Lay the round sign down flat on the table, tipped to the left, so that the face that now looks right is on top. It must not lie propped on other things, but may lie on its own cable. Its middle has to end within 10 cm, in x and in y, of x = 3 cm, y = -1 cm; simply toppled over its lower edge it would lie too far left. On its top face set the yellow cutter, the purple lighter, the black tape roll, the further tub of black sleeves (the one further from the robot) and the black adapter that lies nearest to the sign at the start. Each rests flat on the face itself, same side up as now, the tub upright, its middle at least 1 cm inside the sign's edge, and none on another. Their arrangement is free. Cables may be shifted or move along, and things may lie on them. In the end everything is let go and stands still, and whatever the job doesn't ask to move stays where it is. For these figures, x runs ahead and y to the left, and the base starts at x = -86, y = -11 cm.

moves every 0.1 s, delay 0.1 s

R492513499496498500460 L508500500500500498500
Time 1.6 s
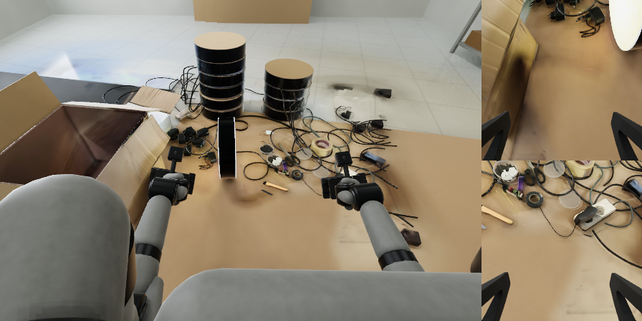C545 R586660381514567573598480500089e574605266 L445658385486566574598522499089e456605268

R484528497491496501460 L517497504501500495500
R481530497491495501460 L518497503500499494500
R479527499491496502480 L519497504500499493500
R477528500491495502500 L519496504501499494500
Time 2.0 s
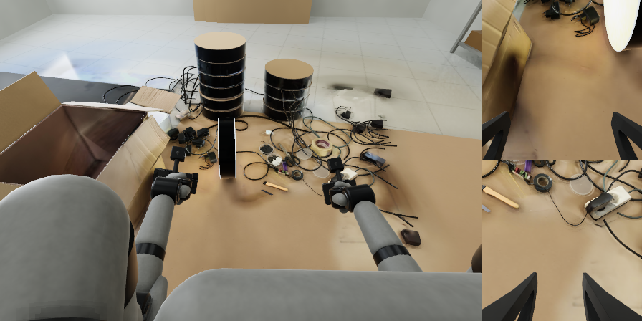C545 R581671380511575565598480507035e573603270 L450659385489567573599517499089e458605269

R475529501491495502500 L519497503501499494500e516504501
R481519501494496502500 L514497502501499496500e514504500
R480518502494496502500 L515497503501500495500
R478524502492495501500 L515496504501500494500
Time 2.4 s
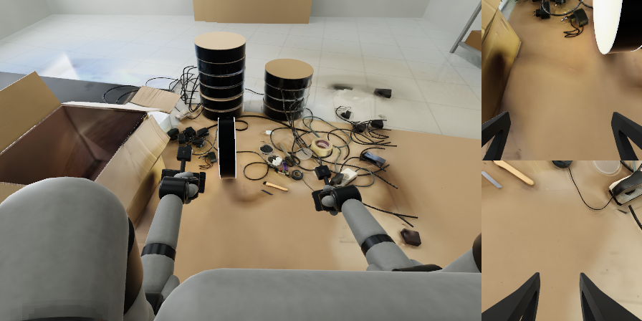C545 R576680379507582557598482513035e570600277 L455659385492568573599512500089e462606269

R473530501491495502500 L519496504501500494500
R478517503495497503500 L515496503501500495500
R478514505495497503500 L514496503500500495500
R476521505493495502500 L515496503500499495500
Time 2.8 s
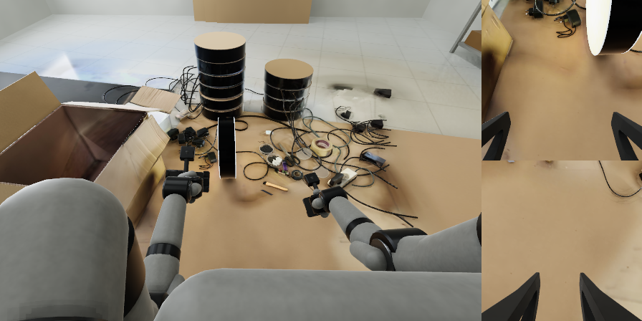C545 R570691378504588548597485520035e563594289 L459659385495569572600507501089e464608269

R471529501492494502500 L517497505502499494500e514530501
R469524501494496504500 L511502503501500496500e513529501
R477520498495498504500e484517504 L508505502
R486523494495498502500e484519502 L502504502
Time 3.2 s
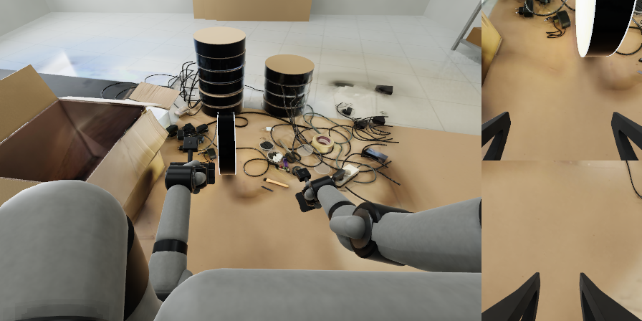C545 R561685378500591541595487528035e554583294 L462646383498569572600502501089e466603266

R484518498495498502500 L502500503
R473523498495496503500 L502498504
R484519500495498501500 L502500503
R482525496494497502500 L502501503
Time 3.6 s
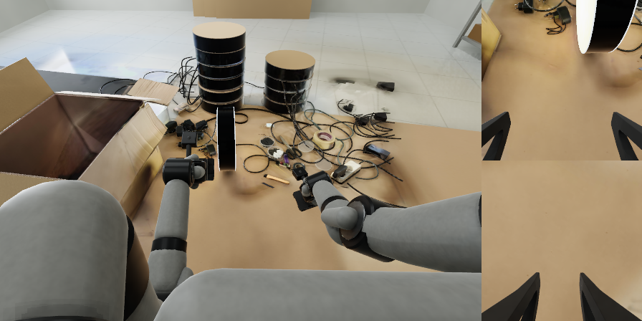C545 R560687381499593536594490531035e553584299 L464643385497570571600501502089e469606269

R485520499494497502500 L502500503
R488515499496498501500 L501498502
R486518499497497501500 L501497502
R485516499495498501500 L501496500e505521505
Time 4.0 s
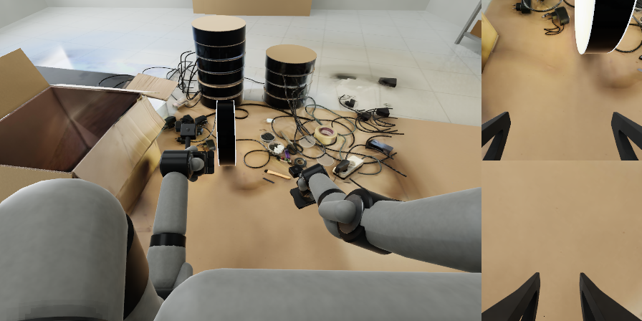C545 R558685376498595530594492534035e552583296 L465637382499570572600501501089e468607267

R483520498493498502500 L500495501e505526507
R483521501494497502500
R483521501495497501500 L500502499
R487516499496499501500
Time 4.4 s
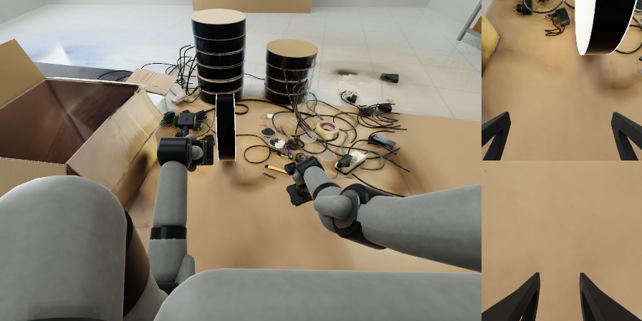C545 R554684380496597522593495538035e550582302 L466629388499570572600501501089e470607274

R488514500497499501500 L499496500
R489512500497498501500 L500496499
R488512499497498502500 L500495500
R488513497496499502500 L500497500
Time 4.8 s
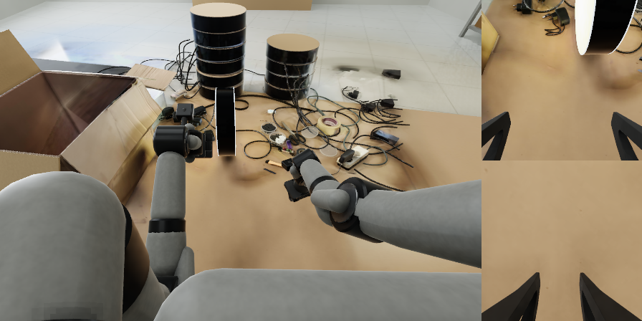C544 R553678383496598520592496539035e550578305 L466620389498569572600501502089e471604277

R490512496496499501500 L500498499
R489510499497498501500 L500497500
R488510498497498501500
R490509498
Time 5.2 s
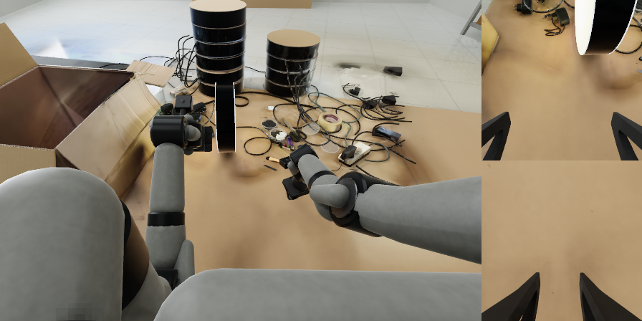C545 R550675379495598517592498540035e549576303 L466614386498569572600501502089e470602276

R492507498
R493504497 L501498499
R494504496 L500497499
R493505495 L500498500
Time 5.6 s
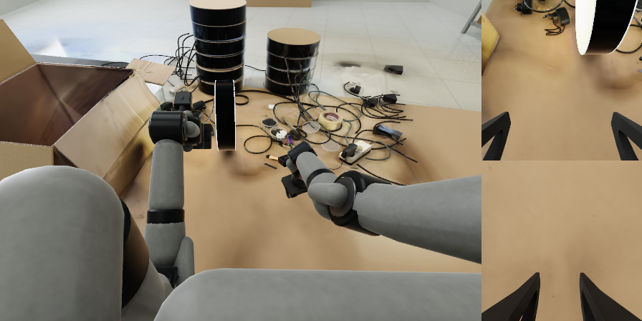C544 R550667379496599517592497540035e547570302 L466606386499569572600501500089e468596278

R493505495
R495504496
R498502499
hold
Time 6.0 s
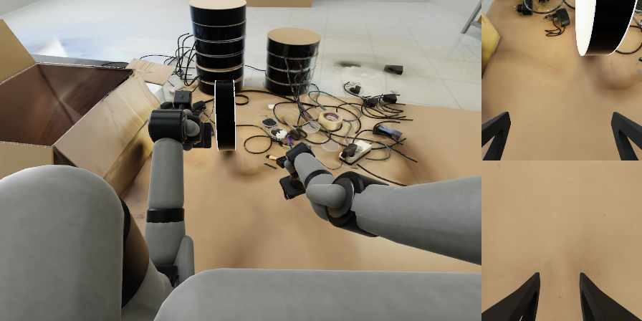C544 R548668378495599515592499540035e546570302 L466606386499569572600501500089e468596278

hold
R500502499
R500502499
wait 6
R504501503501500500500e502503499
R514498511504499499500e507506498
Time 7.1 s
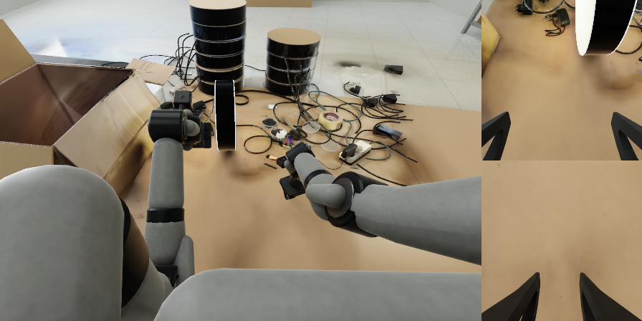C544 R548668378494599515592499540035e547570302 L466606386499569572600501500089e468596278

R528494521508498498500e515511495
R538489529512496497500e524516492
R543488529513494497500e532520488
R534489523513490498500e535520485
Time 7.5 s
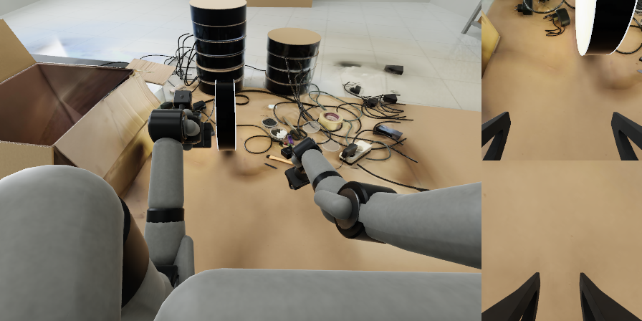C544 R554662388495596528590492544035e551574300 L466606386499569572600501500089e468596278

R517489516513485499500e538521481
R497493504511480501500e540519478
R483501487506478503500e540516477
R472510469502476505500e538513475
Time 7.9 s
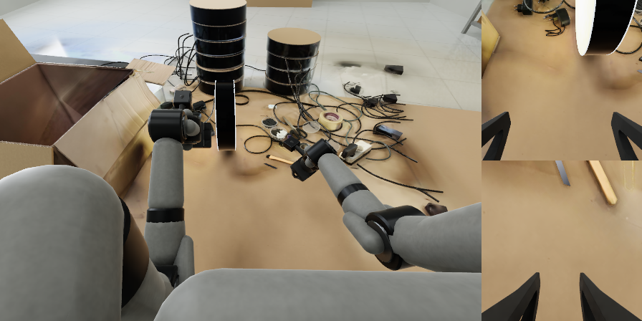C544 R553655394484589542577485562035e564581292 L466606386499569572600501500089e468596278

R463516454499476506500e536511475
R463520443495478507500e533507476
R469521441493482506500e528505479
R480516451494486505500e522502484
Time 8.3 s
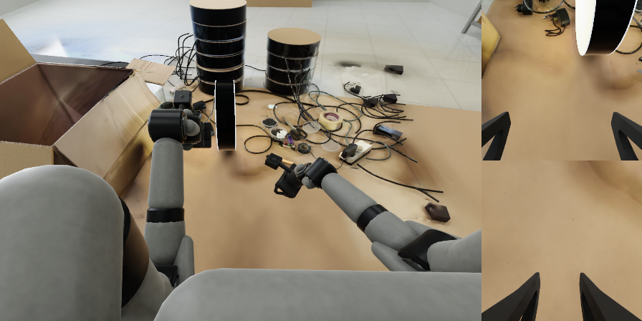C544 R534659377462587531554493584035e576584283 L466605386499569572600501500089e468596278

R490511467497492503500e515501489
R502507485499497501500e509500495
R506505495
R507504499
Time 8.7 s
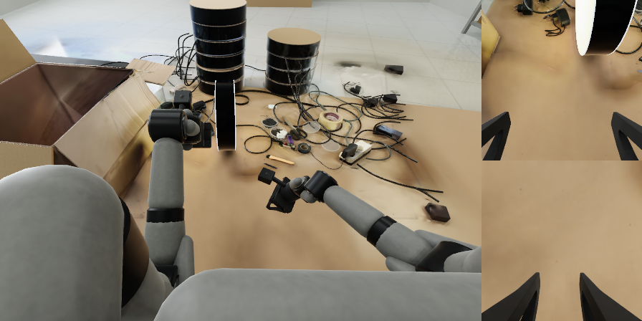C544 R528662366455586523545500589035e581585279 L466605386499569572600501500089e468596278

R506504499
R506504499
R505504499
R502503499
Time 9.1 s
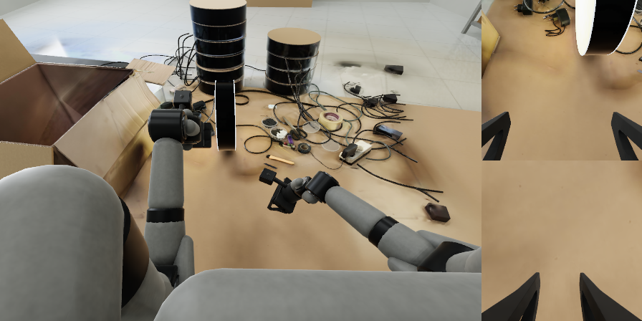C544 R529662366455586523545500589035e581585279 L466605386499569572600501500089e468596278

R501502500
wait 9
B504498500
R500502500 B509497500
B514495500
R500502500 B517494500
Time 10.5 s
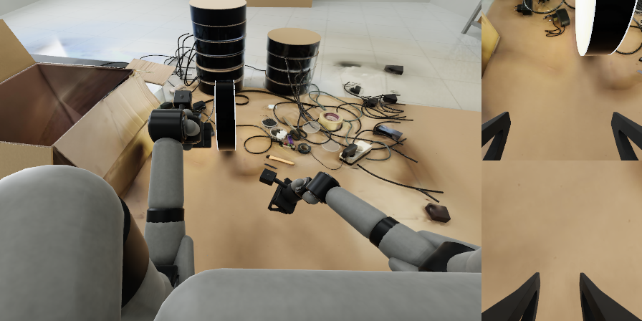C544 R529662366455586523545500589035e582585280 L466605387499569572600501500089e468596279

R500502499 B518493500
B518493500
B518493500
B518493500
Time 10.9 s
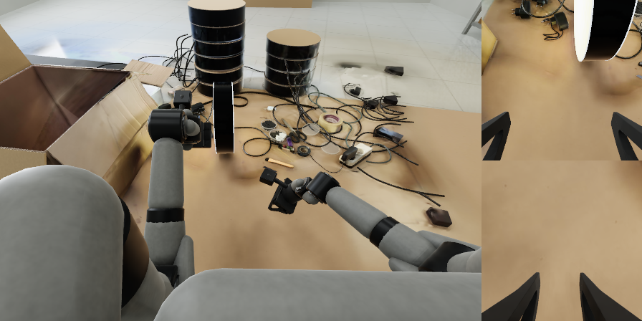C545 R522669367455586523544499590035e575591281 L459612387499569572600501501089e462602279

B518493500
B518493500
B518493500
B518493500
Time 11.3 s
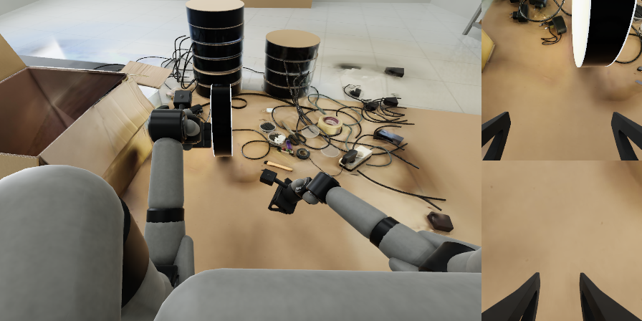C545 R530666361454586522542500591035e586588277 L466609380497569572600501504089e473599272

B518493500
B518493500
B518493500
B518493500
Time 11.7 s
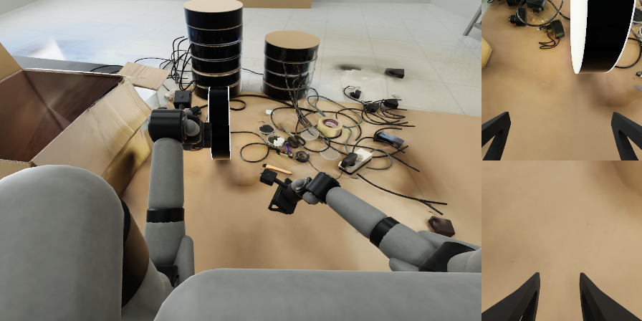C545 R529670367455586523544500590035e583592281 L465613387499569572600501501089e469603279

B518493500
B518493500
B517493500
B517493500
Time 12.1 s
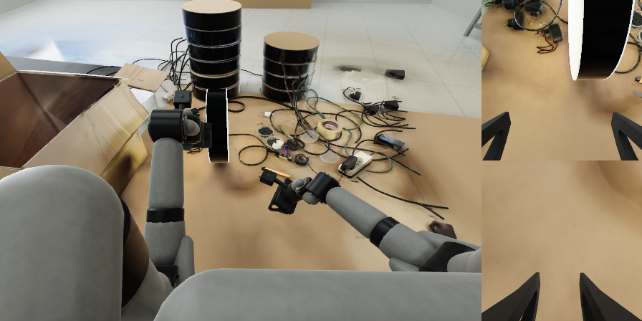C545 R530670369455586522544500590035e584592283 L466613388498569572600501502089e470603280

B518493500
B518493500
B518493500
B518493500
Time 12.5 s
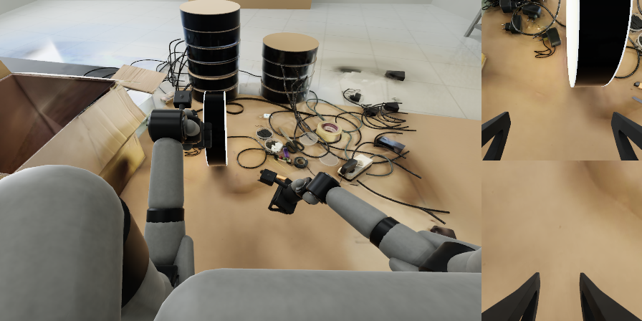C545 R527668367455586522544500590035e581590281 L463611386498569572600501502089e468601278

B518493500
B518493500
B518493500
B518493500
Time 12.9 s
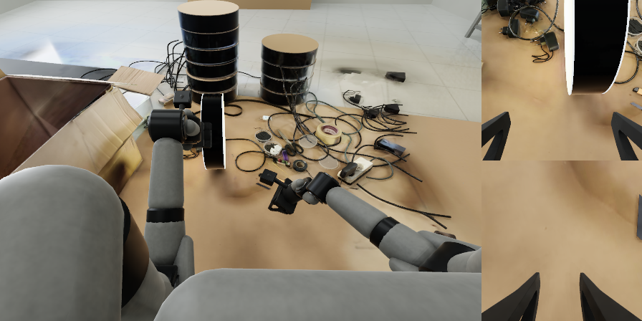C545 R527675366455586523544500590035e580597280 L463618386499569572600501501089e467608277

B518493500
B518493500
B518493499
B518493500
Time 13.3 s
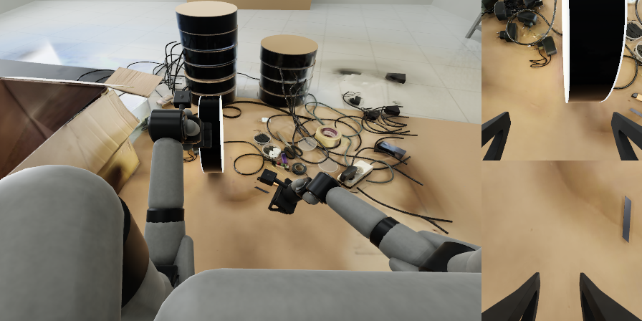C545 R529669369455586522544500590035e583591283 L465612388498569572600501502089e470602280

B518493500
B518493500
B518494500
B518494500
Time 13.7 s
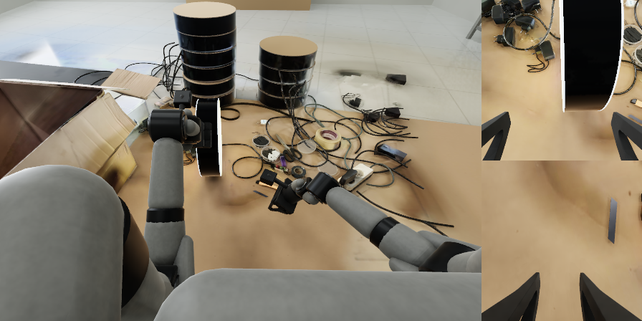C545 R530668368455586522543500590035e584590283 L466611387498569572600501502089e471601279

B518493500
B518493500
B518493500
B518493500
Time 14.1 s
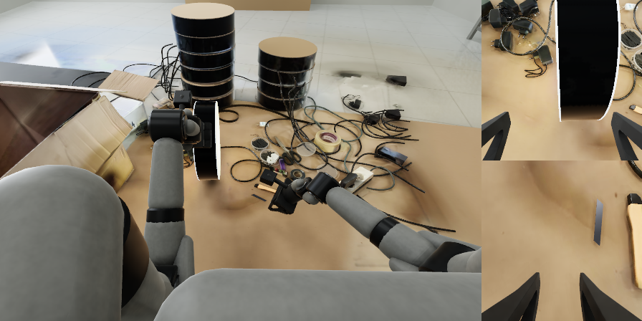C545 R529666368455586522543500590035e584588283 L465609387497569572600501503089e471599279

B518493500
B518493500
B518493500
B517493500
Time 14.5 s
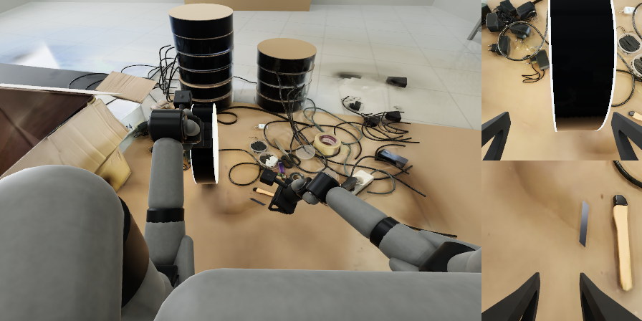C545 R530671367455586522543500590035e585592282 L466613386498569572600501503089e471603278

B517493500
B517493500
B518493500
B518493500
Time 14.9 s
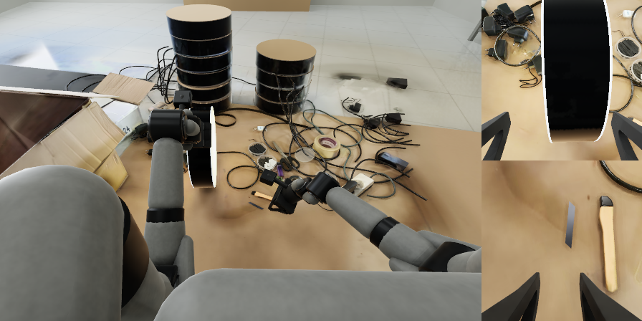C545 R530669366455586522543500590035e585591281 L467612386498569572600501502089e472602277

B518493500
B518493500
B518493500
B518493500
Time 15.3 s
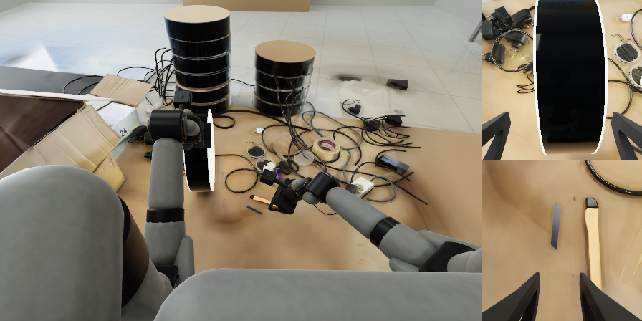C545 R529669367455586522544500590035e583590282 L465611387498569572600501502089e470601279

B518493500
B518493500
B518493500
B518493500
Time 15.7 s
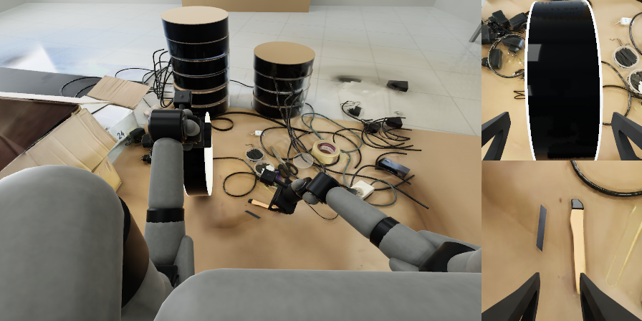C545 R526670364455586523544500590035e580591279 L463612385499569572600501501089e467602276

B513495500
B509497500
hold
hold
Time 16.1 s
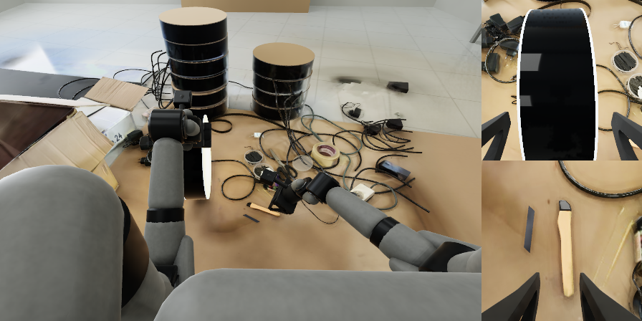C545 R529673363455586523544500590035e582594278 L465615383498569572600501501089e469605275

hold
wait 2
R499511504499499500500 L499502496498498500500
R497521508499498499500 L497504491496496500500
R491524508 L498515494498497500500
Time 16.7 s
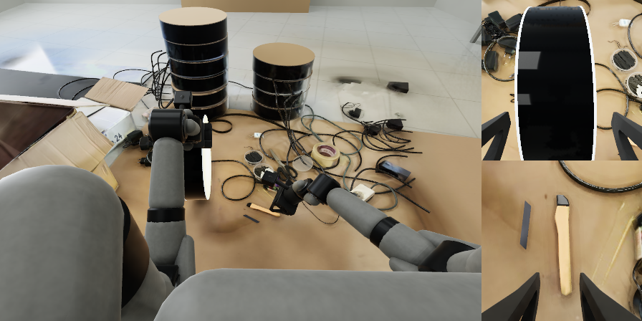C545 R531677363456587521544500590035e581594278 L466616382499571571600500502089e470606275

R481515510501498502500 L497527498
R482510510502499503500 L497536498
R485509509 L498544496
R488508506 L498535497
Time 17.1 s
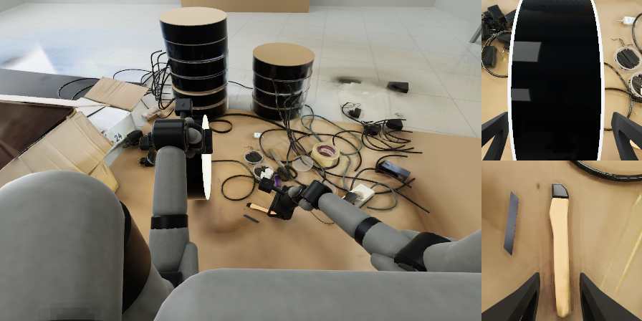C545 R529685364456587520543501590035e574595282 L465623382498570571600499504089e471607272

R489505505 L498528498
R489500507 L499519499
R490501505 L499514498
R491500504501499501471 L498509498499500501460
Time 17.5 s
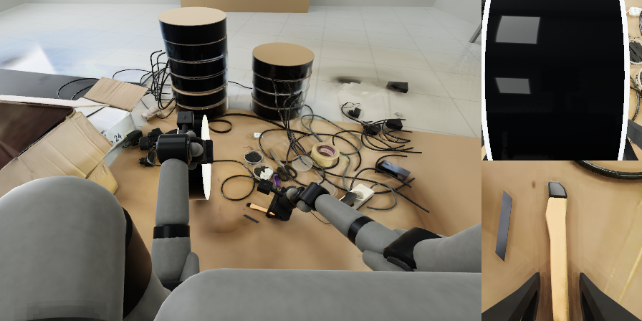C545 R528687365456587521543501590034e571595284 L465630382497570571600499505089e472609269

R492499503501499501471 L498507499499500501460
R492499502501499501483 L499506499499500500460
R492499502500499501492 L499507499499500500460
R492499502500500501492 L500507499499500501460
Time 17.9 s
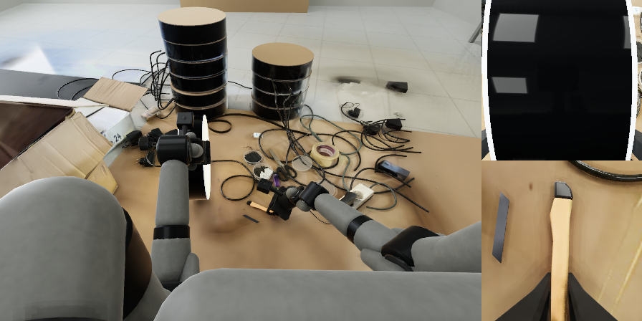C545 R528687366455587521543500590015e570595284 L465631382497570571600499505075e472609269

R494500501500500501492 L500507499
R496489501 L499506499
R499479500 L499506499
R507471498 L499506498
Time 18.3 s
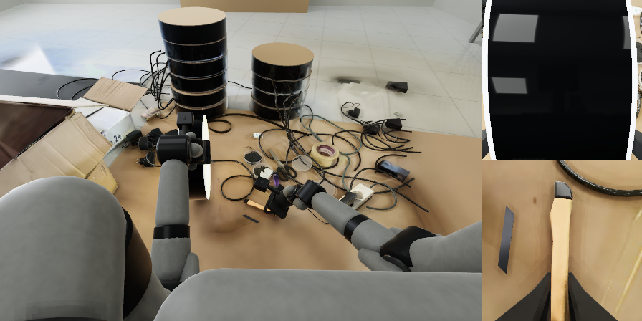C545 R523684367454586522542500591015e571595284 L465631382497570571600500505075e472609269

R523473494 L499506498
R524481493499501497490 L499506498
R524481492 L499506498
R523476490 L498506498
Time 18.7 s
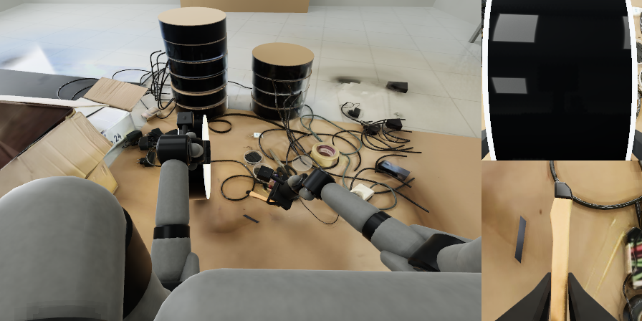C545 R527671366454586523543498590015e580593280 L465631382497570571600499505075e472609269

R525475491 L498506498
R527477491 L499506498
R524478492 L499506498
R522480494 L499506498
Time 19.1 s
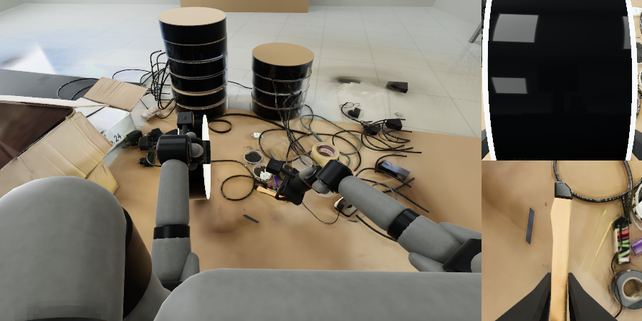C545 R533660363454586523542499591015e590590277 L465631382497570571600499505075e472609269

R518486495 L499506498
R517489496 L498506498
R515490496 L498506498
R514491498 L499506498
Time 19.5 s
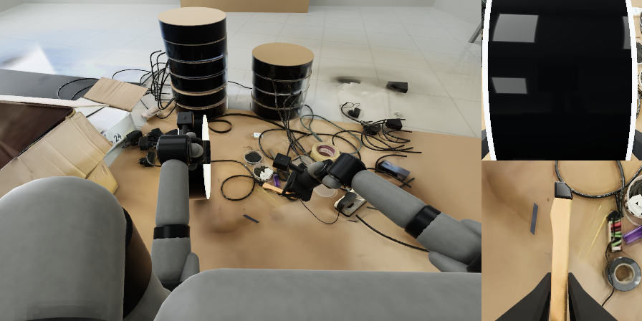C545 R537654361454586522542499591015e595587275 L465631382497570571600499505075e472609269

R513493498 L499506498
R511495498 L499506498
R511495498 L498506498
R511495498 L498506498
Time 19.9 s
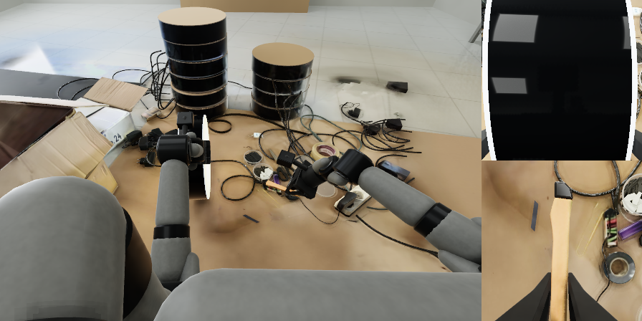C545 R539650361455586522542499591015e598585274 L465631382497570571600499505075e472609269

R511494498 L499506498
R510497498 L499506498
R508499498 L499506498
R507501499 L499506498
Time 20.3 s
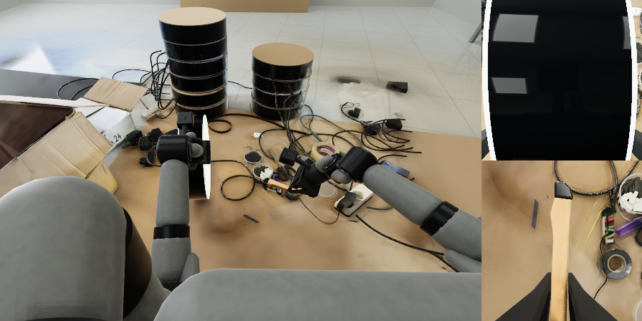C545 R540648360455586522542499591015e599584274 L465631382497570571600499505075e472609269

R506501499 L498506498
R507501499 L498506498
R506501499 L499506498
R505501500 L499506498
R502501500 L499506498
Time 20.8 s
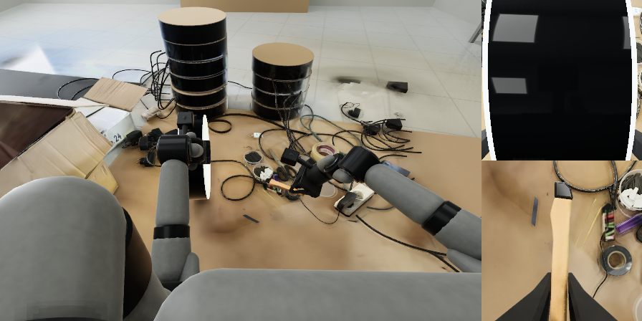C545 R541648360455587522543499591015e600584273 L465631382497570571600499505075e472609269

R502502500 L499506498
R501502499 L498506498
L498506498
L499506498
L499506498
L499506498
L499506498
L499506498
L499506498
L498493496499499496490
L497480494498498492490
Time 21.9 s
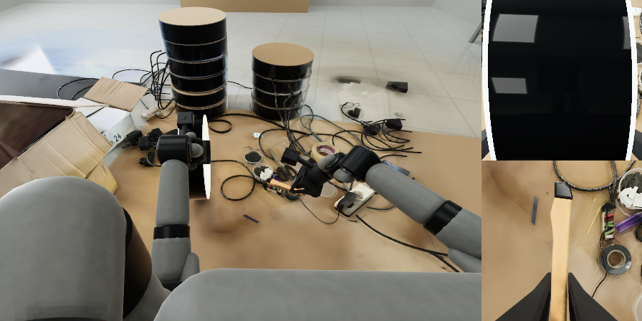C545 R542648360455587522543499590015e600584273 L465631382497570571600499505075e472609270

L498474495499497486490
L505471501501498481490
L508473505503498479490
L510474506504498479490
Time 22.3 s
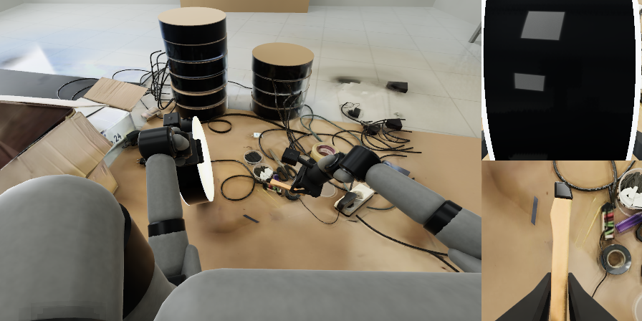C545 R542648360455587522543499590015e600584273 L461629377505576565598483512075e475608272

L508479506504498479490
L509478507505498479490
L508478508506498479490
L507476509506498479490
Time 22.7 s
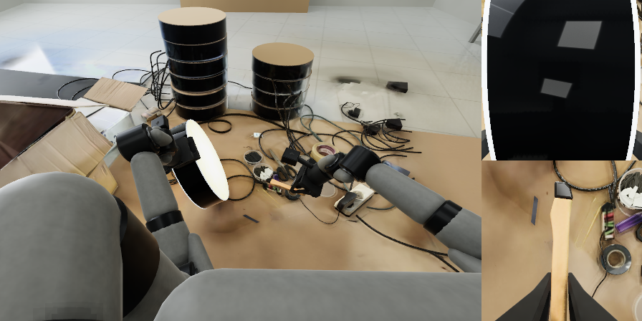C545 R542648360455587522543499590015e600584273 L462629374522575563588458520075e479606275

L509479509506498479490
L508481509505497480490
L508487508505497481490
L507490508505498480490
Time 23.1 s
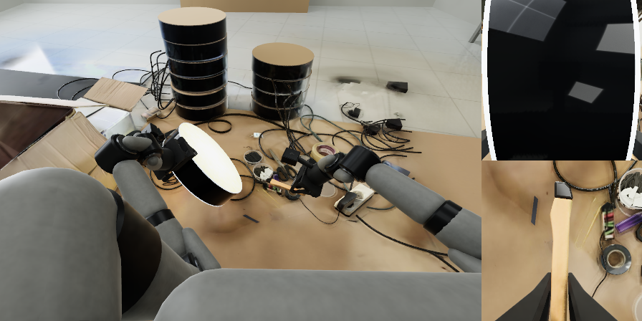C545 R542648360455587522543499590015e600584273 L462630373537567564572436526075e481604278

L508494507505497479490
L508496507505497480490
L508498508506497480490
L511499509507497479490
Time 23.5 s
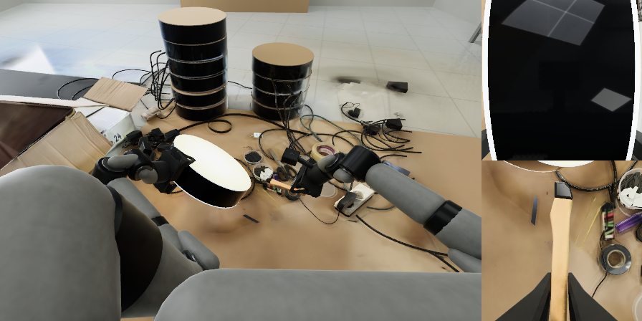C545 R542648360455587522543499590015e600584273 L462638370549559565551421533075e481604278

L510501510507497480490
L508503510506497481490
L506506511507499487490
L502508513507499493490
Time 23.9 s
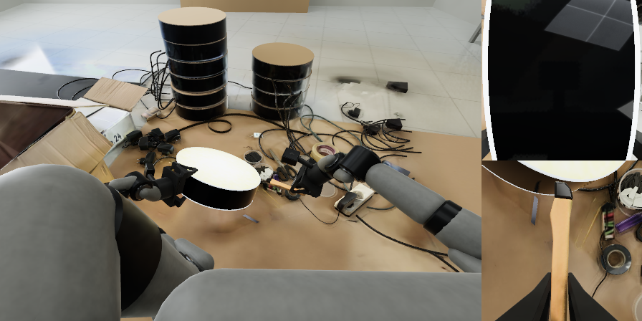C545 R542648360455587522543499590014e600584273 L466648369558546567528411536075e479604278

L501507512507500497490
L499509508505500499490e481506490
L499508506503500500490e484506491
L498507503
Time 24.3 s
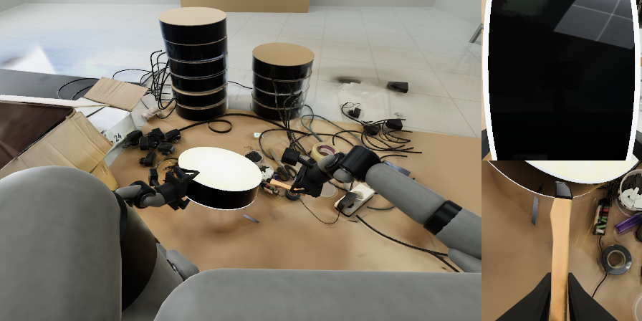C545 R542648360455587522543499590014e600584274 L466653372560538570522407531075e472606275

L498503503501500502516
L499501503501500502516
L501498502501501501515
L501495504
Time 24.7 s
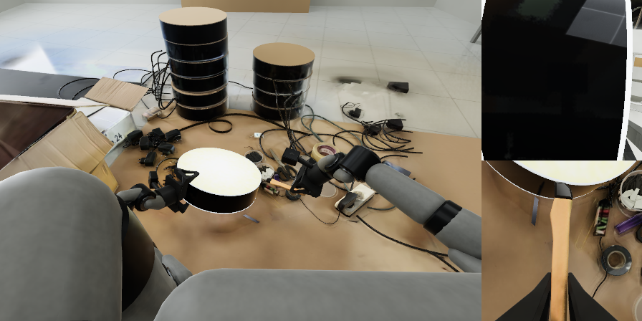C545 R542648360455587522543499590014e600584273 L466656371560539570524408531088e470606274

L500493506
L500492506
L500493505
L500496505499500502500
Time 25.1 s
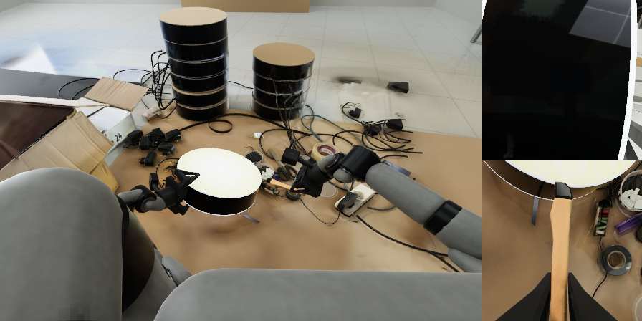C545 R542648360455587522543499590014e600584273 L466656371560540570524408532090e470606274

L500501503496500504500
L497508498495500504500
L496513493496500503500
R488500501 L492519487497500501500
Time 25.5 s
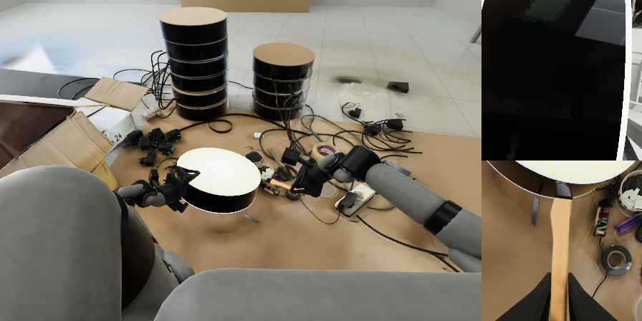C545 R542648360455587522543499590014e599584274 L466656372558545568529411534090e470606274

R475498501 L489523483
R463495502 L485526482500499500500e479508482
R456492506 L488525483e478507482
R457491508 L488526482500500498500
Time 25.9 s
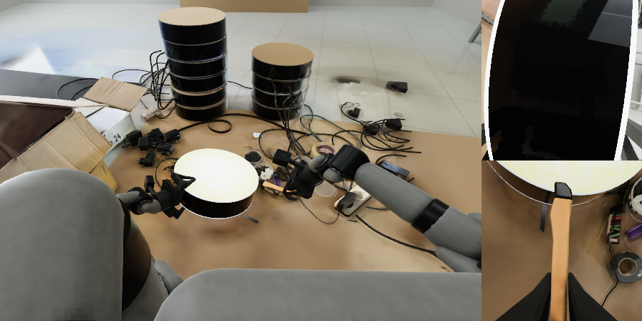C545 R534648359456587519543502590014e596585276 L462662369557545568530411534090e465606271

R458492507 L488527483
R457493505 L488525486501500499500
R458492506 L490522488
R471493506 L492516490
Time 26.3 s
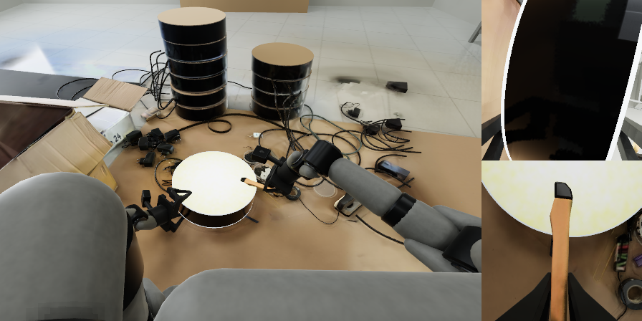C545 R520646360456587520543502590014e588587281 L458671363558543569527410533090e459607267

R475493506 L491510490
R477495505 L492507490
R473495503 L490509488499500500500
R477494504 L492510488
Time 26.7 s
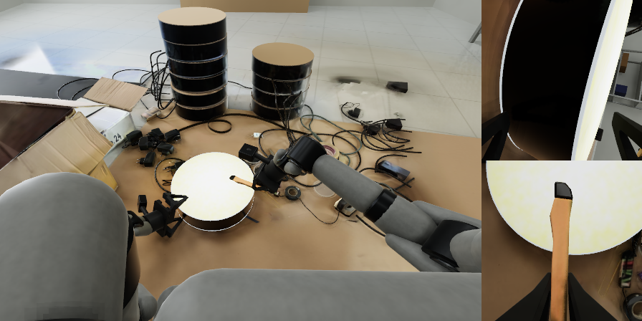C545 R511645360455587520543501590014e582588284 L455673361558543569528410533090e456606266

R483495505 L494509488498500501500
R485496504 L495508488
R485496503 L495508487497499501500
R485496503 L495508487497500500500
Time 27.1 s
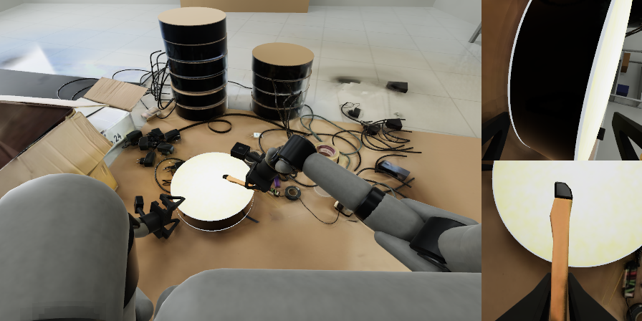C545 R507645361455587520543501590014e579589285 L453674359558543569529410533090e455607265

R486496504 L495507489
R486495504 L495507489498500500500
R487495503 L495507489
R489496503 L497507490
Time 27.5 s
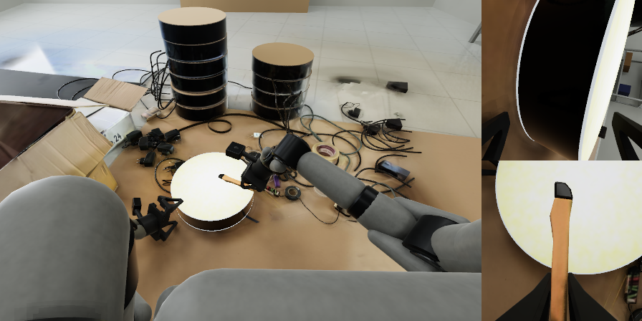C545 R504644361455587520543502590014e577589286 L452674357558545568529411534090e454607264

R492497503 L497506492
R494497503 L498505494
R494497503 L498505494
R494497503 L498505494
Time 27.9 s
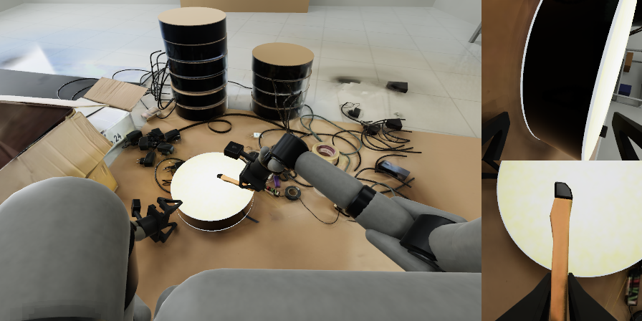C545 R503644361455587520543501590014e576589286 L451674356558545568530411534090e454607263

R495498502 L498505494
R498500501 L498505495
L499503497
L500502499
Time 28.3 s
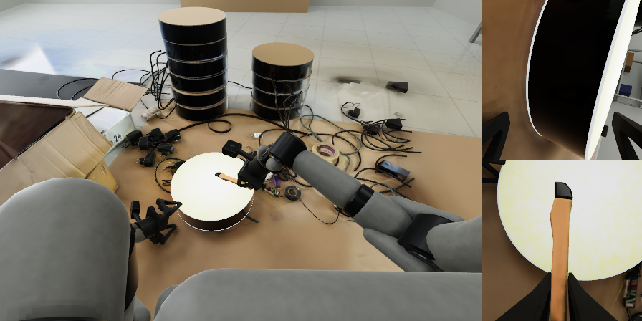C545 R502643362455587521543500590014e575589287 L451675355558546568529411535090e454607263

L500502500
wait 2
R487508499 L500487500496500503500
R474515497502500500490 L499472499493500506500
R476511495 L502478502496500504500
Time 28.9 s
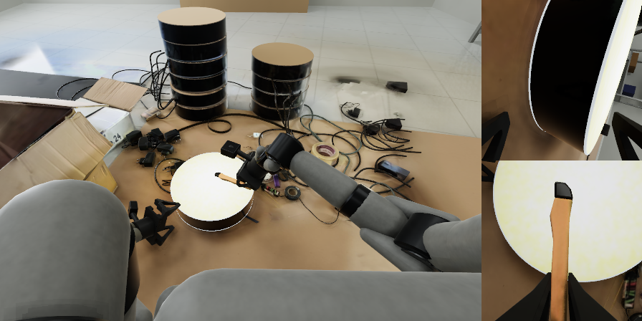C545 R500645363456587522543499590014e573589287 L449672353556550566532414539090e456608262

R474512494 L505479503497501504500
R474517497501500501490 L500474499495503508500
R472516496 L498471501496503508500e515501509
R470518493501499502490 L496477503499506510500
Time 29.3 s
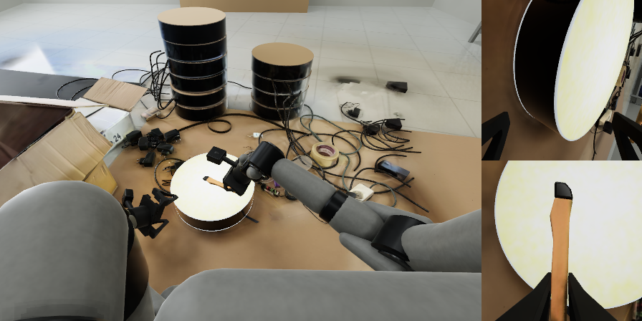C545 R488650361456586524543497590014e564592287 L449660353553560560542420543090e462609263

R471521496502500501490 L492479504501509513500
R477525495 L486484503502511516500
R484525494 L485489502503512516500
R494522498 L484491502504512515500
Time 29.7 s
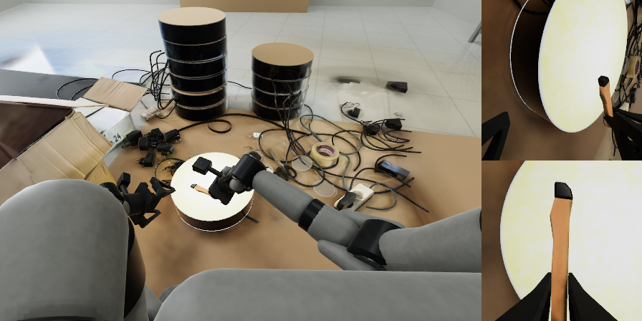C545 R481658361456586526542495590014e556594287 L446653354550567556559427535090e458608263

R498520498 L483492502505511515500
R499514500 L484495500504511514500
R499510500 L486496500503511513500e462485487
R498507500 L487496501503509511500e465484490
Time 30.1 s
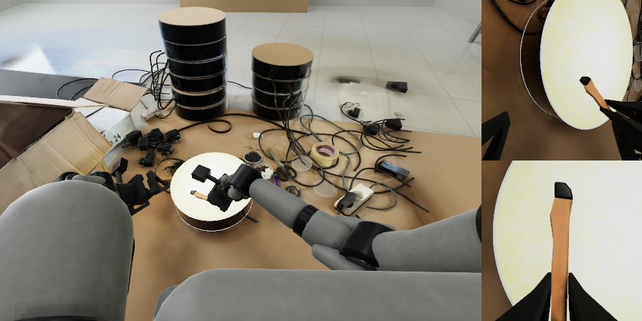C545 R480664360456586525542495591014e553594286 L440649356546572553576438519090e445604259

R500506500 L488496501503508510500
R500505500500500501522 L493499500502504506500
R500503500500500501522
R500503500500501501517 L500503500
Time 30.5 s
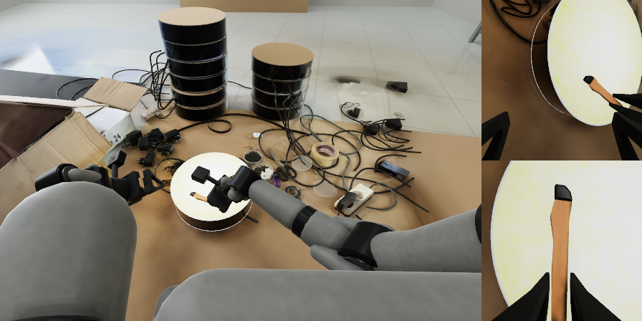C545 R479665360455586525542495591025e553594286 L436646356543574552583446510090e435599257

R500502500 L500503500
R500502499 L500502501
R500502499
R501502500
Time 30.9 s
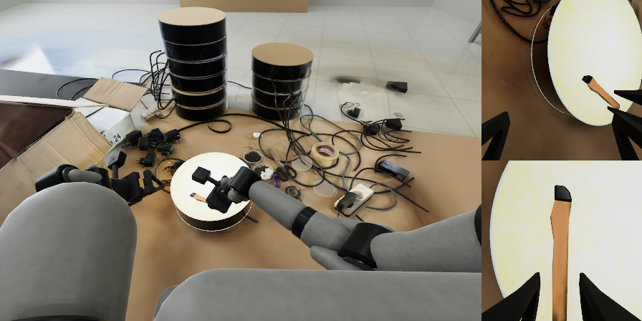C545 R479666360455586525542495591034e553595286 L436647356542574552583446510090e435599256

R505488498 L505503503501505503460
R509474496 L510505505503510507460
R524477497500503499500 L512504505504513508462
R539489499499507499500 L509502506504513508482
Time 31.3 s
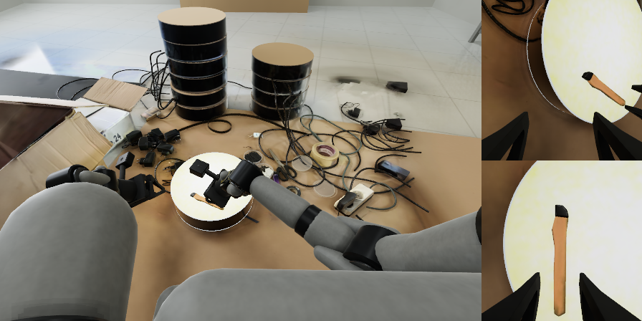C545 R479656360453584528543494590034e556596285 L440649357543576550587450501049e433598256

R539497498499507499500 L507503505503511507500
R541505501499509499540 L507500507503510507500
R540510501499510500540 L507500507504510507500
R543512502499511500540 L510501506504511506500
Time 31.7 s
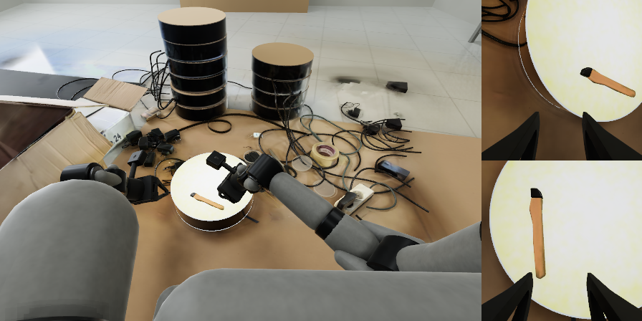C545 R491651362455582534552493585057e565598281 L444651359542578546590460485037e429594257

R543512501499511501522 L509502506503511507500
R541511501499511501511 L509502506503511508500
R540510501499510501500 L508500508504511507500
R539510501499510501500 L508500507504511507500
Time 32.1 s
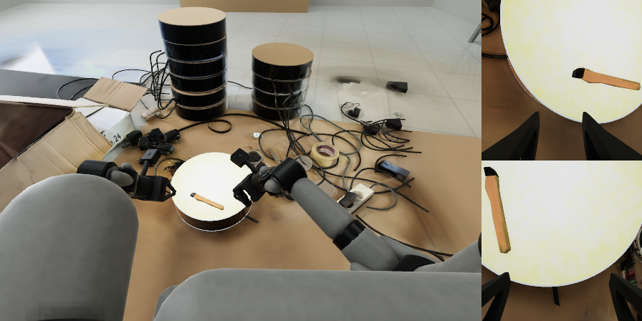C545 R507652365458581542565494576088e570601274 L448652360542580543590470469037e426590260

R540509502500511501500 L508501507504511507500
R539509502500510501500 L507502506503510507500
R537509501499509501500 L508503506503510507500
R538508502500510502500 L507503507503511507500
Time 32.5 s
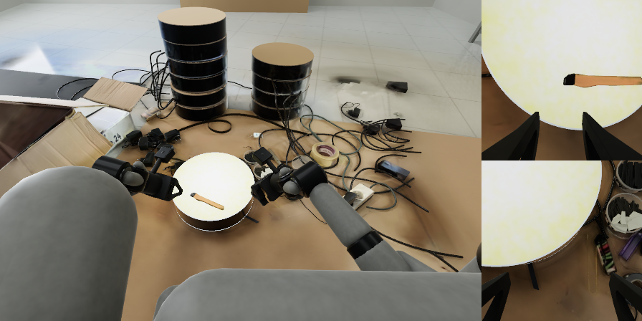C545 R521653368463579549576495565088e573604269 L453653363540582541587481454037e425587263

R537506503501510502500 L506503506503510507500
R537508502500510502500 L505503506503510507500
R536508502500510502500 L506503507503511507500
R536506503500510501500 L506504506503510507500
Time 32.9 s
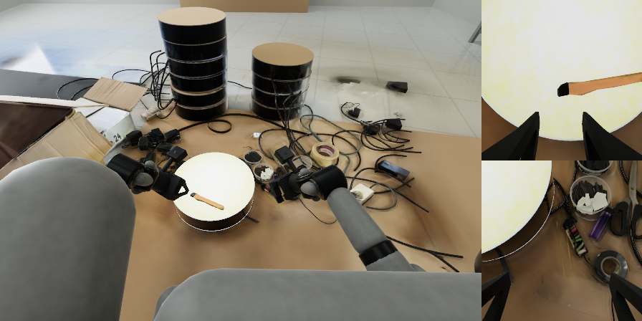C545 R536654370468577556585497552088e575606264 L458654365539584539579491440037e425584266

R534506503500509501500 L508503507503511507500
R531505503500509502500 L509503507503511507500
R528504503501508502500 L508503507503509506500
R513504500500504501500 L505501506502505503500
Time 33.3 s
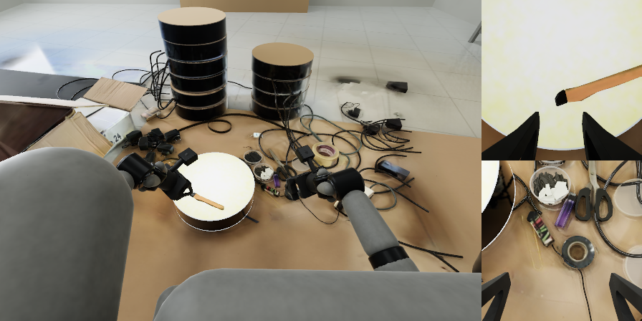C545 R551655373475576561592498540088e575608261 L461656367535586537570503428037e426582269

R509504500500503501500 L505502504501505503500
R511503501500503502500 L505503504501506504500
R513502502500504502500 L507503504501506503500
R508502502500503502500 L506502504501505502500
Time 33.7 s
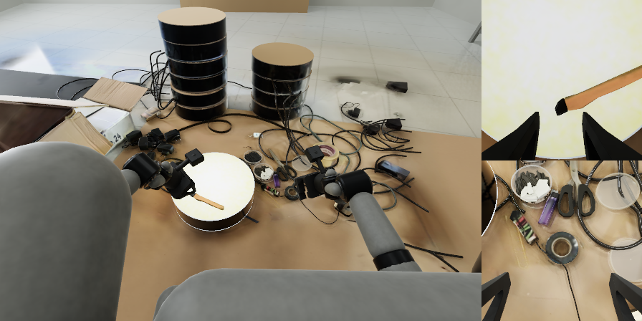C545 R557655373478575563594498535088e575608260 L463656368534587537563508423037e426581271

R504502501500502502500 L504502503501504502500
R503503500 L503502502501503502500
R501503499 L504503503501504503500
R498503499 L505504504501506503500
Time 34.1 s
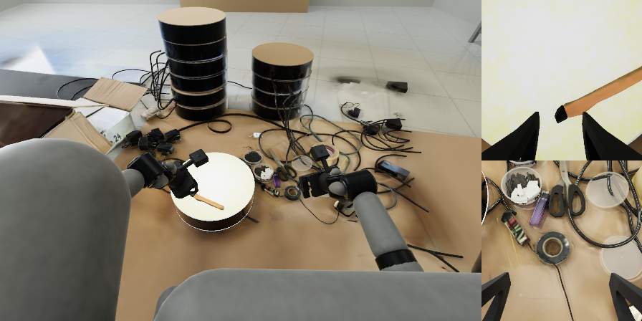C545 R560655374480574564595498532088e575608260 L464657369533587537558512420037e427581273

R497503499 L507503504501507503500
R498503499 L505502504501504503500
R497503499 L502501502
R498502499
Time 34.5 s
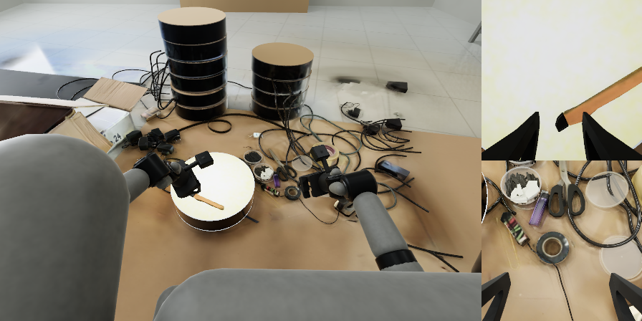C545 R560655374480574564595498532088e575608260 L467657370532588536552516416037e428581274

R498502499 L499501501
R499502500 L499501501
L499501501
L499502501
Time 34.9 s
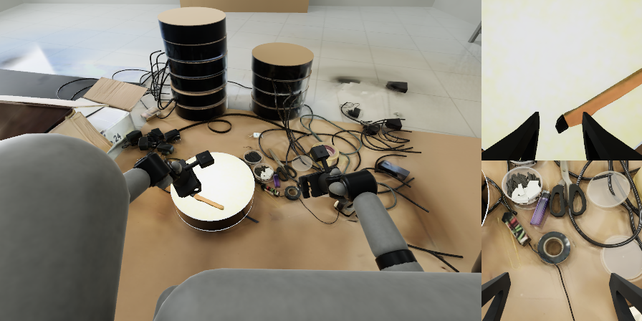C545 R559655374479574563595499532088e575608260 L467657370532588536551516416037e428581274

L499502500
L500502500
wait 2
L499502499
L499502499
L499502499 B505501501
B509503502
B513505503
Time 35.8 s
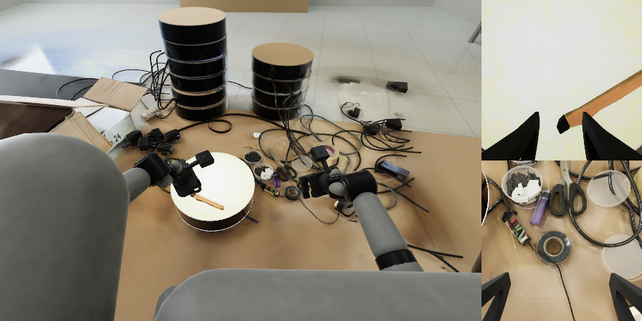C545 R559656374479575563595499532088e575608261 L467657370532588536552516416037e428580275

B516507504
B517508504
B517509504
B517509504
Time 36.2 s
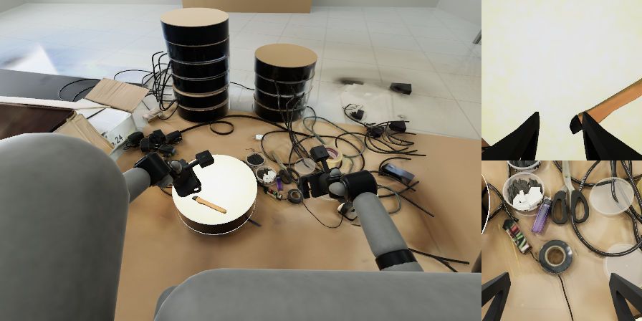C544 R555647380478575563594499533088e572599267 L462648376531588536552516416037e425572280

B517509504
B517509504
B517509504
B517509504
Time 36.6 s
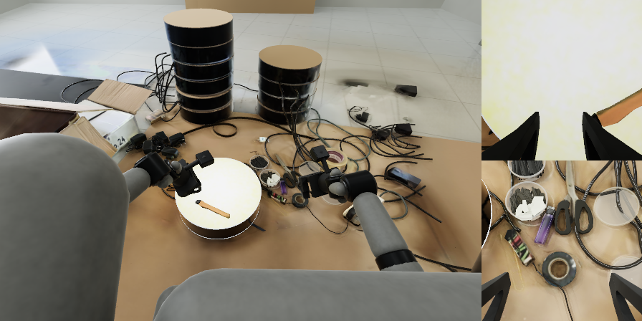C545 R560653379478574563594499533088e576605265 L467654374531588536552516416037e429578278

B517509504
B517509504
B517509504
B517508504
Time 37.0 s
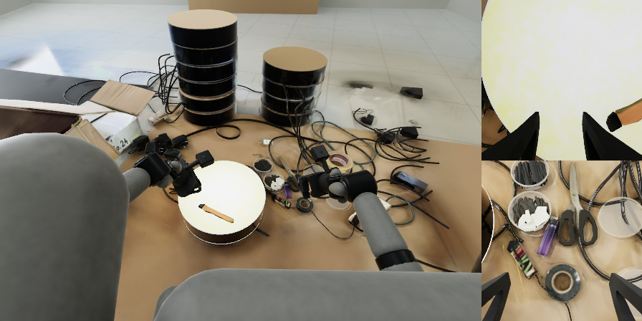C545 R558652376478574563594499533088e575604263 L466653372531588536552516416037e428577276

B517508504
B517508504
B517509504
B517509504
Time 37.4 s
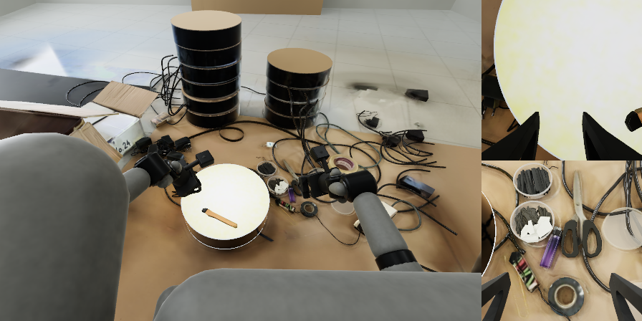C545 R559650380479574563594499533088e575603266 L466652375531588536552516416037e428575280

B517509504
B517509504
B517509504
B517509504
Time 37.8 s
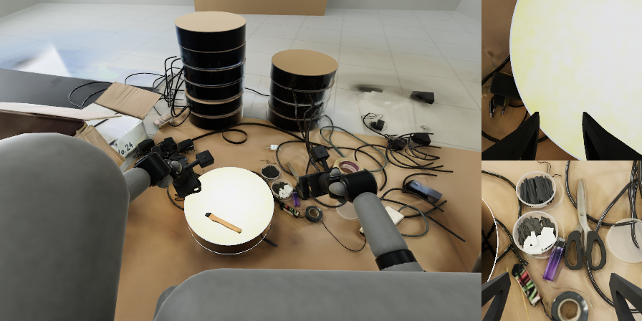C545 R559652379479574563595499532088e574605265 L466654375532588536551516416037e427577280

B518509504
B518509504
B517508503
B517508503
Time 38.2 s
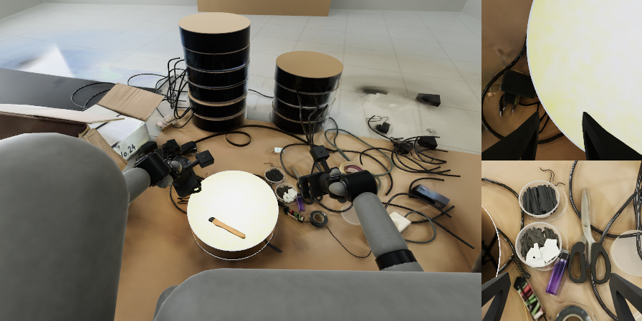C545 R559653378478574563594499533088e576605264 L466654373531588536552516416037e429578277

B517508504
B517509504
B517509504
B517509504
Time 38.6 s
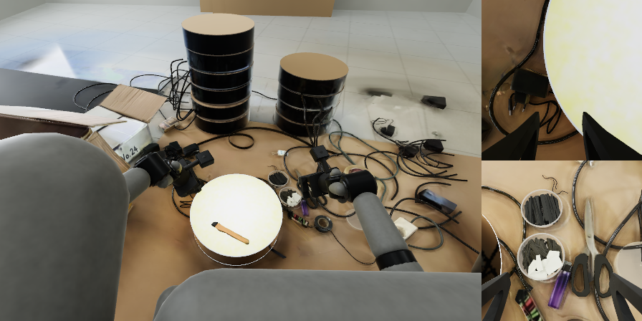C545 R560652377478574563594499534088e578604263 L467653371531588537553516417037e431577274

B517509504
B517509504
B517509504
B517509504
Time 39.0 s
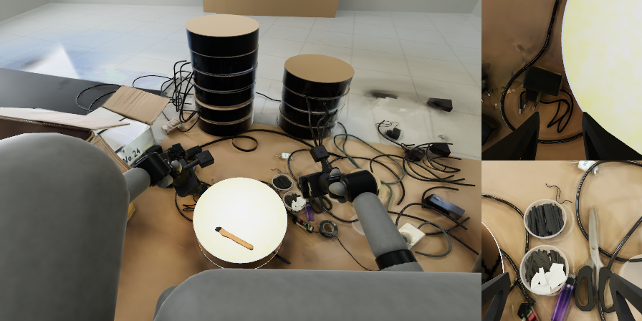C545 R557648377478574563594499533088e574601264 L465650372531588536553516416037e427573276

B517509504
B517508504
B518508504
B518508504
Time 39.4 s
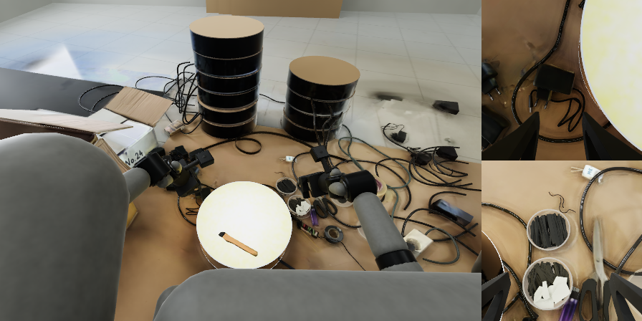C545 R557653380479574563594499533088e574605266 L465654376531588536552516416037e427577280

B518509504
B517509504
B517509504
B512507503
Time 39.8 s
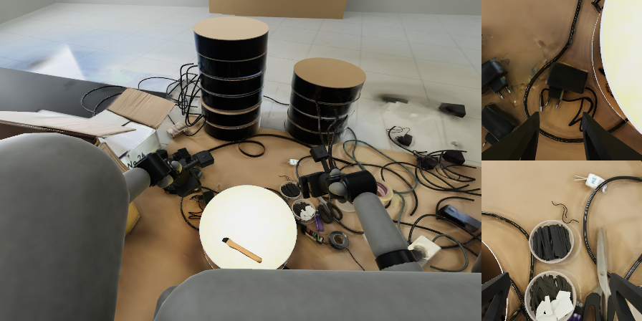C545 R558655381478574563594499533088e575608267 L465657376531588536552516416037e428580280

B508504501
hold
hold
hold
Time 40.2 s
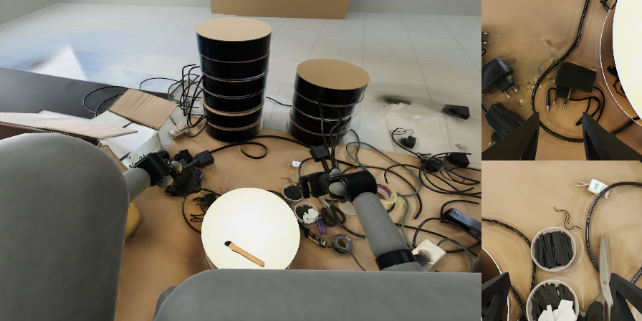C545 R556648376478574563594499533088e573601263 L463650372531588536553516416037e427573276

hold
R496512505500499500500 L500513503499503502500
R492523510500496500500 L501525505498506504500
R490530513500494500500 L504533506497508505500
R489527516502493500500 L509532508498509505500
R489527518502494499500 L508531510499508505500
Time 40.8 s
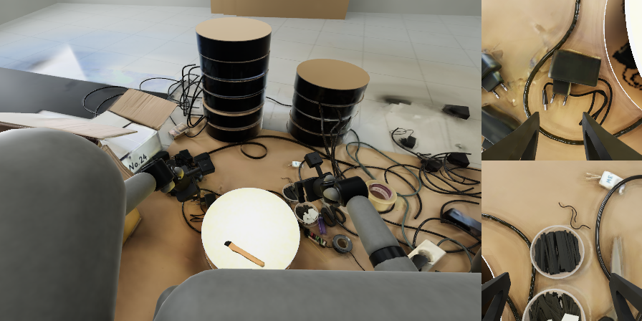C545 R553658379474574562593500538088e571599267 L462660372527591530545516412037e432575280

R487529517501494499500 L508531510498507504500
R488526516500495500500 L510530508499505502500
R490522516501497500500 L512527507
R493516515 L509519508
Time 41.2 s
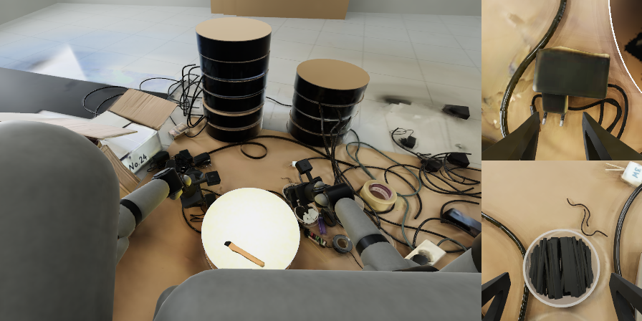C545 R549671385471574560590500544088e567596277 L463674374525594525536515408037e442578287

R496513512 L508516507
R497506509 L507510507
R498502507 L507505506
R499500506501499500478 L505503503501501500472
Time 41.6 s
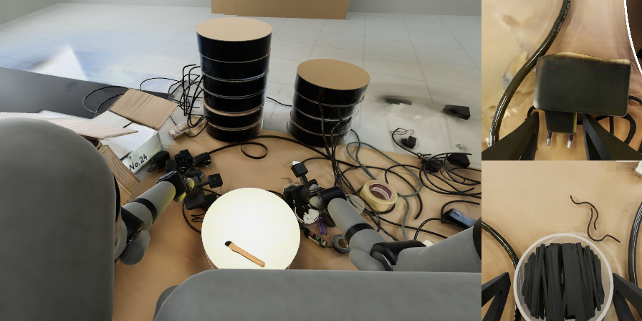C545 R548677387470574560590500544088e563591285 L465678376525594525536515408038e450579291

R502499504500500499478 L502503501501500500472
R501499502500500499487 L501501502501500500484
R501501501500500499490 L500501502501500500485
R501501501500499499490 L500501502501500500485
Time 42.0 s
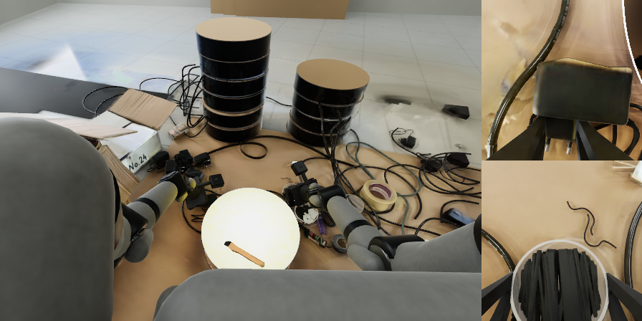C545 R548676389470574560590500544077e562590286 L466679376525594525535515408025e451579291

R500500501500499499490 L500501502501500500485
R501488501 L500490501
R501478500 L500480501
R501467495 L497466501
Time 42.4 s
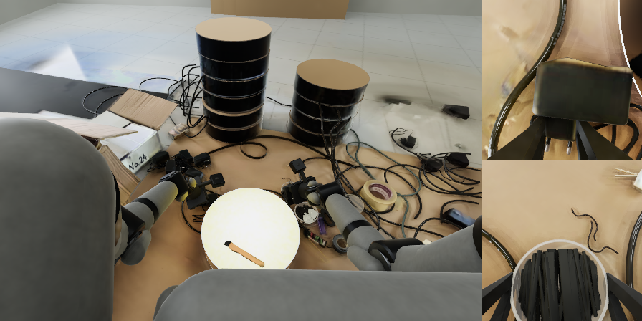C545 R545672390469573561589500545077e563592284 L467677376526593525536515408025e448579290

R506466486 L494459500
R500468478 L492453502
R496467477 L493451501
R495468480 L495455500
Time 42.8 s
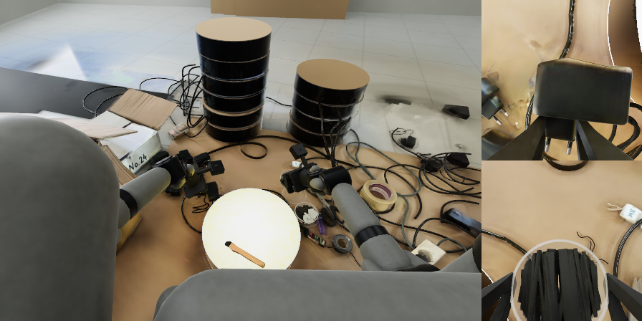C545 R542652386469573561589500545077e569596275 L467658377526593527537516408025e436573286

R497470482 L496459500
R501488488 L497478499
R503503493 L498494498
R505510494 L499502497
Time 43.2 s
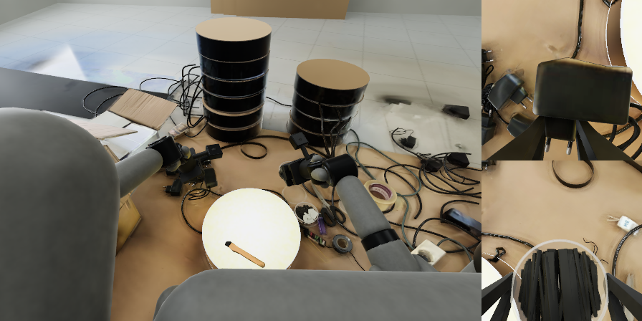C545 R539641383469572562589500545077e571598271 L466646378525593528536518409025e431567285

R505508495 L500502497
R505508495 L500502497
R503506497 L499502496
R501504498 L499502497
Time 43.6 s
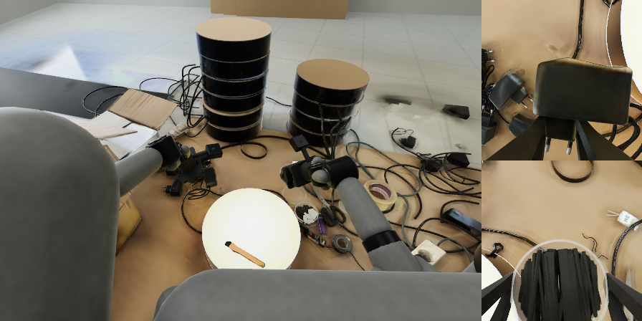C545 R540643382470573561589499545077e572598271 L465646378525593527536517408025e431567285

R501503499
R501502499
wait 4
R490501489501500500490
R481501478
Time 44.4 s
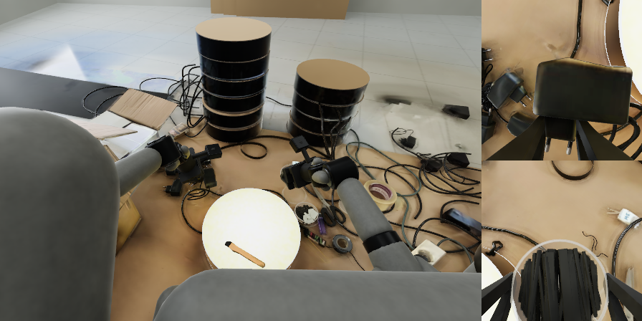C545 R541643381470574561589499545077e572598270 L465646378525593527536517408025e430567285

R481503480
R485504480501500500490
R484500478503501499490
R478499477
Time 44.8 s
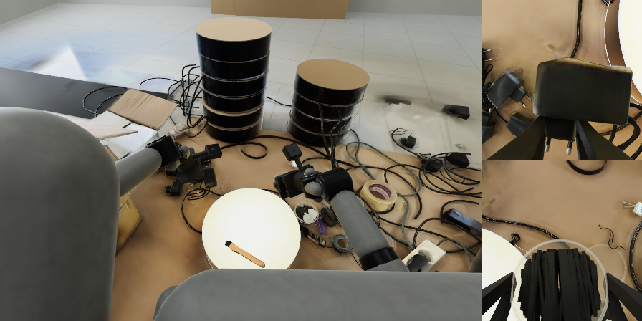C545 R533643373470572562589499545077e570601263 L465646378525593527536517408025e430567285

R479505474501500500490
R482502475
R486501484
R490508487502500499490
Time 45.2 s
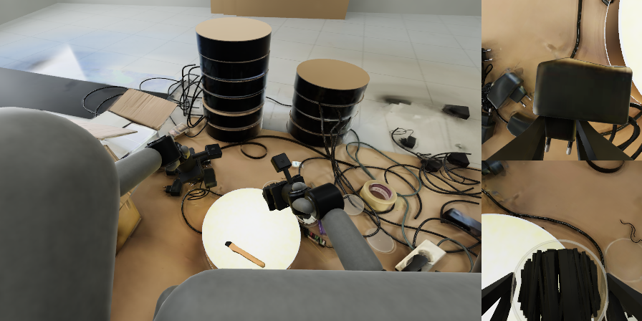C545 R524644362468571563589499546077e567604255 L465646378525593527536517408025e430567285

R494511490503501498490
R493514493
R496517497
R503513503
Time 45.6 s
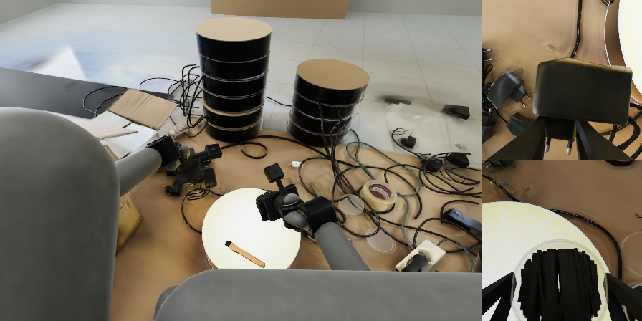C545 R520650358469571563589498546077e566605251 L465646378525593527536517408025e430567285

R503507504
R502504505
R501503505
R501500505501501500514
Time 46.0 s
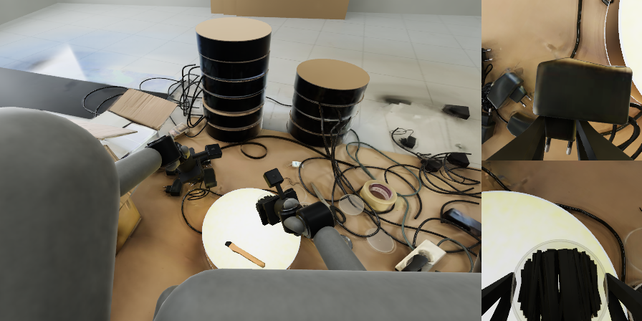C545 R520653357469571563589498546077e566605250 L465646378525593527536517408025e430567285

R502498505502501500513
R502497505502501500510
R502498504
R502498504
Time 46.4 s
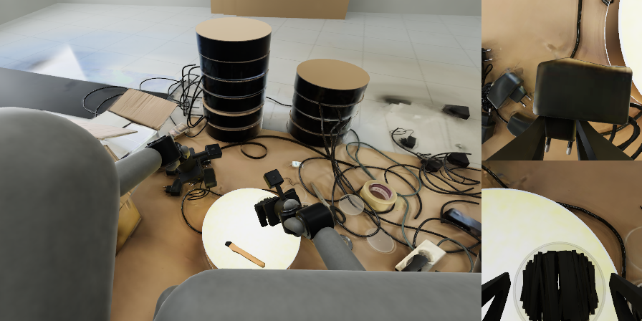C545 R521653358470571563589497546088e566605250 L465646378525593527536517408025e430567285

R500498504
R499499503
R502485496
R506472489
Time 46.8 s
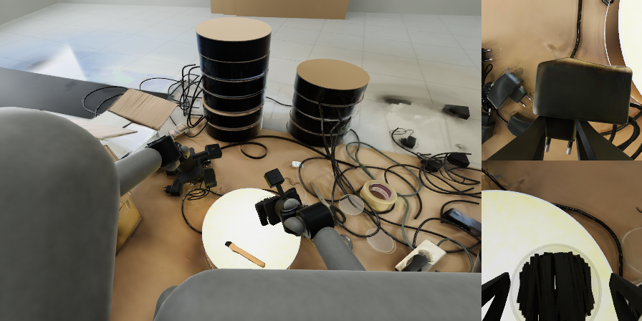C545 R521652358470571564589497545088e566605250 L465646378525593527536517408025e430567285

R518474486498504500500
R530489483494507498500
R530498483493507498500
R529501487494508499460
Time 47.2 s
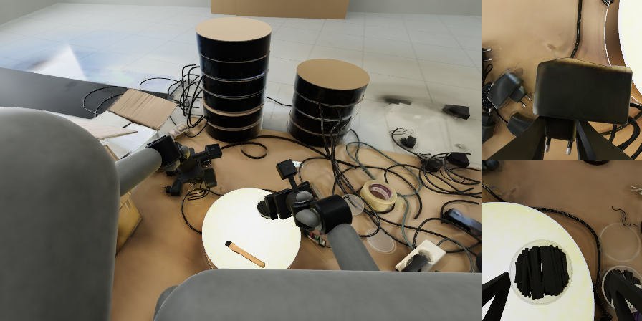C545 R529641355475572565593497538088e567606246 L465646378525593527536517408025e430567285

R533503490493510500460
R533506491493510500460
R529504493494510501479
R530505493494511501500
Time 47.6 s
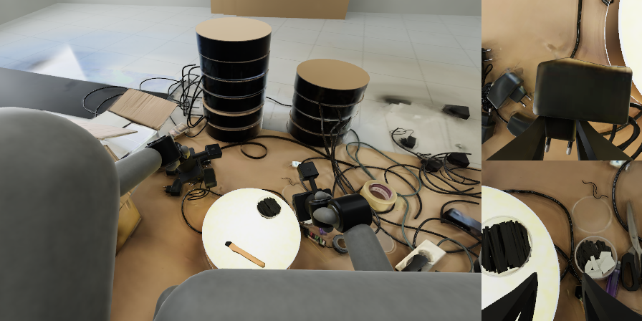C545 R544642351486577562597498525036e566606243 L465646378525593527536517408025e430567285

R529506493494511501500
R525513494494510501500
R524521494494509501500
R525525493494509501500
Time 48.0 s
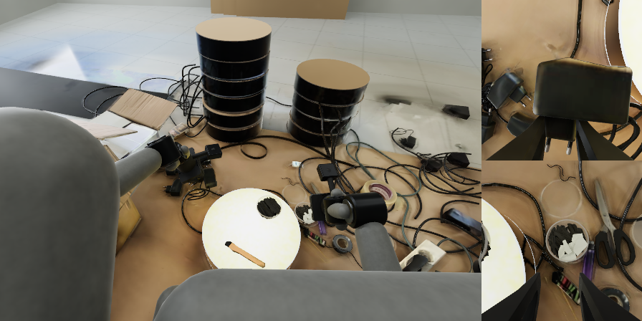C545 R557644350495581558600499510034e563607243 L465646378525593527536517408025e430567285

R519528493495507501500
R511526496497505502500
R507523498498504502500
R506518498498503501500
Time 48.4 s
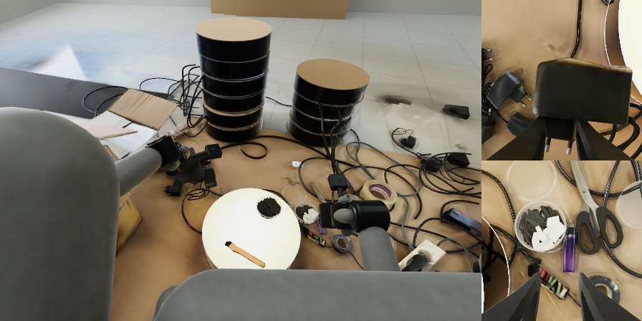C545 R565654348501584554600499500034e561608243 L465646378525593527536517408025e430567285

R504515499498502501500e502501502
R504513500
R504511500499501501500
R504507501500501500500
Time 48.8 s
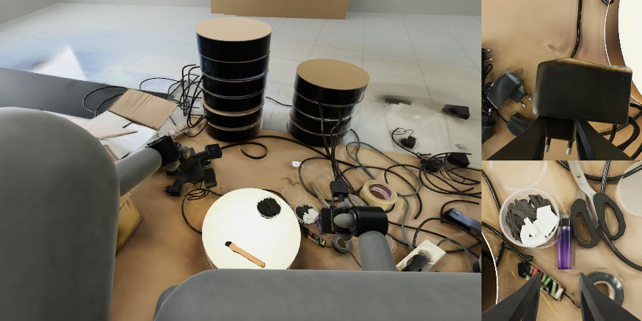C545 R567660347502586551600500496034e561608243 L465646378525593527536517408025e430567285

R503506501
R503507501500501500500
R504508500
R502507501499501501500
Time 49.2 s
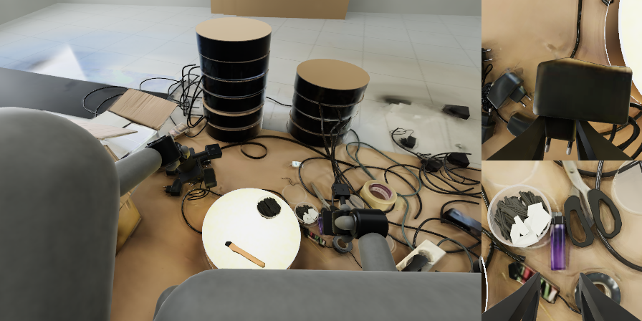C545 R569663347503586551600499495034e561608243 L465646378525593527536517408025e430567285

R500503502
R498500503
R497499503
R497500502
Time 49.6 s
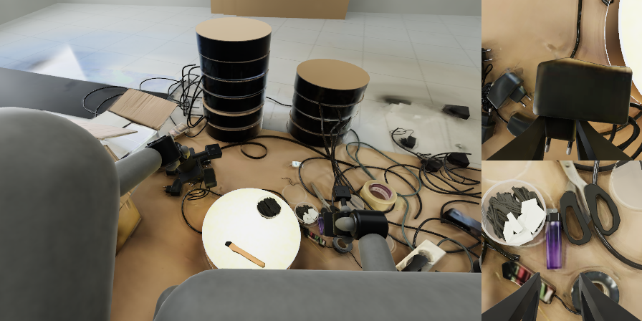C545 R570664346504586550600499494034e561608244 L465646378525593527536517408025e430567285

R497500502
R498500502
R499500501
hold
hold
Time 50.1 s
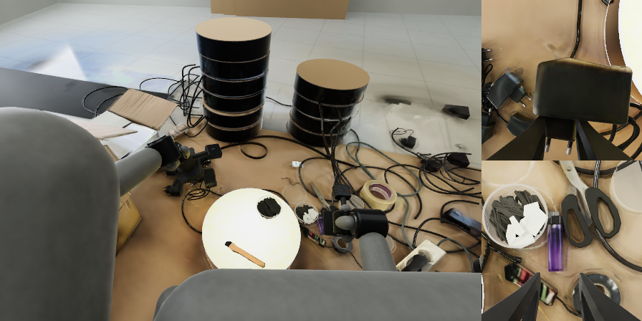C545 R570663347503586551600499494034e561608244 L465646378525593527536517408025e430567285

R500502500
R500502500
hold
R498509502 L512501491501498500490
R497516505500499500500 L523501482501496500490
R497514504 L521502485501497500490
R499510505 L518504484501497500490
R498511506501498499500 L519502483503495500490
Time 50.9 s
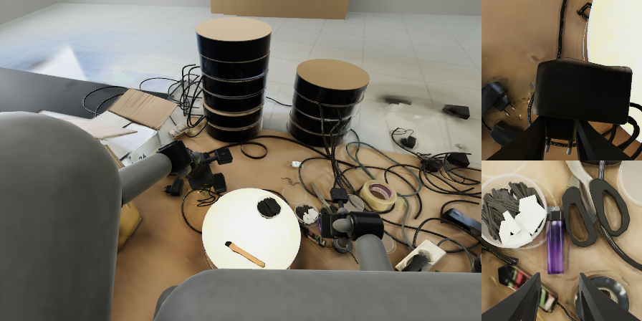C545 R570668347503587550600500494034e561608245 L473646371525593527539516409025e430569283

R497512506 L523499484503496499490
R497514505 L524504480502496500490
R498516507 L524505479502494500490
R498510505 L519503486502497499490
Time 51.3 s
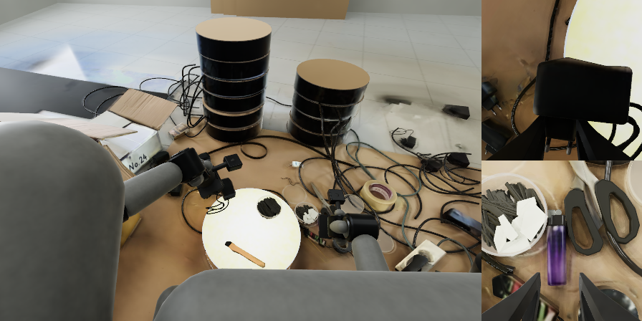C545 R569673349503586550600500495034e561607247 L481646364522592532545520413025e430572280

R498508504 L516508490501498499490
R499509505 L513513491502497500490
R499510505 L512514495
R499508503 L508516498
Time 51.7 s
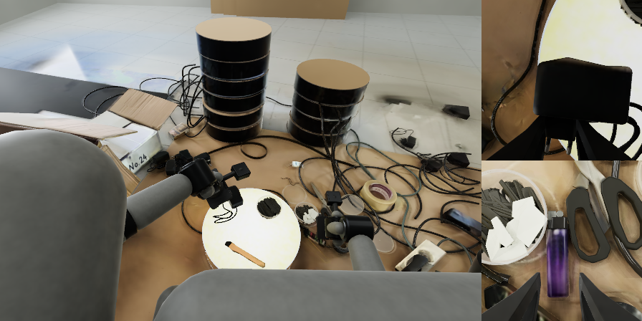C545 R569677351503586550600500495034e560607249 L487649359522592534549520415025e432577277

R499505504 L501515502
R499505504 L499511504
R499504503 L501506504
R499504502 L501505504
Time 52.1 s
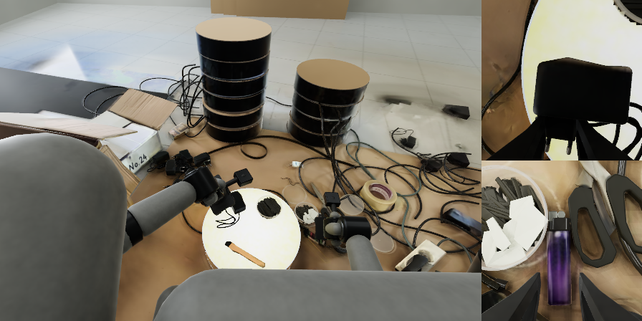C545 R569679352502586550600500496034e560607251 L488654358522592533549519415025e433579277

R500502502501499500474 L500504503502500501514
R500501502501499500475 L500503503501500501514
R500501501500499499486 L500501503501500500512
R501501501500499499489 L500502502
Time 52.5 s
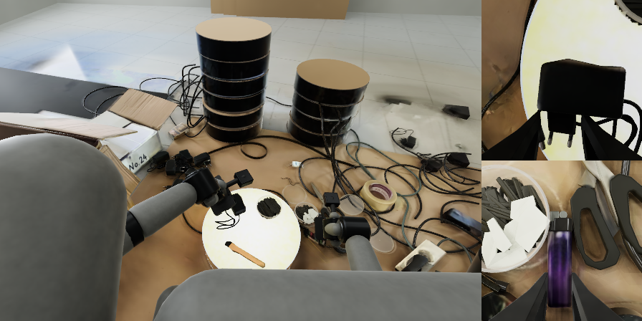C545 R568679352502586550600500496020e560607251 L488655358522592534548520415036e434580277

R501501501500500499489 L500502502
R500502500500500500489 L500502502
R500502499 L500502502
R502490500 L498487498
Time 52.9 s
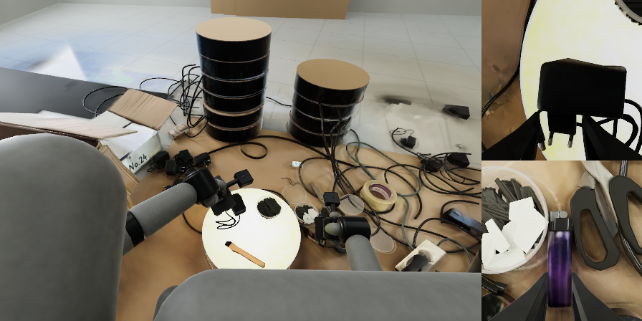C545 R569679352502586551600500496020e560607251 L488655359522592534548520415037e433579277

R504479499 L496473495
R500465497 L483464494
R497460493 L468463496
R492465490 L461472498
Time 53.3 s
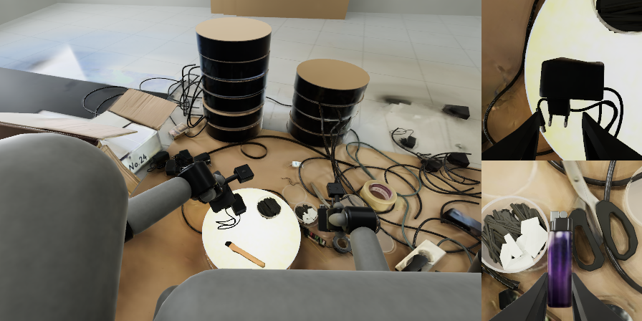C545 R569667354502585552600500496020e560607250 L487645356524591534548519414037e429575275

R488474490 L467484499
R490481490 L476492497
R492487492 L484493498
R493490494 L487495498
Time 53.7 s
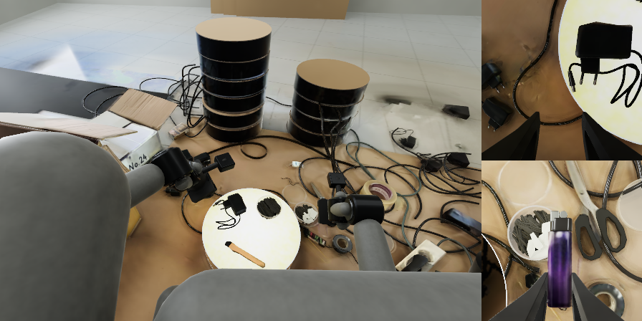C545 R565655352502586552600500496020e559607248 L474637357521591535549522415037e421567273

R493491494 L490496498
R493492495 L492496498
R494494496 L493498497
R494496496 L495498497
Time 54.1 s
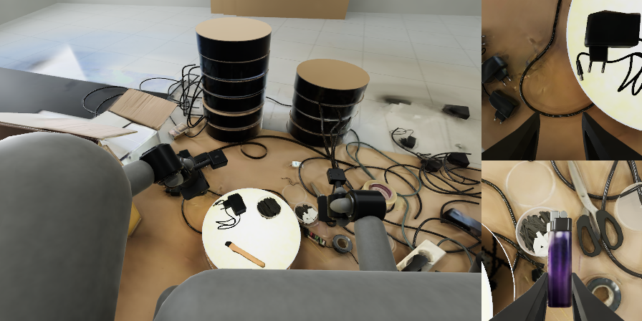C545 R564650351503586552600499496020e559607248 L470635358521591535549522415037e419565271

R494496496 L495498497
R494495496 L495498498
R495496496 L495498498
R496497497 L496499497
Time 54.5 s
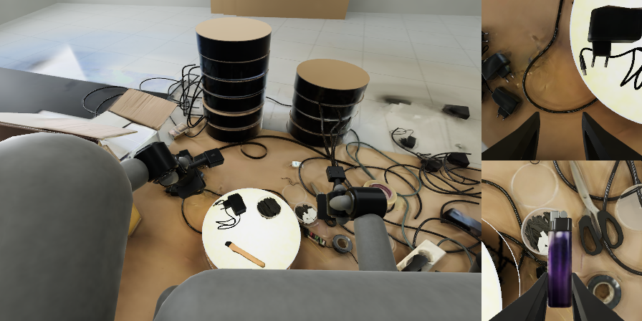C545 R562648350503586551600499496020e558607248 L468633358521591535549522415037e417563271

R496500497 L499500497
R497502497 L501502497
R497502497 L502502497
R497502498 L501502497
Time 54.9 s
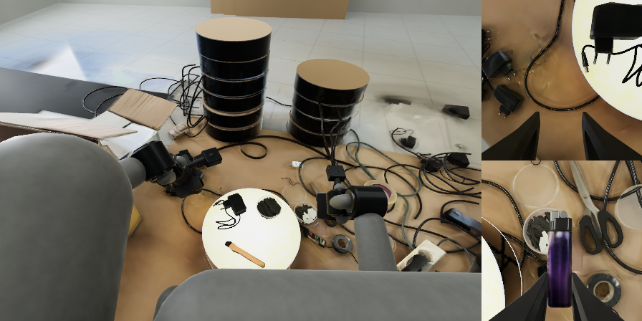C545 R562647350503586551600499496020e558607248 L467633358521591536549522415037e417562270

R498502498 L501502497
R499502498 L501501499
R499502499
R499502499
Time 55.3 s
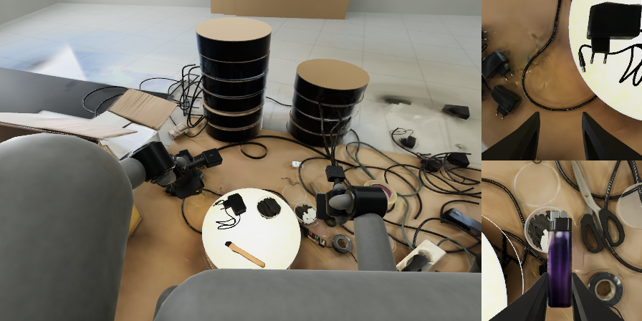C545 R562647349502586551600499496020e558607248 L467633357522591534548521415037e417563270

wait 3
R491501497500494500490
R482501494500487499490
R477502490501482498490
R479504489501481498490
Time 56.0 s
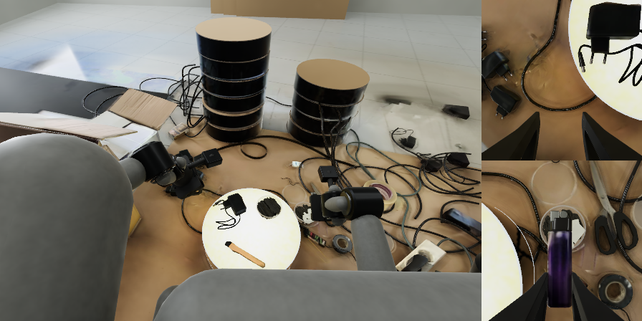C545 R555646348497586551600500507020e561607246 L467633357522591534548521415037e417562270

R477502490501480498490
R476502490501479498490
R477500492502479498490
R477500493502480498490
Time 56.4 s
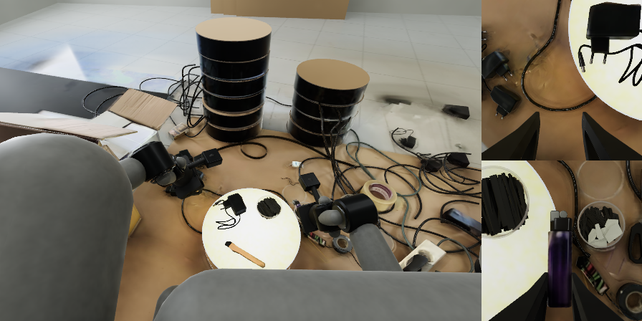C545 R544648343484586548594499533020e573604244 L467633357522591534548521415037e417562270

R477501492502480498490
R477500492502480498490
R479501492502480497490e532481518
R479501492502479497490e530480522
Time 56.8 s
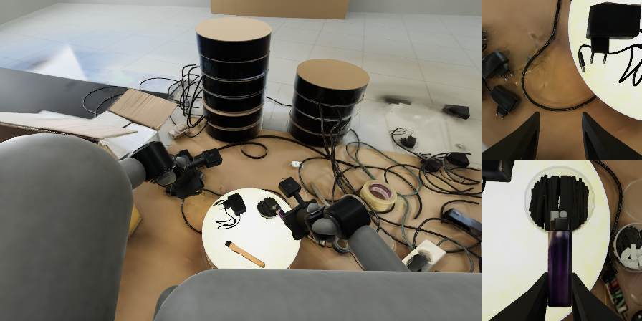C545 R531647338470585544582499558020e583600248 L467633357522591534548521415037e417562270

R483502493502480497490
R482502494502481497490
R483504494502482497490
R485504496502483497490
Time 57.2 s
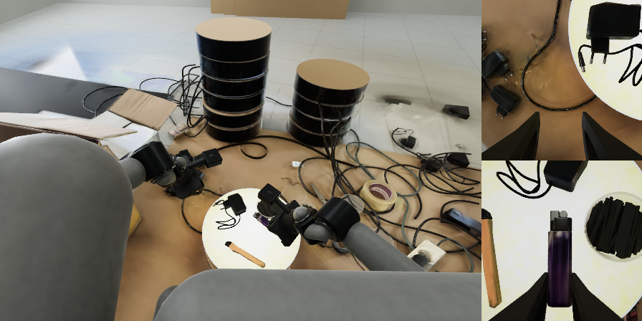C545 R519647334460584535563498578020e590593255 L467633357522591534548521415037e417562270

R491511498502487497490
R494515499502489498490
R500520500501494498490e503496508
R504520501501497498490
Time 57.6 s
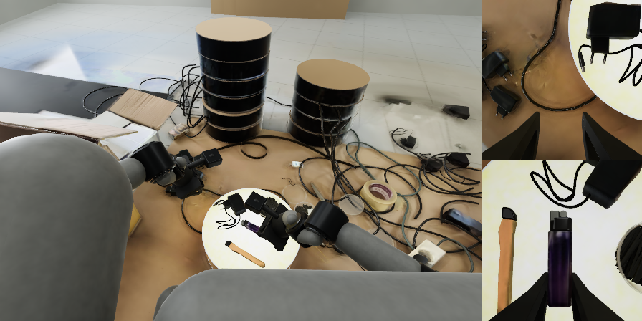C545 R512652331455585528548496588020e592590261 L467633357522591534548521415037e417562270

R506516504
R503511503
R503507503
R502505503
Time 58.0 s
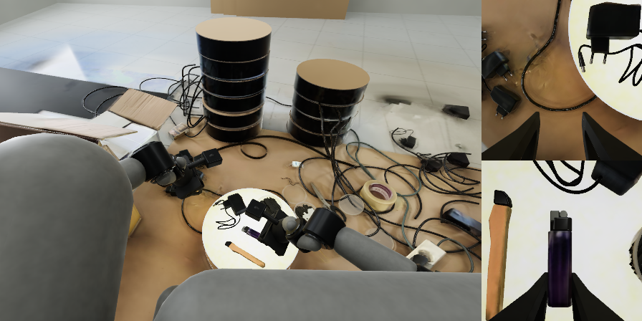C545 R514657331456586527547496588020e592589261 L467633357522591534548521415037e417562270

R500502504501500500515
R501501504501500500515
R501500504501500500512
R501501503
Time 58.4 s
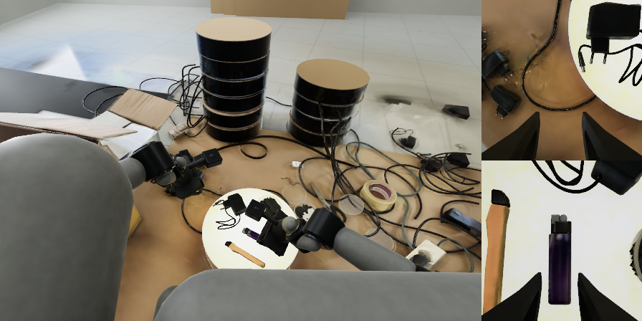C545 R514657331456585528547496588032e592590261 L467633357522591534548521415037e417562270

R501501503
R501501503
hold
R505487498
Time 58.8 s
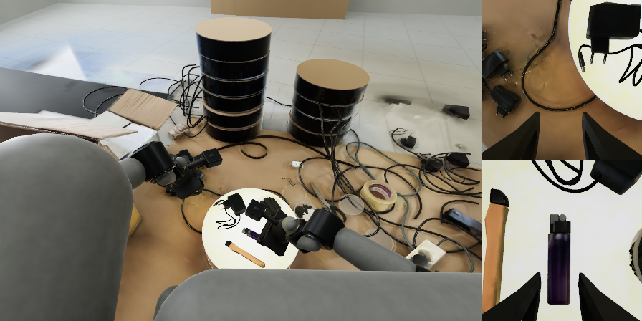C545 R514657331456585528547495588033e592589261 L467633357522591534548521415037e417562270

R509473496
R524473496499503498500
R539486497496506495500
R539493497496507495500
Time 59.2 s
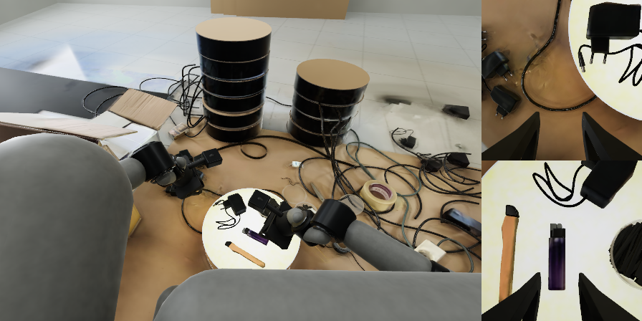C545 R519646333457585530550495586033e596587260 L467633357522591534548521415037e417562270

R536500495495508496500
R539505496494509496500
R543507498494509495500e514491495
R541506497493509495500e513490497
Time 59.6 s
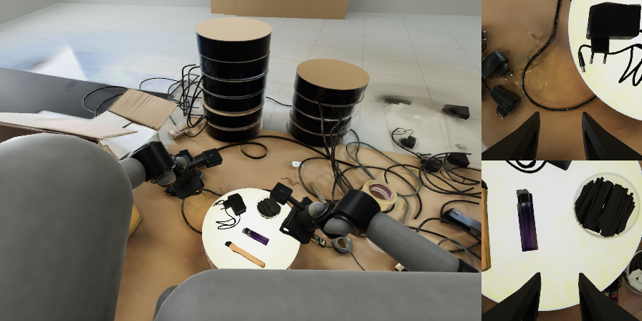C545 R531644333463588530559497581033e600585257 L467633357522591534548521415037e417562270

R542505498493509495500
R542504501495510495500
R540505497494509495500
R539506495493509495500
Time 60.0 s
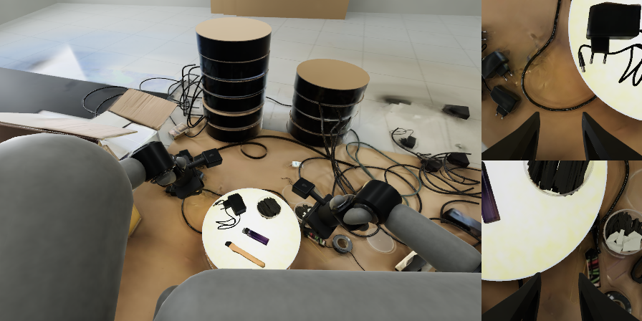C545 R546644335471591529569499572033e604582256 L467633357522591534548521415037e417562270

R540505498494509495500
R540506498494509496500e511489501
R540508496493509496500e511488502
R543506500494509494500
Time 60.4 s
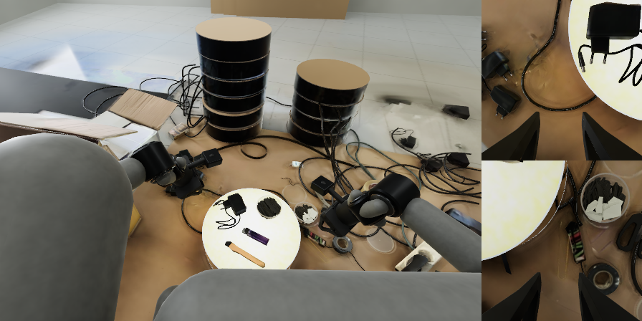C545 R559646335477594525578502563033e606581255 L467633357522591534548521415037e417562270

R541507504496509495500
R538515501495509496500
R535518499494508496500
R528520499495507497500e502496506
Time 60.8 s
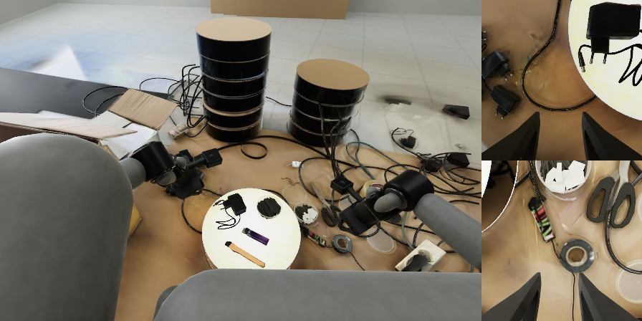C545 R575650337487597522585500552033e607579256 L467633357522591534548521415037e417562270

R521519501497505498500e501496507
R515518502498503498500
R513515501498503498500
R508511502
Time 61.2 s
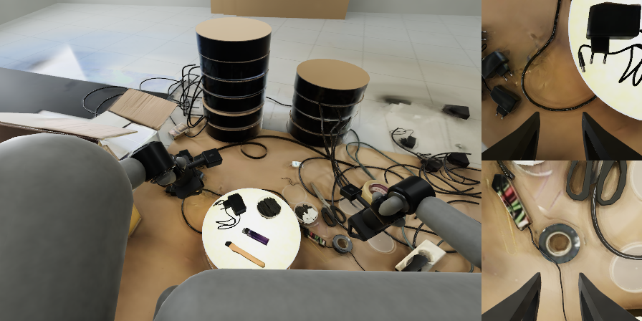C545 R583657336491598517589500546033e607578257 L467633357522591534548521415037e417562270

R505509503500501500500
R504509501
R503508501499501500500
R502507501
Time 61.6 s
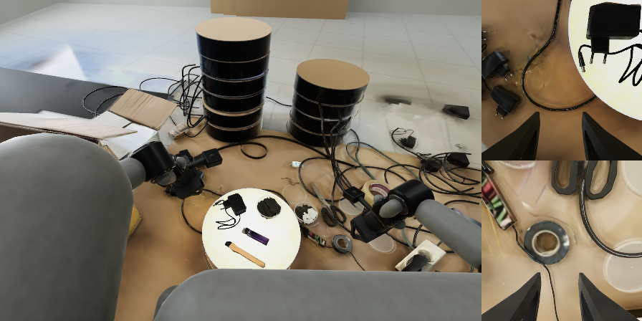C545 R587661337493598517590499544033e607579258 L467633357522591534548521415037e417562270

R502506502500501501500
R502506501500501500500
R502506501
R501504501
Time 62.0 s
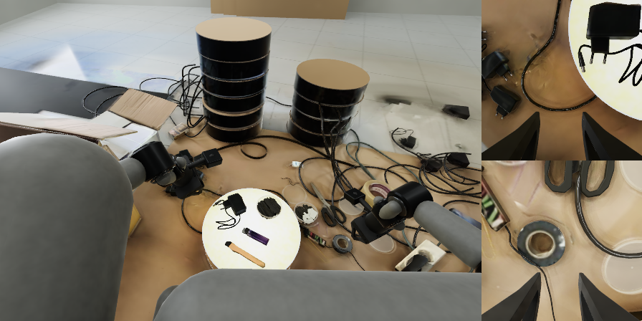C545 R588663337493598517591499542033e606579259 L467633357522591534548521415037e417562270

R499502501
R497500501
R498501501
hold
R498501500
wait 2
R496513503
R493524506
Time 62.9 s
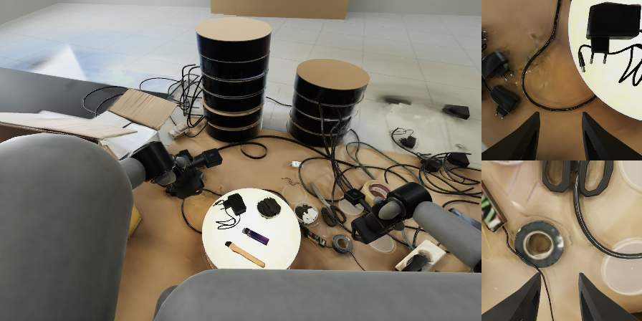C545 R588664338494598517591499542033e605580259 L467633357522591534548521415037e417562270

R492530505
R494529505
R497523505
R498518504
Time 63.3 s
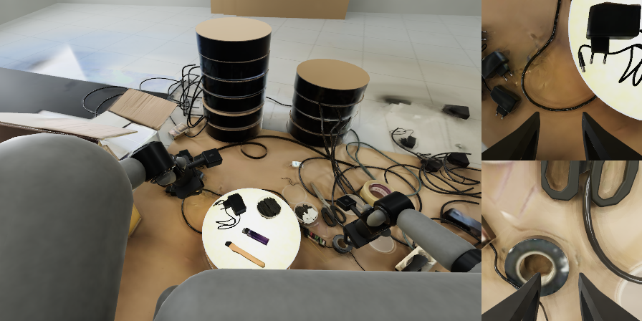C545 R586675339494598517591499542033e600583263 L467633357522591534548521415037e417562270

R498511503
R499507502
R500504501500500500474
R500503501499501500474
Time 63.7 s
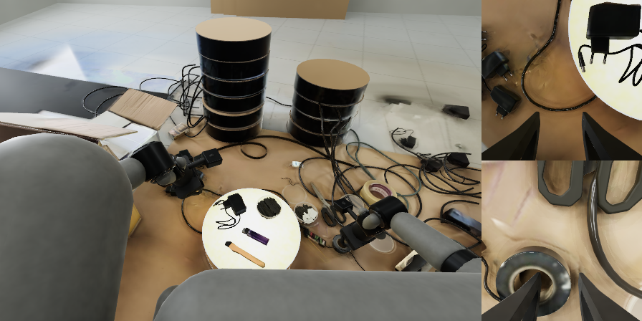C545 R586679340493598517591499542028e598585264 L467633357522591534548521415037e417562270

R500501501500500500485
R502501498499501500490
R500500499499501500490
R501500499500501500490
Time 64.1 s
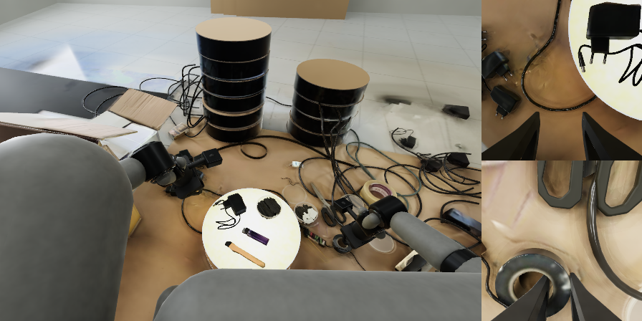C545 R586679340493598517591499542018e598585264 L467633357522591534548521415037e417562270

R502489499
R501478499
R500465497
R504459494499501497490
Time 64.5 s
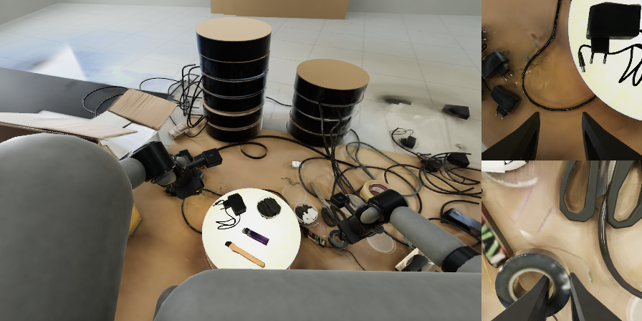C545 R581672342490598518590501543018e599584263 L467633357522591534548521415037e417562270

R495456492
R491457491
R491461491
R492466492
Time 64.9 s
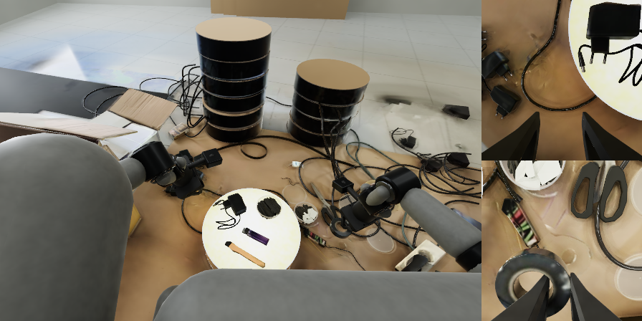C545 R577653341491598518591501542018e602582261 L467633357522591534548521415037e417562270

R497483494
R499497496
R501504496
R502503496e502498501
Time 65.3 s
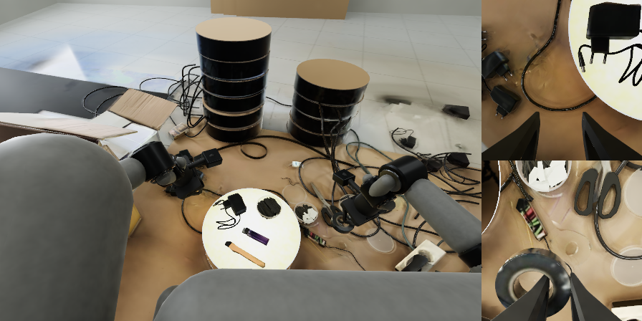C545 R575646340493598518590499543018e602583260 L467633357522591534548521415037e417562270

R502502497
R503502498
R503502499
R503502499
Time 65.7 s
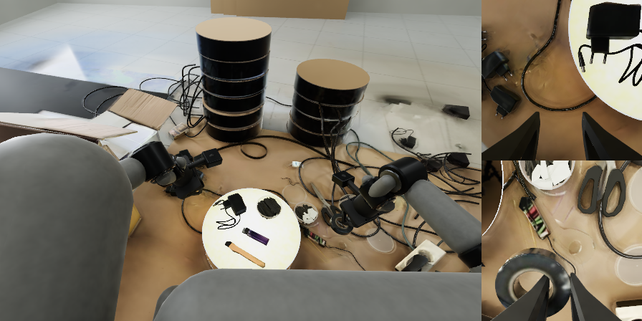C545 R574646339492598517591500542018e602583260 L467633357522591534548521415037e417562270

R503502499
R502502499
hold
hold
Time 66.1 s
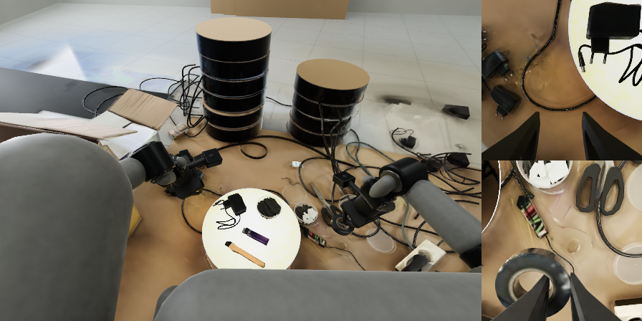C545 R575647338492598517591500542018e603582260 L467633357522591534548521415037e417562270

hold
hold
R485501499500494500490
R470501498501488499490
R477500500501491500490
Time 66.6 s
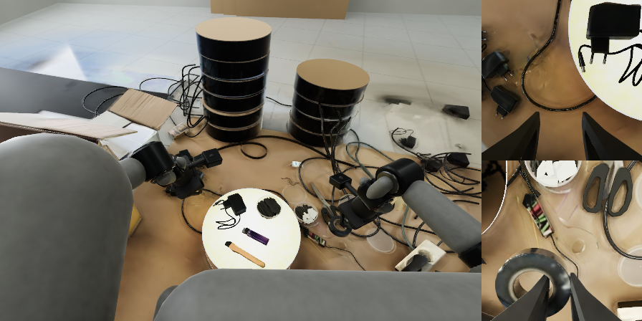C545 R571648337491598515588501547018e603582261 L467633357522591534548521415037e417562270

R479497504503491499490
R474497504503488498490
R468500499501487500490e500489516
R468499502502488501490e499489518
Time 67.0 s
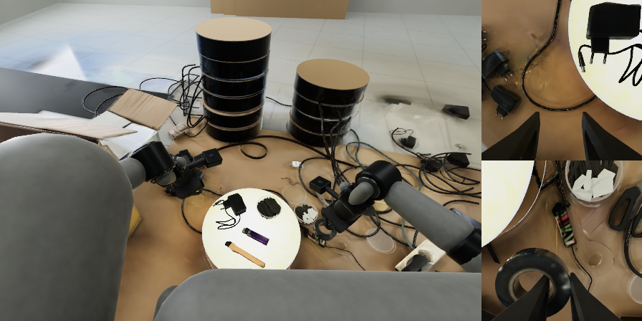C545 R560648336490598515580499560018e603579265 L467633357522591534548521415037e417562270

R469497505503488499490
R471498503503488499490
R466499504503488500490
R460498504503486501490
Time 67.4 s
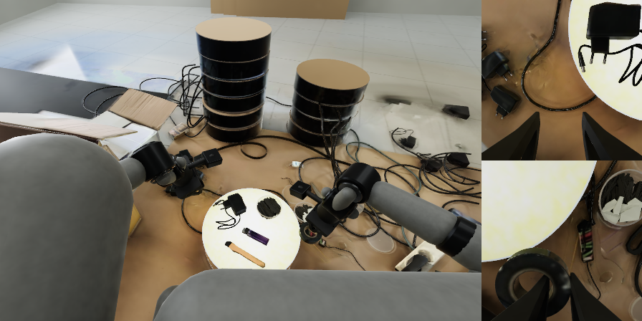C545 R548649335490598515567495574018e601574272 L467633357522591534548521415037e417562270

R467497504502490502490e490495518
R474503505502493502490
R475510506502493501490
R477515502501494501490
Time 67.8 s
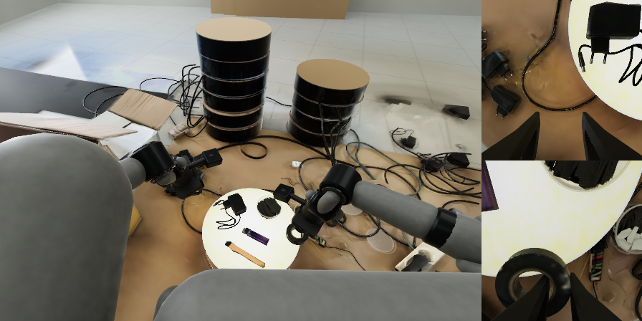C545 R540650335488598515558494581018e599573277 L467633357522591534548521415037e417562270

R484516502500497502490
R493511504
R493508503
R490506500
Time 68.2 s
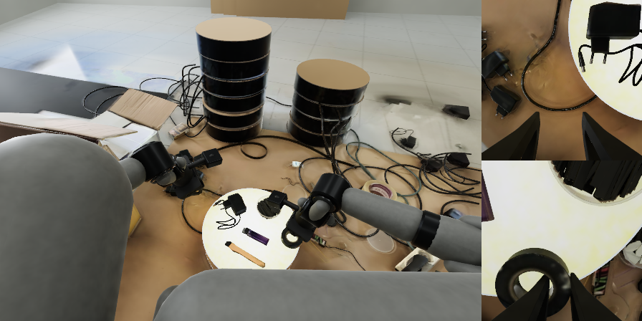C545 R538656335489598515556494583018e596574278 L467633357522591534548521415037e417562270

R489504501
R491502501500499502514
R490501500500499502514
R491501500500499502512
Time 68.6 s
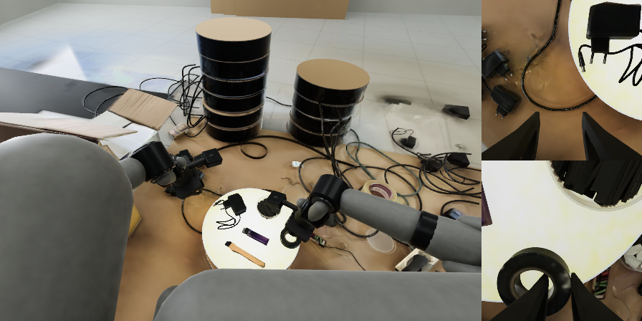C545 R538657336488598516556494583024e595574279 L467633357522591534548521415037e417562270

R492501500
R492501500
R493501499
R496501499
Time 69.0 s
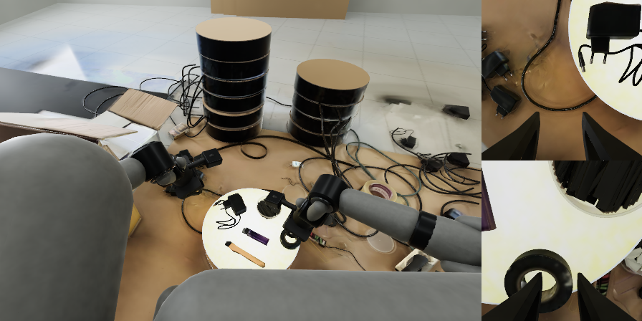C545 R536657336487598516555494583030e595574279 L467633357522591534548521415037e417562270

R501487497500499501500
R505473495501498502500
R520480492502495507500
R538497491504493509500
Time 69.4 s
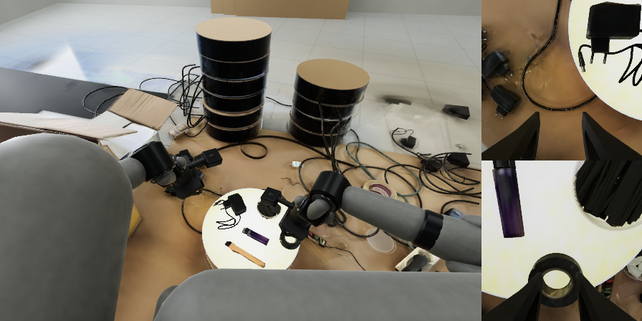C545 R532650334479596517552496586030e598572277 L467633357522591534548521415037e417562270

R548508488504492509500
R544509486504491510500e532463475
R534516487503491511500
R531524489503491510500
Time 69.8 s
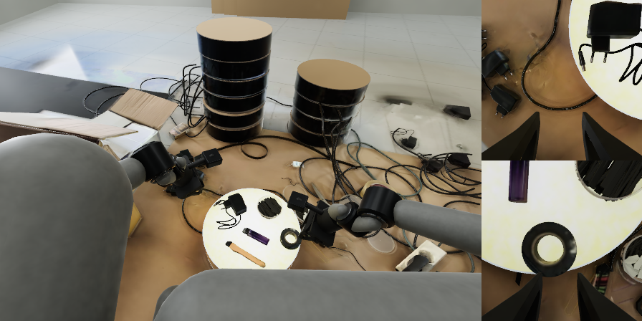C545 R543650331459589519540499592030e611560269 L467633357522591534548521415037e417562270

R520529493502494507500
R510525497501497504500
R502519501501498503500
R496514503502498504500
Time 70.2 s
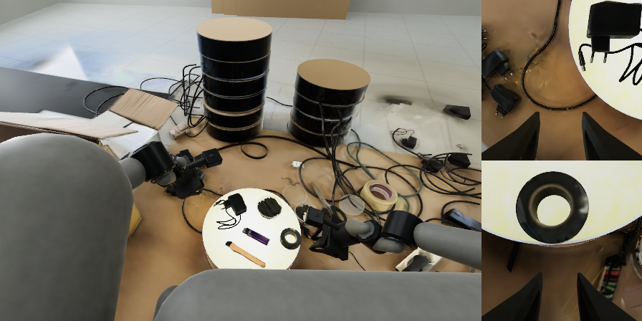C545 R550661328450585517533500595030e612560265 L467633357522591534548521415037e417562270

R496508504501499502500
R500508503501499501500
R499507504
R500508503501499502500
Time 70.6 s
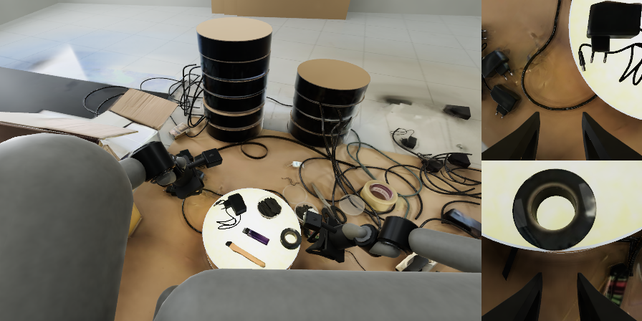C545 R549664328446583517530500595030e611564265 L467633357522591534548521415037e417562270

R498507502
R499507504501499502500
R499507504
R500505504
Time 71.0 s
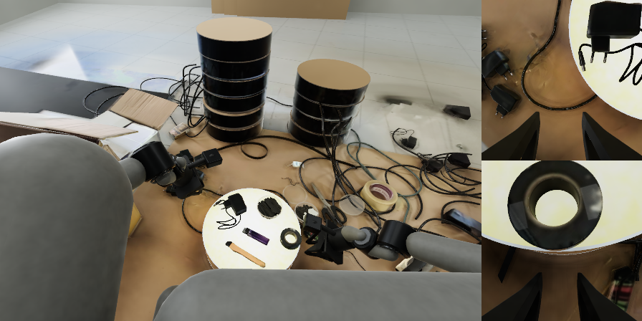C545 R548667328444581516529500596030e610566265 L467633357522591534548521415037e417562270

R500502503
R500500503
R501500504
R501500504
R501500503
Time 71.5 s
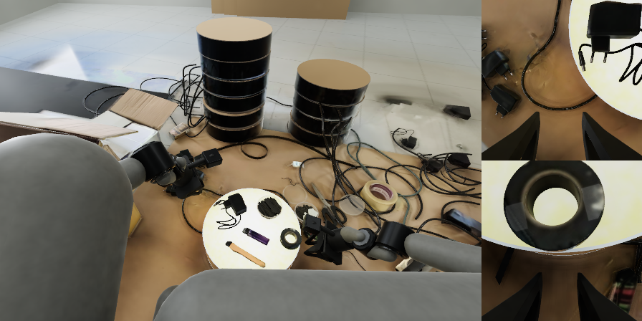C545 R548668329444581517529500596030e609568265 L467633357522591534548520415037e417562270

R500501501
hold
R496502502
R491502503
R488501504
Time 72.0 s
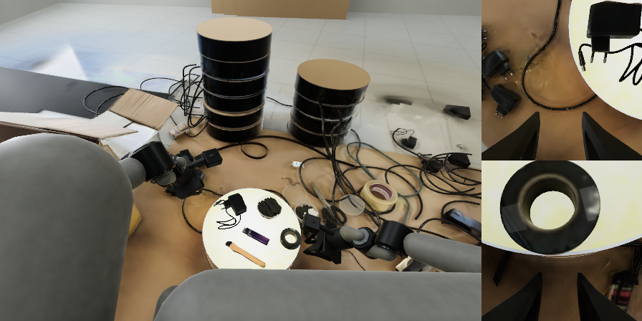C545 R547668329443581517528500596030e609568265 L467633357522591534548520415037e417562270

R488500504
R489500504
R489499504
R487498504
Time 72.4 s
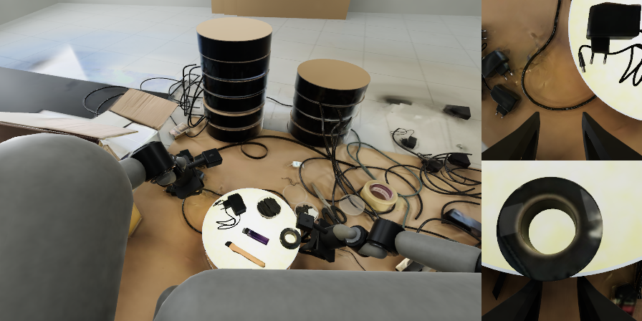C545 R544668330444581517529500596030e607570266 L467633357522591534548520415037e417562270

R484498503
R485498502
R488498502
R502494498
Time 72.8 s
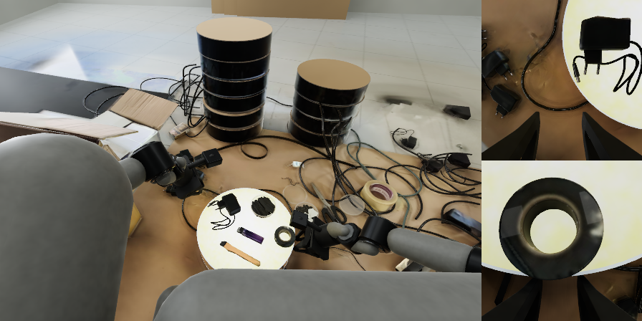C545 R540668331444581516529501596030e606571267 L467633357522591534548521415037e417562270

R513490495
R522476494
R532468493
R531461495
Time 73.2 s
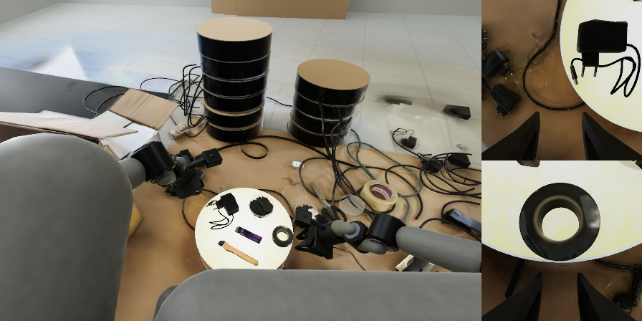C545 R542661330442580516527501596030e609566266 L467633357522591534548521415037e417562270

R528460496
R523464496
R522468496
R516483497
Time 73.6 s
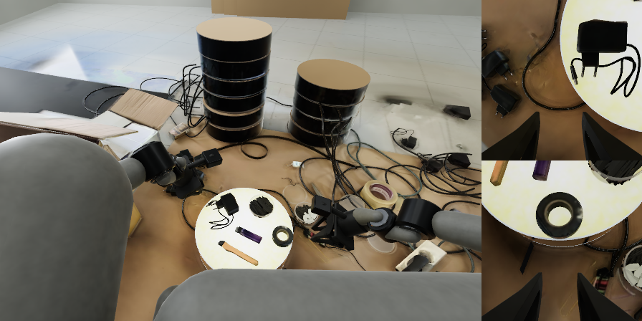C545 R549644328442580516527500596030e616551263 L467633357522591534548521415037e417562270

R511495498
R505501498
R505502497
R506502497
R506503497
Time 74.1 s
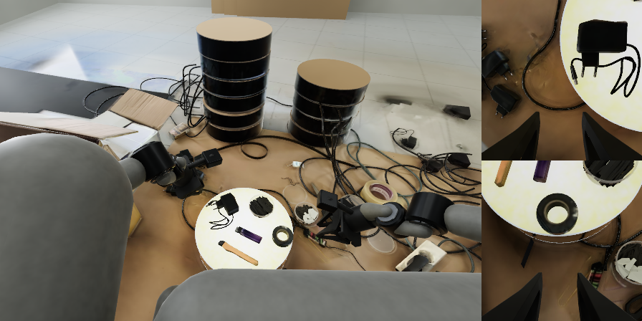C545 R551642328443581516527500596030e617547263 L467633357522591534548521415037e417562270

R504502499
R502501500
R502502499
R501502499
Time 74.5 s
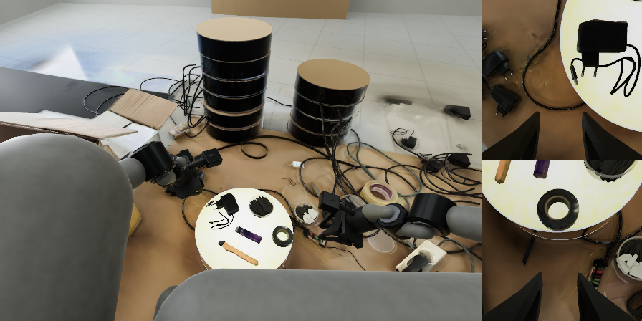C545 R552642328444581516528500596030e617546262 L467633357522591534548521415037e417562270

hold
hold
hold
hold
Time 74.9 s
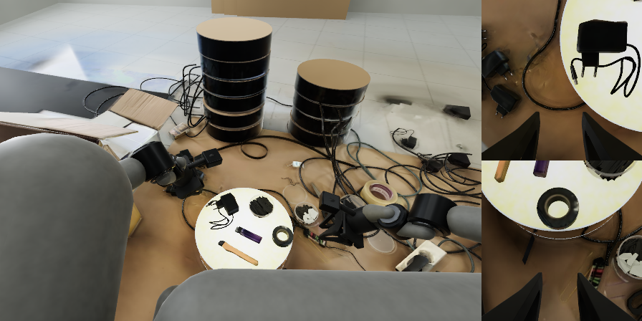C545 R552642328444581516528500596030e617546262 L467633357522591534548521415037e417562270

hold
hold
hold
hold
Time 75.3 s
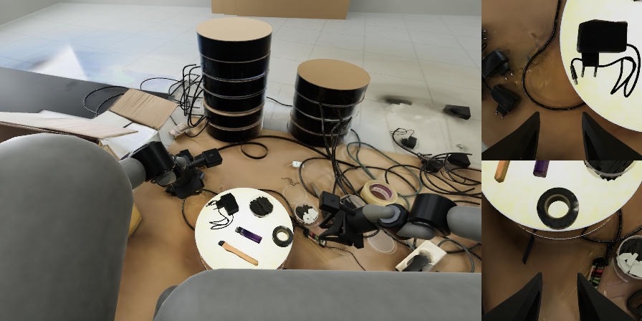C545 R552642328444581516528500596030e617546262 L467633357522591534548520415037e417562270

hold
hold
hold
hold
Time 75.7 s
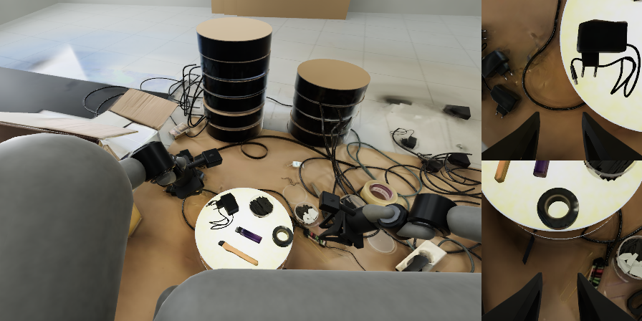C545 R552642328444581516528500596030e617546262 L467633357522591534548520415037e417562270

done
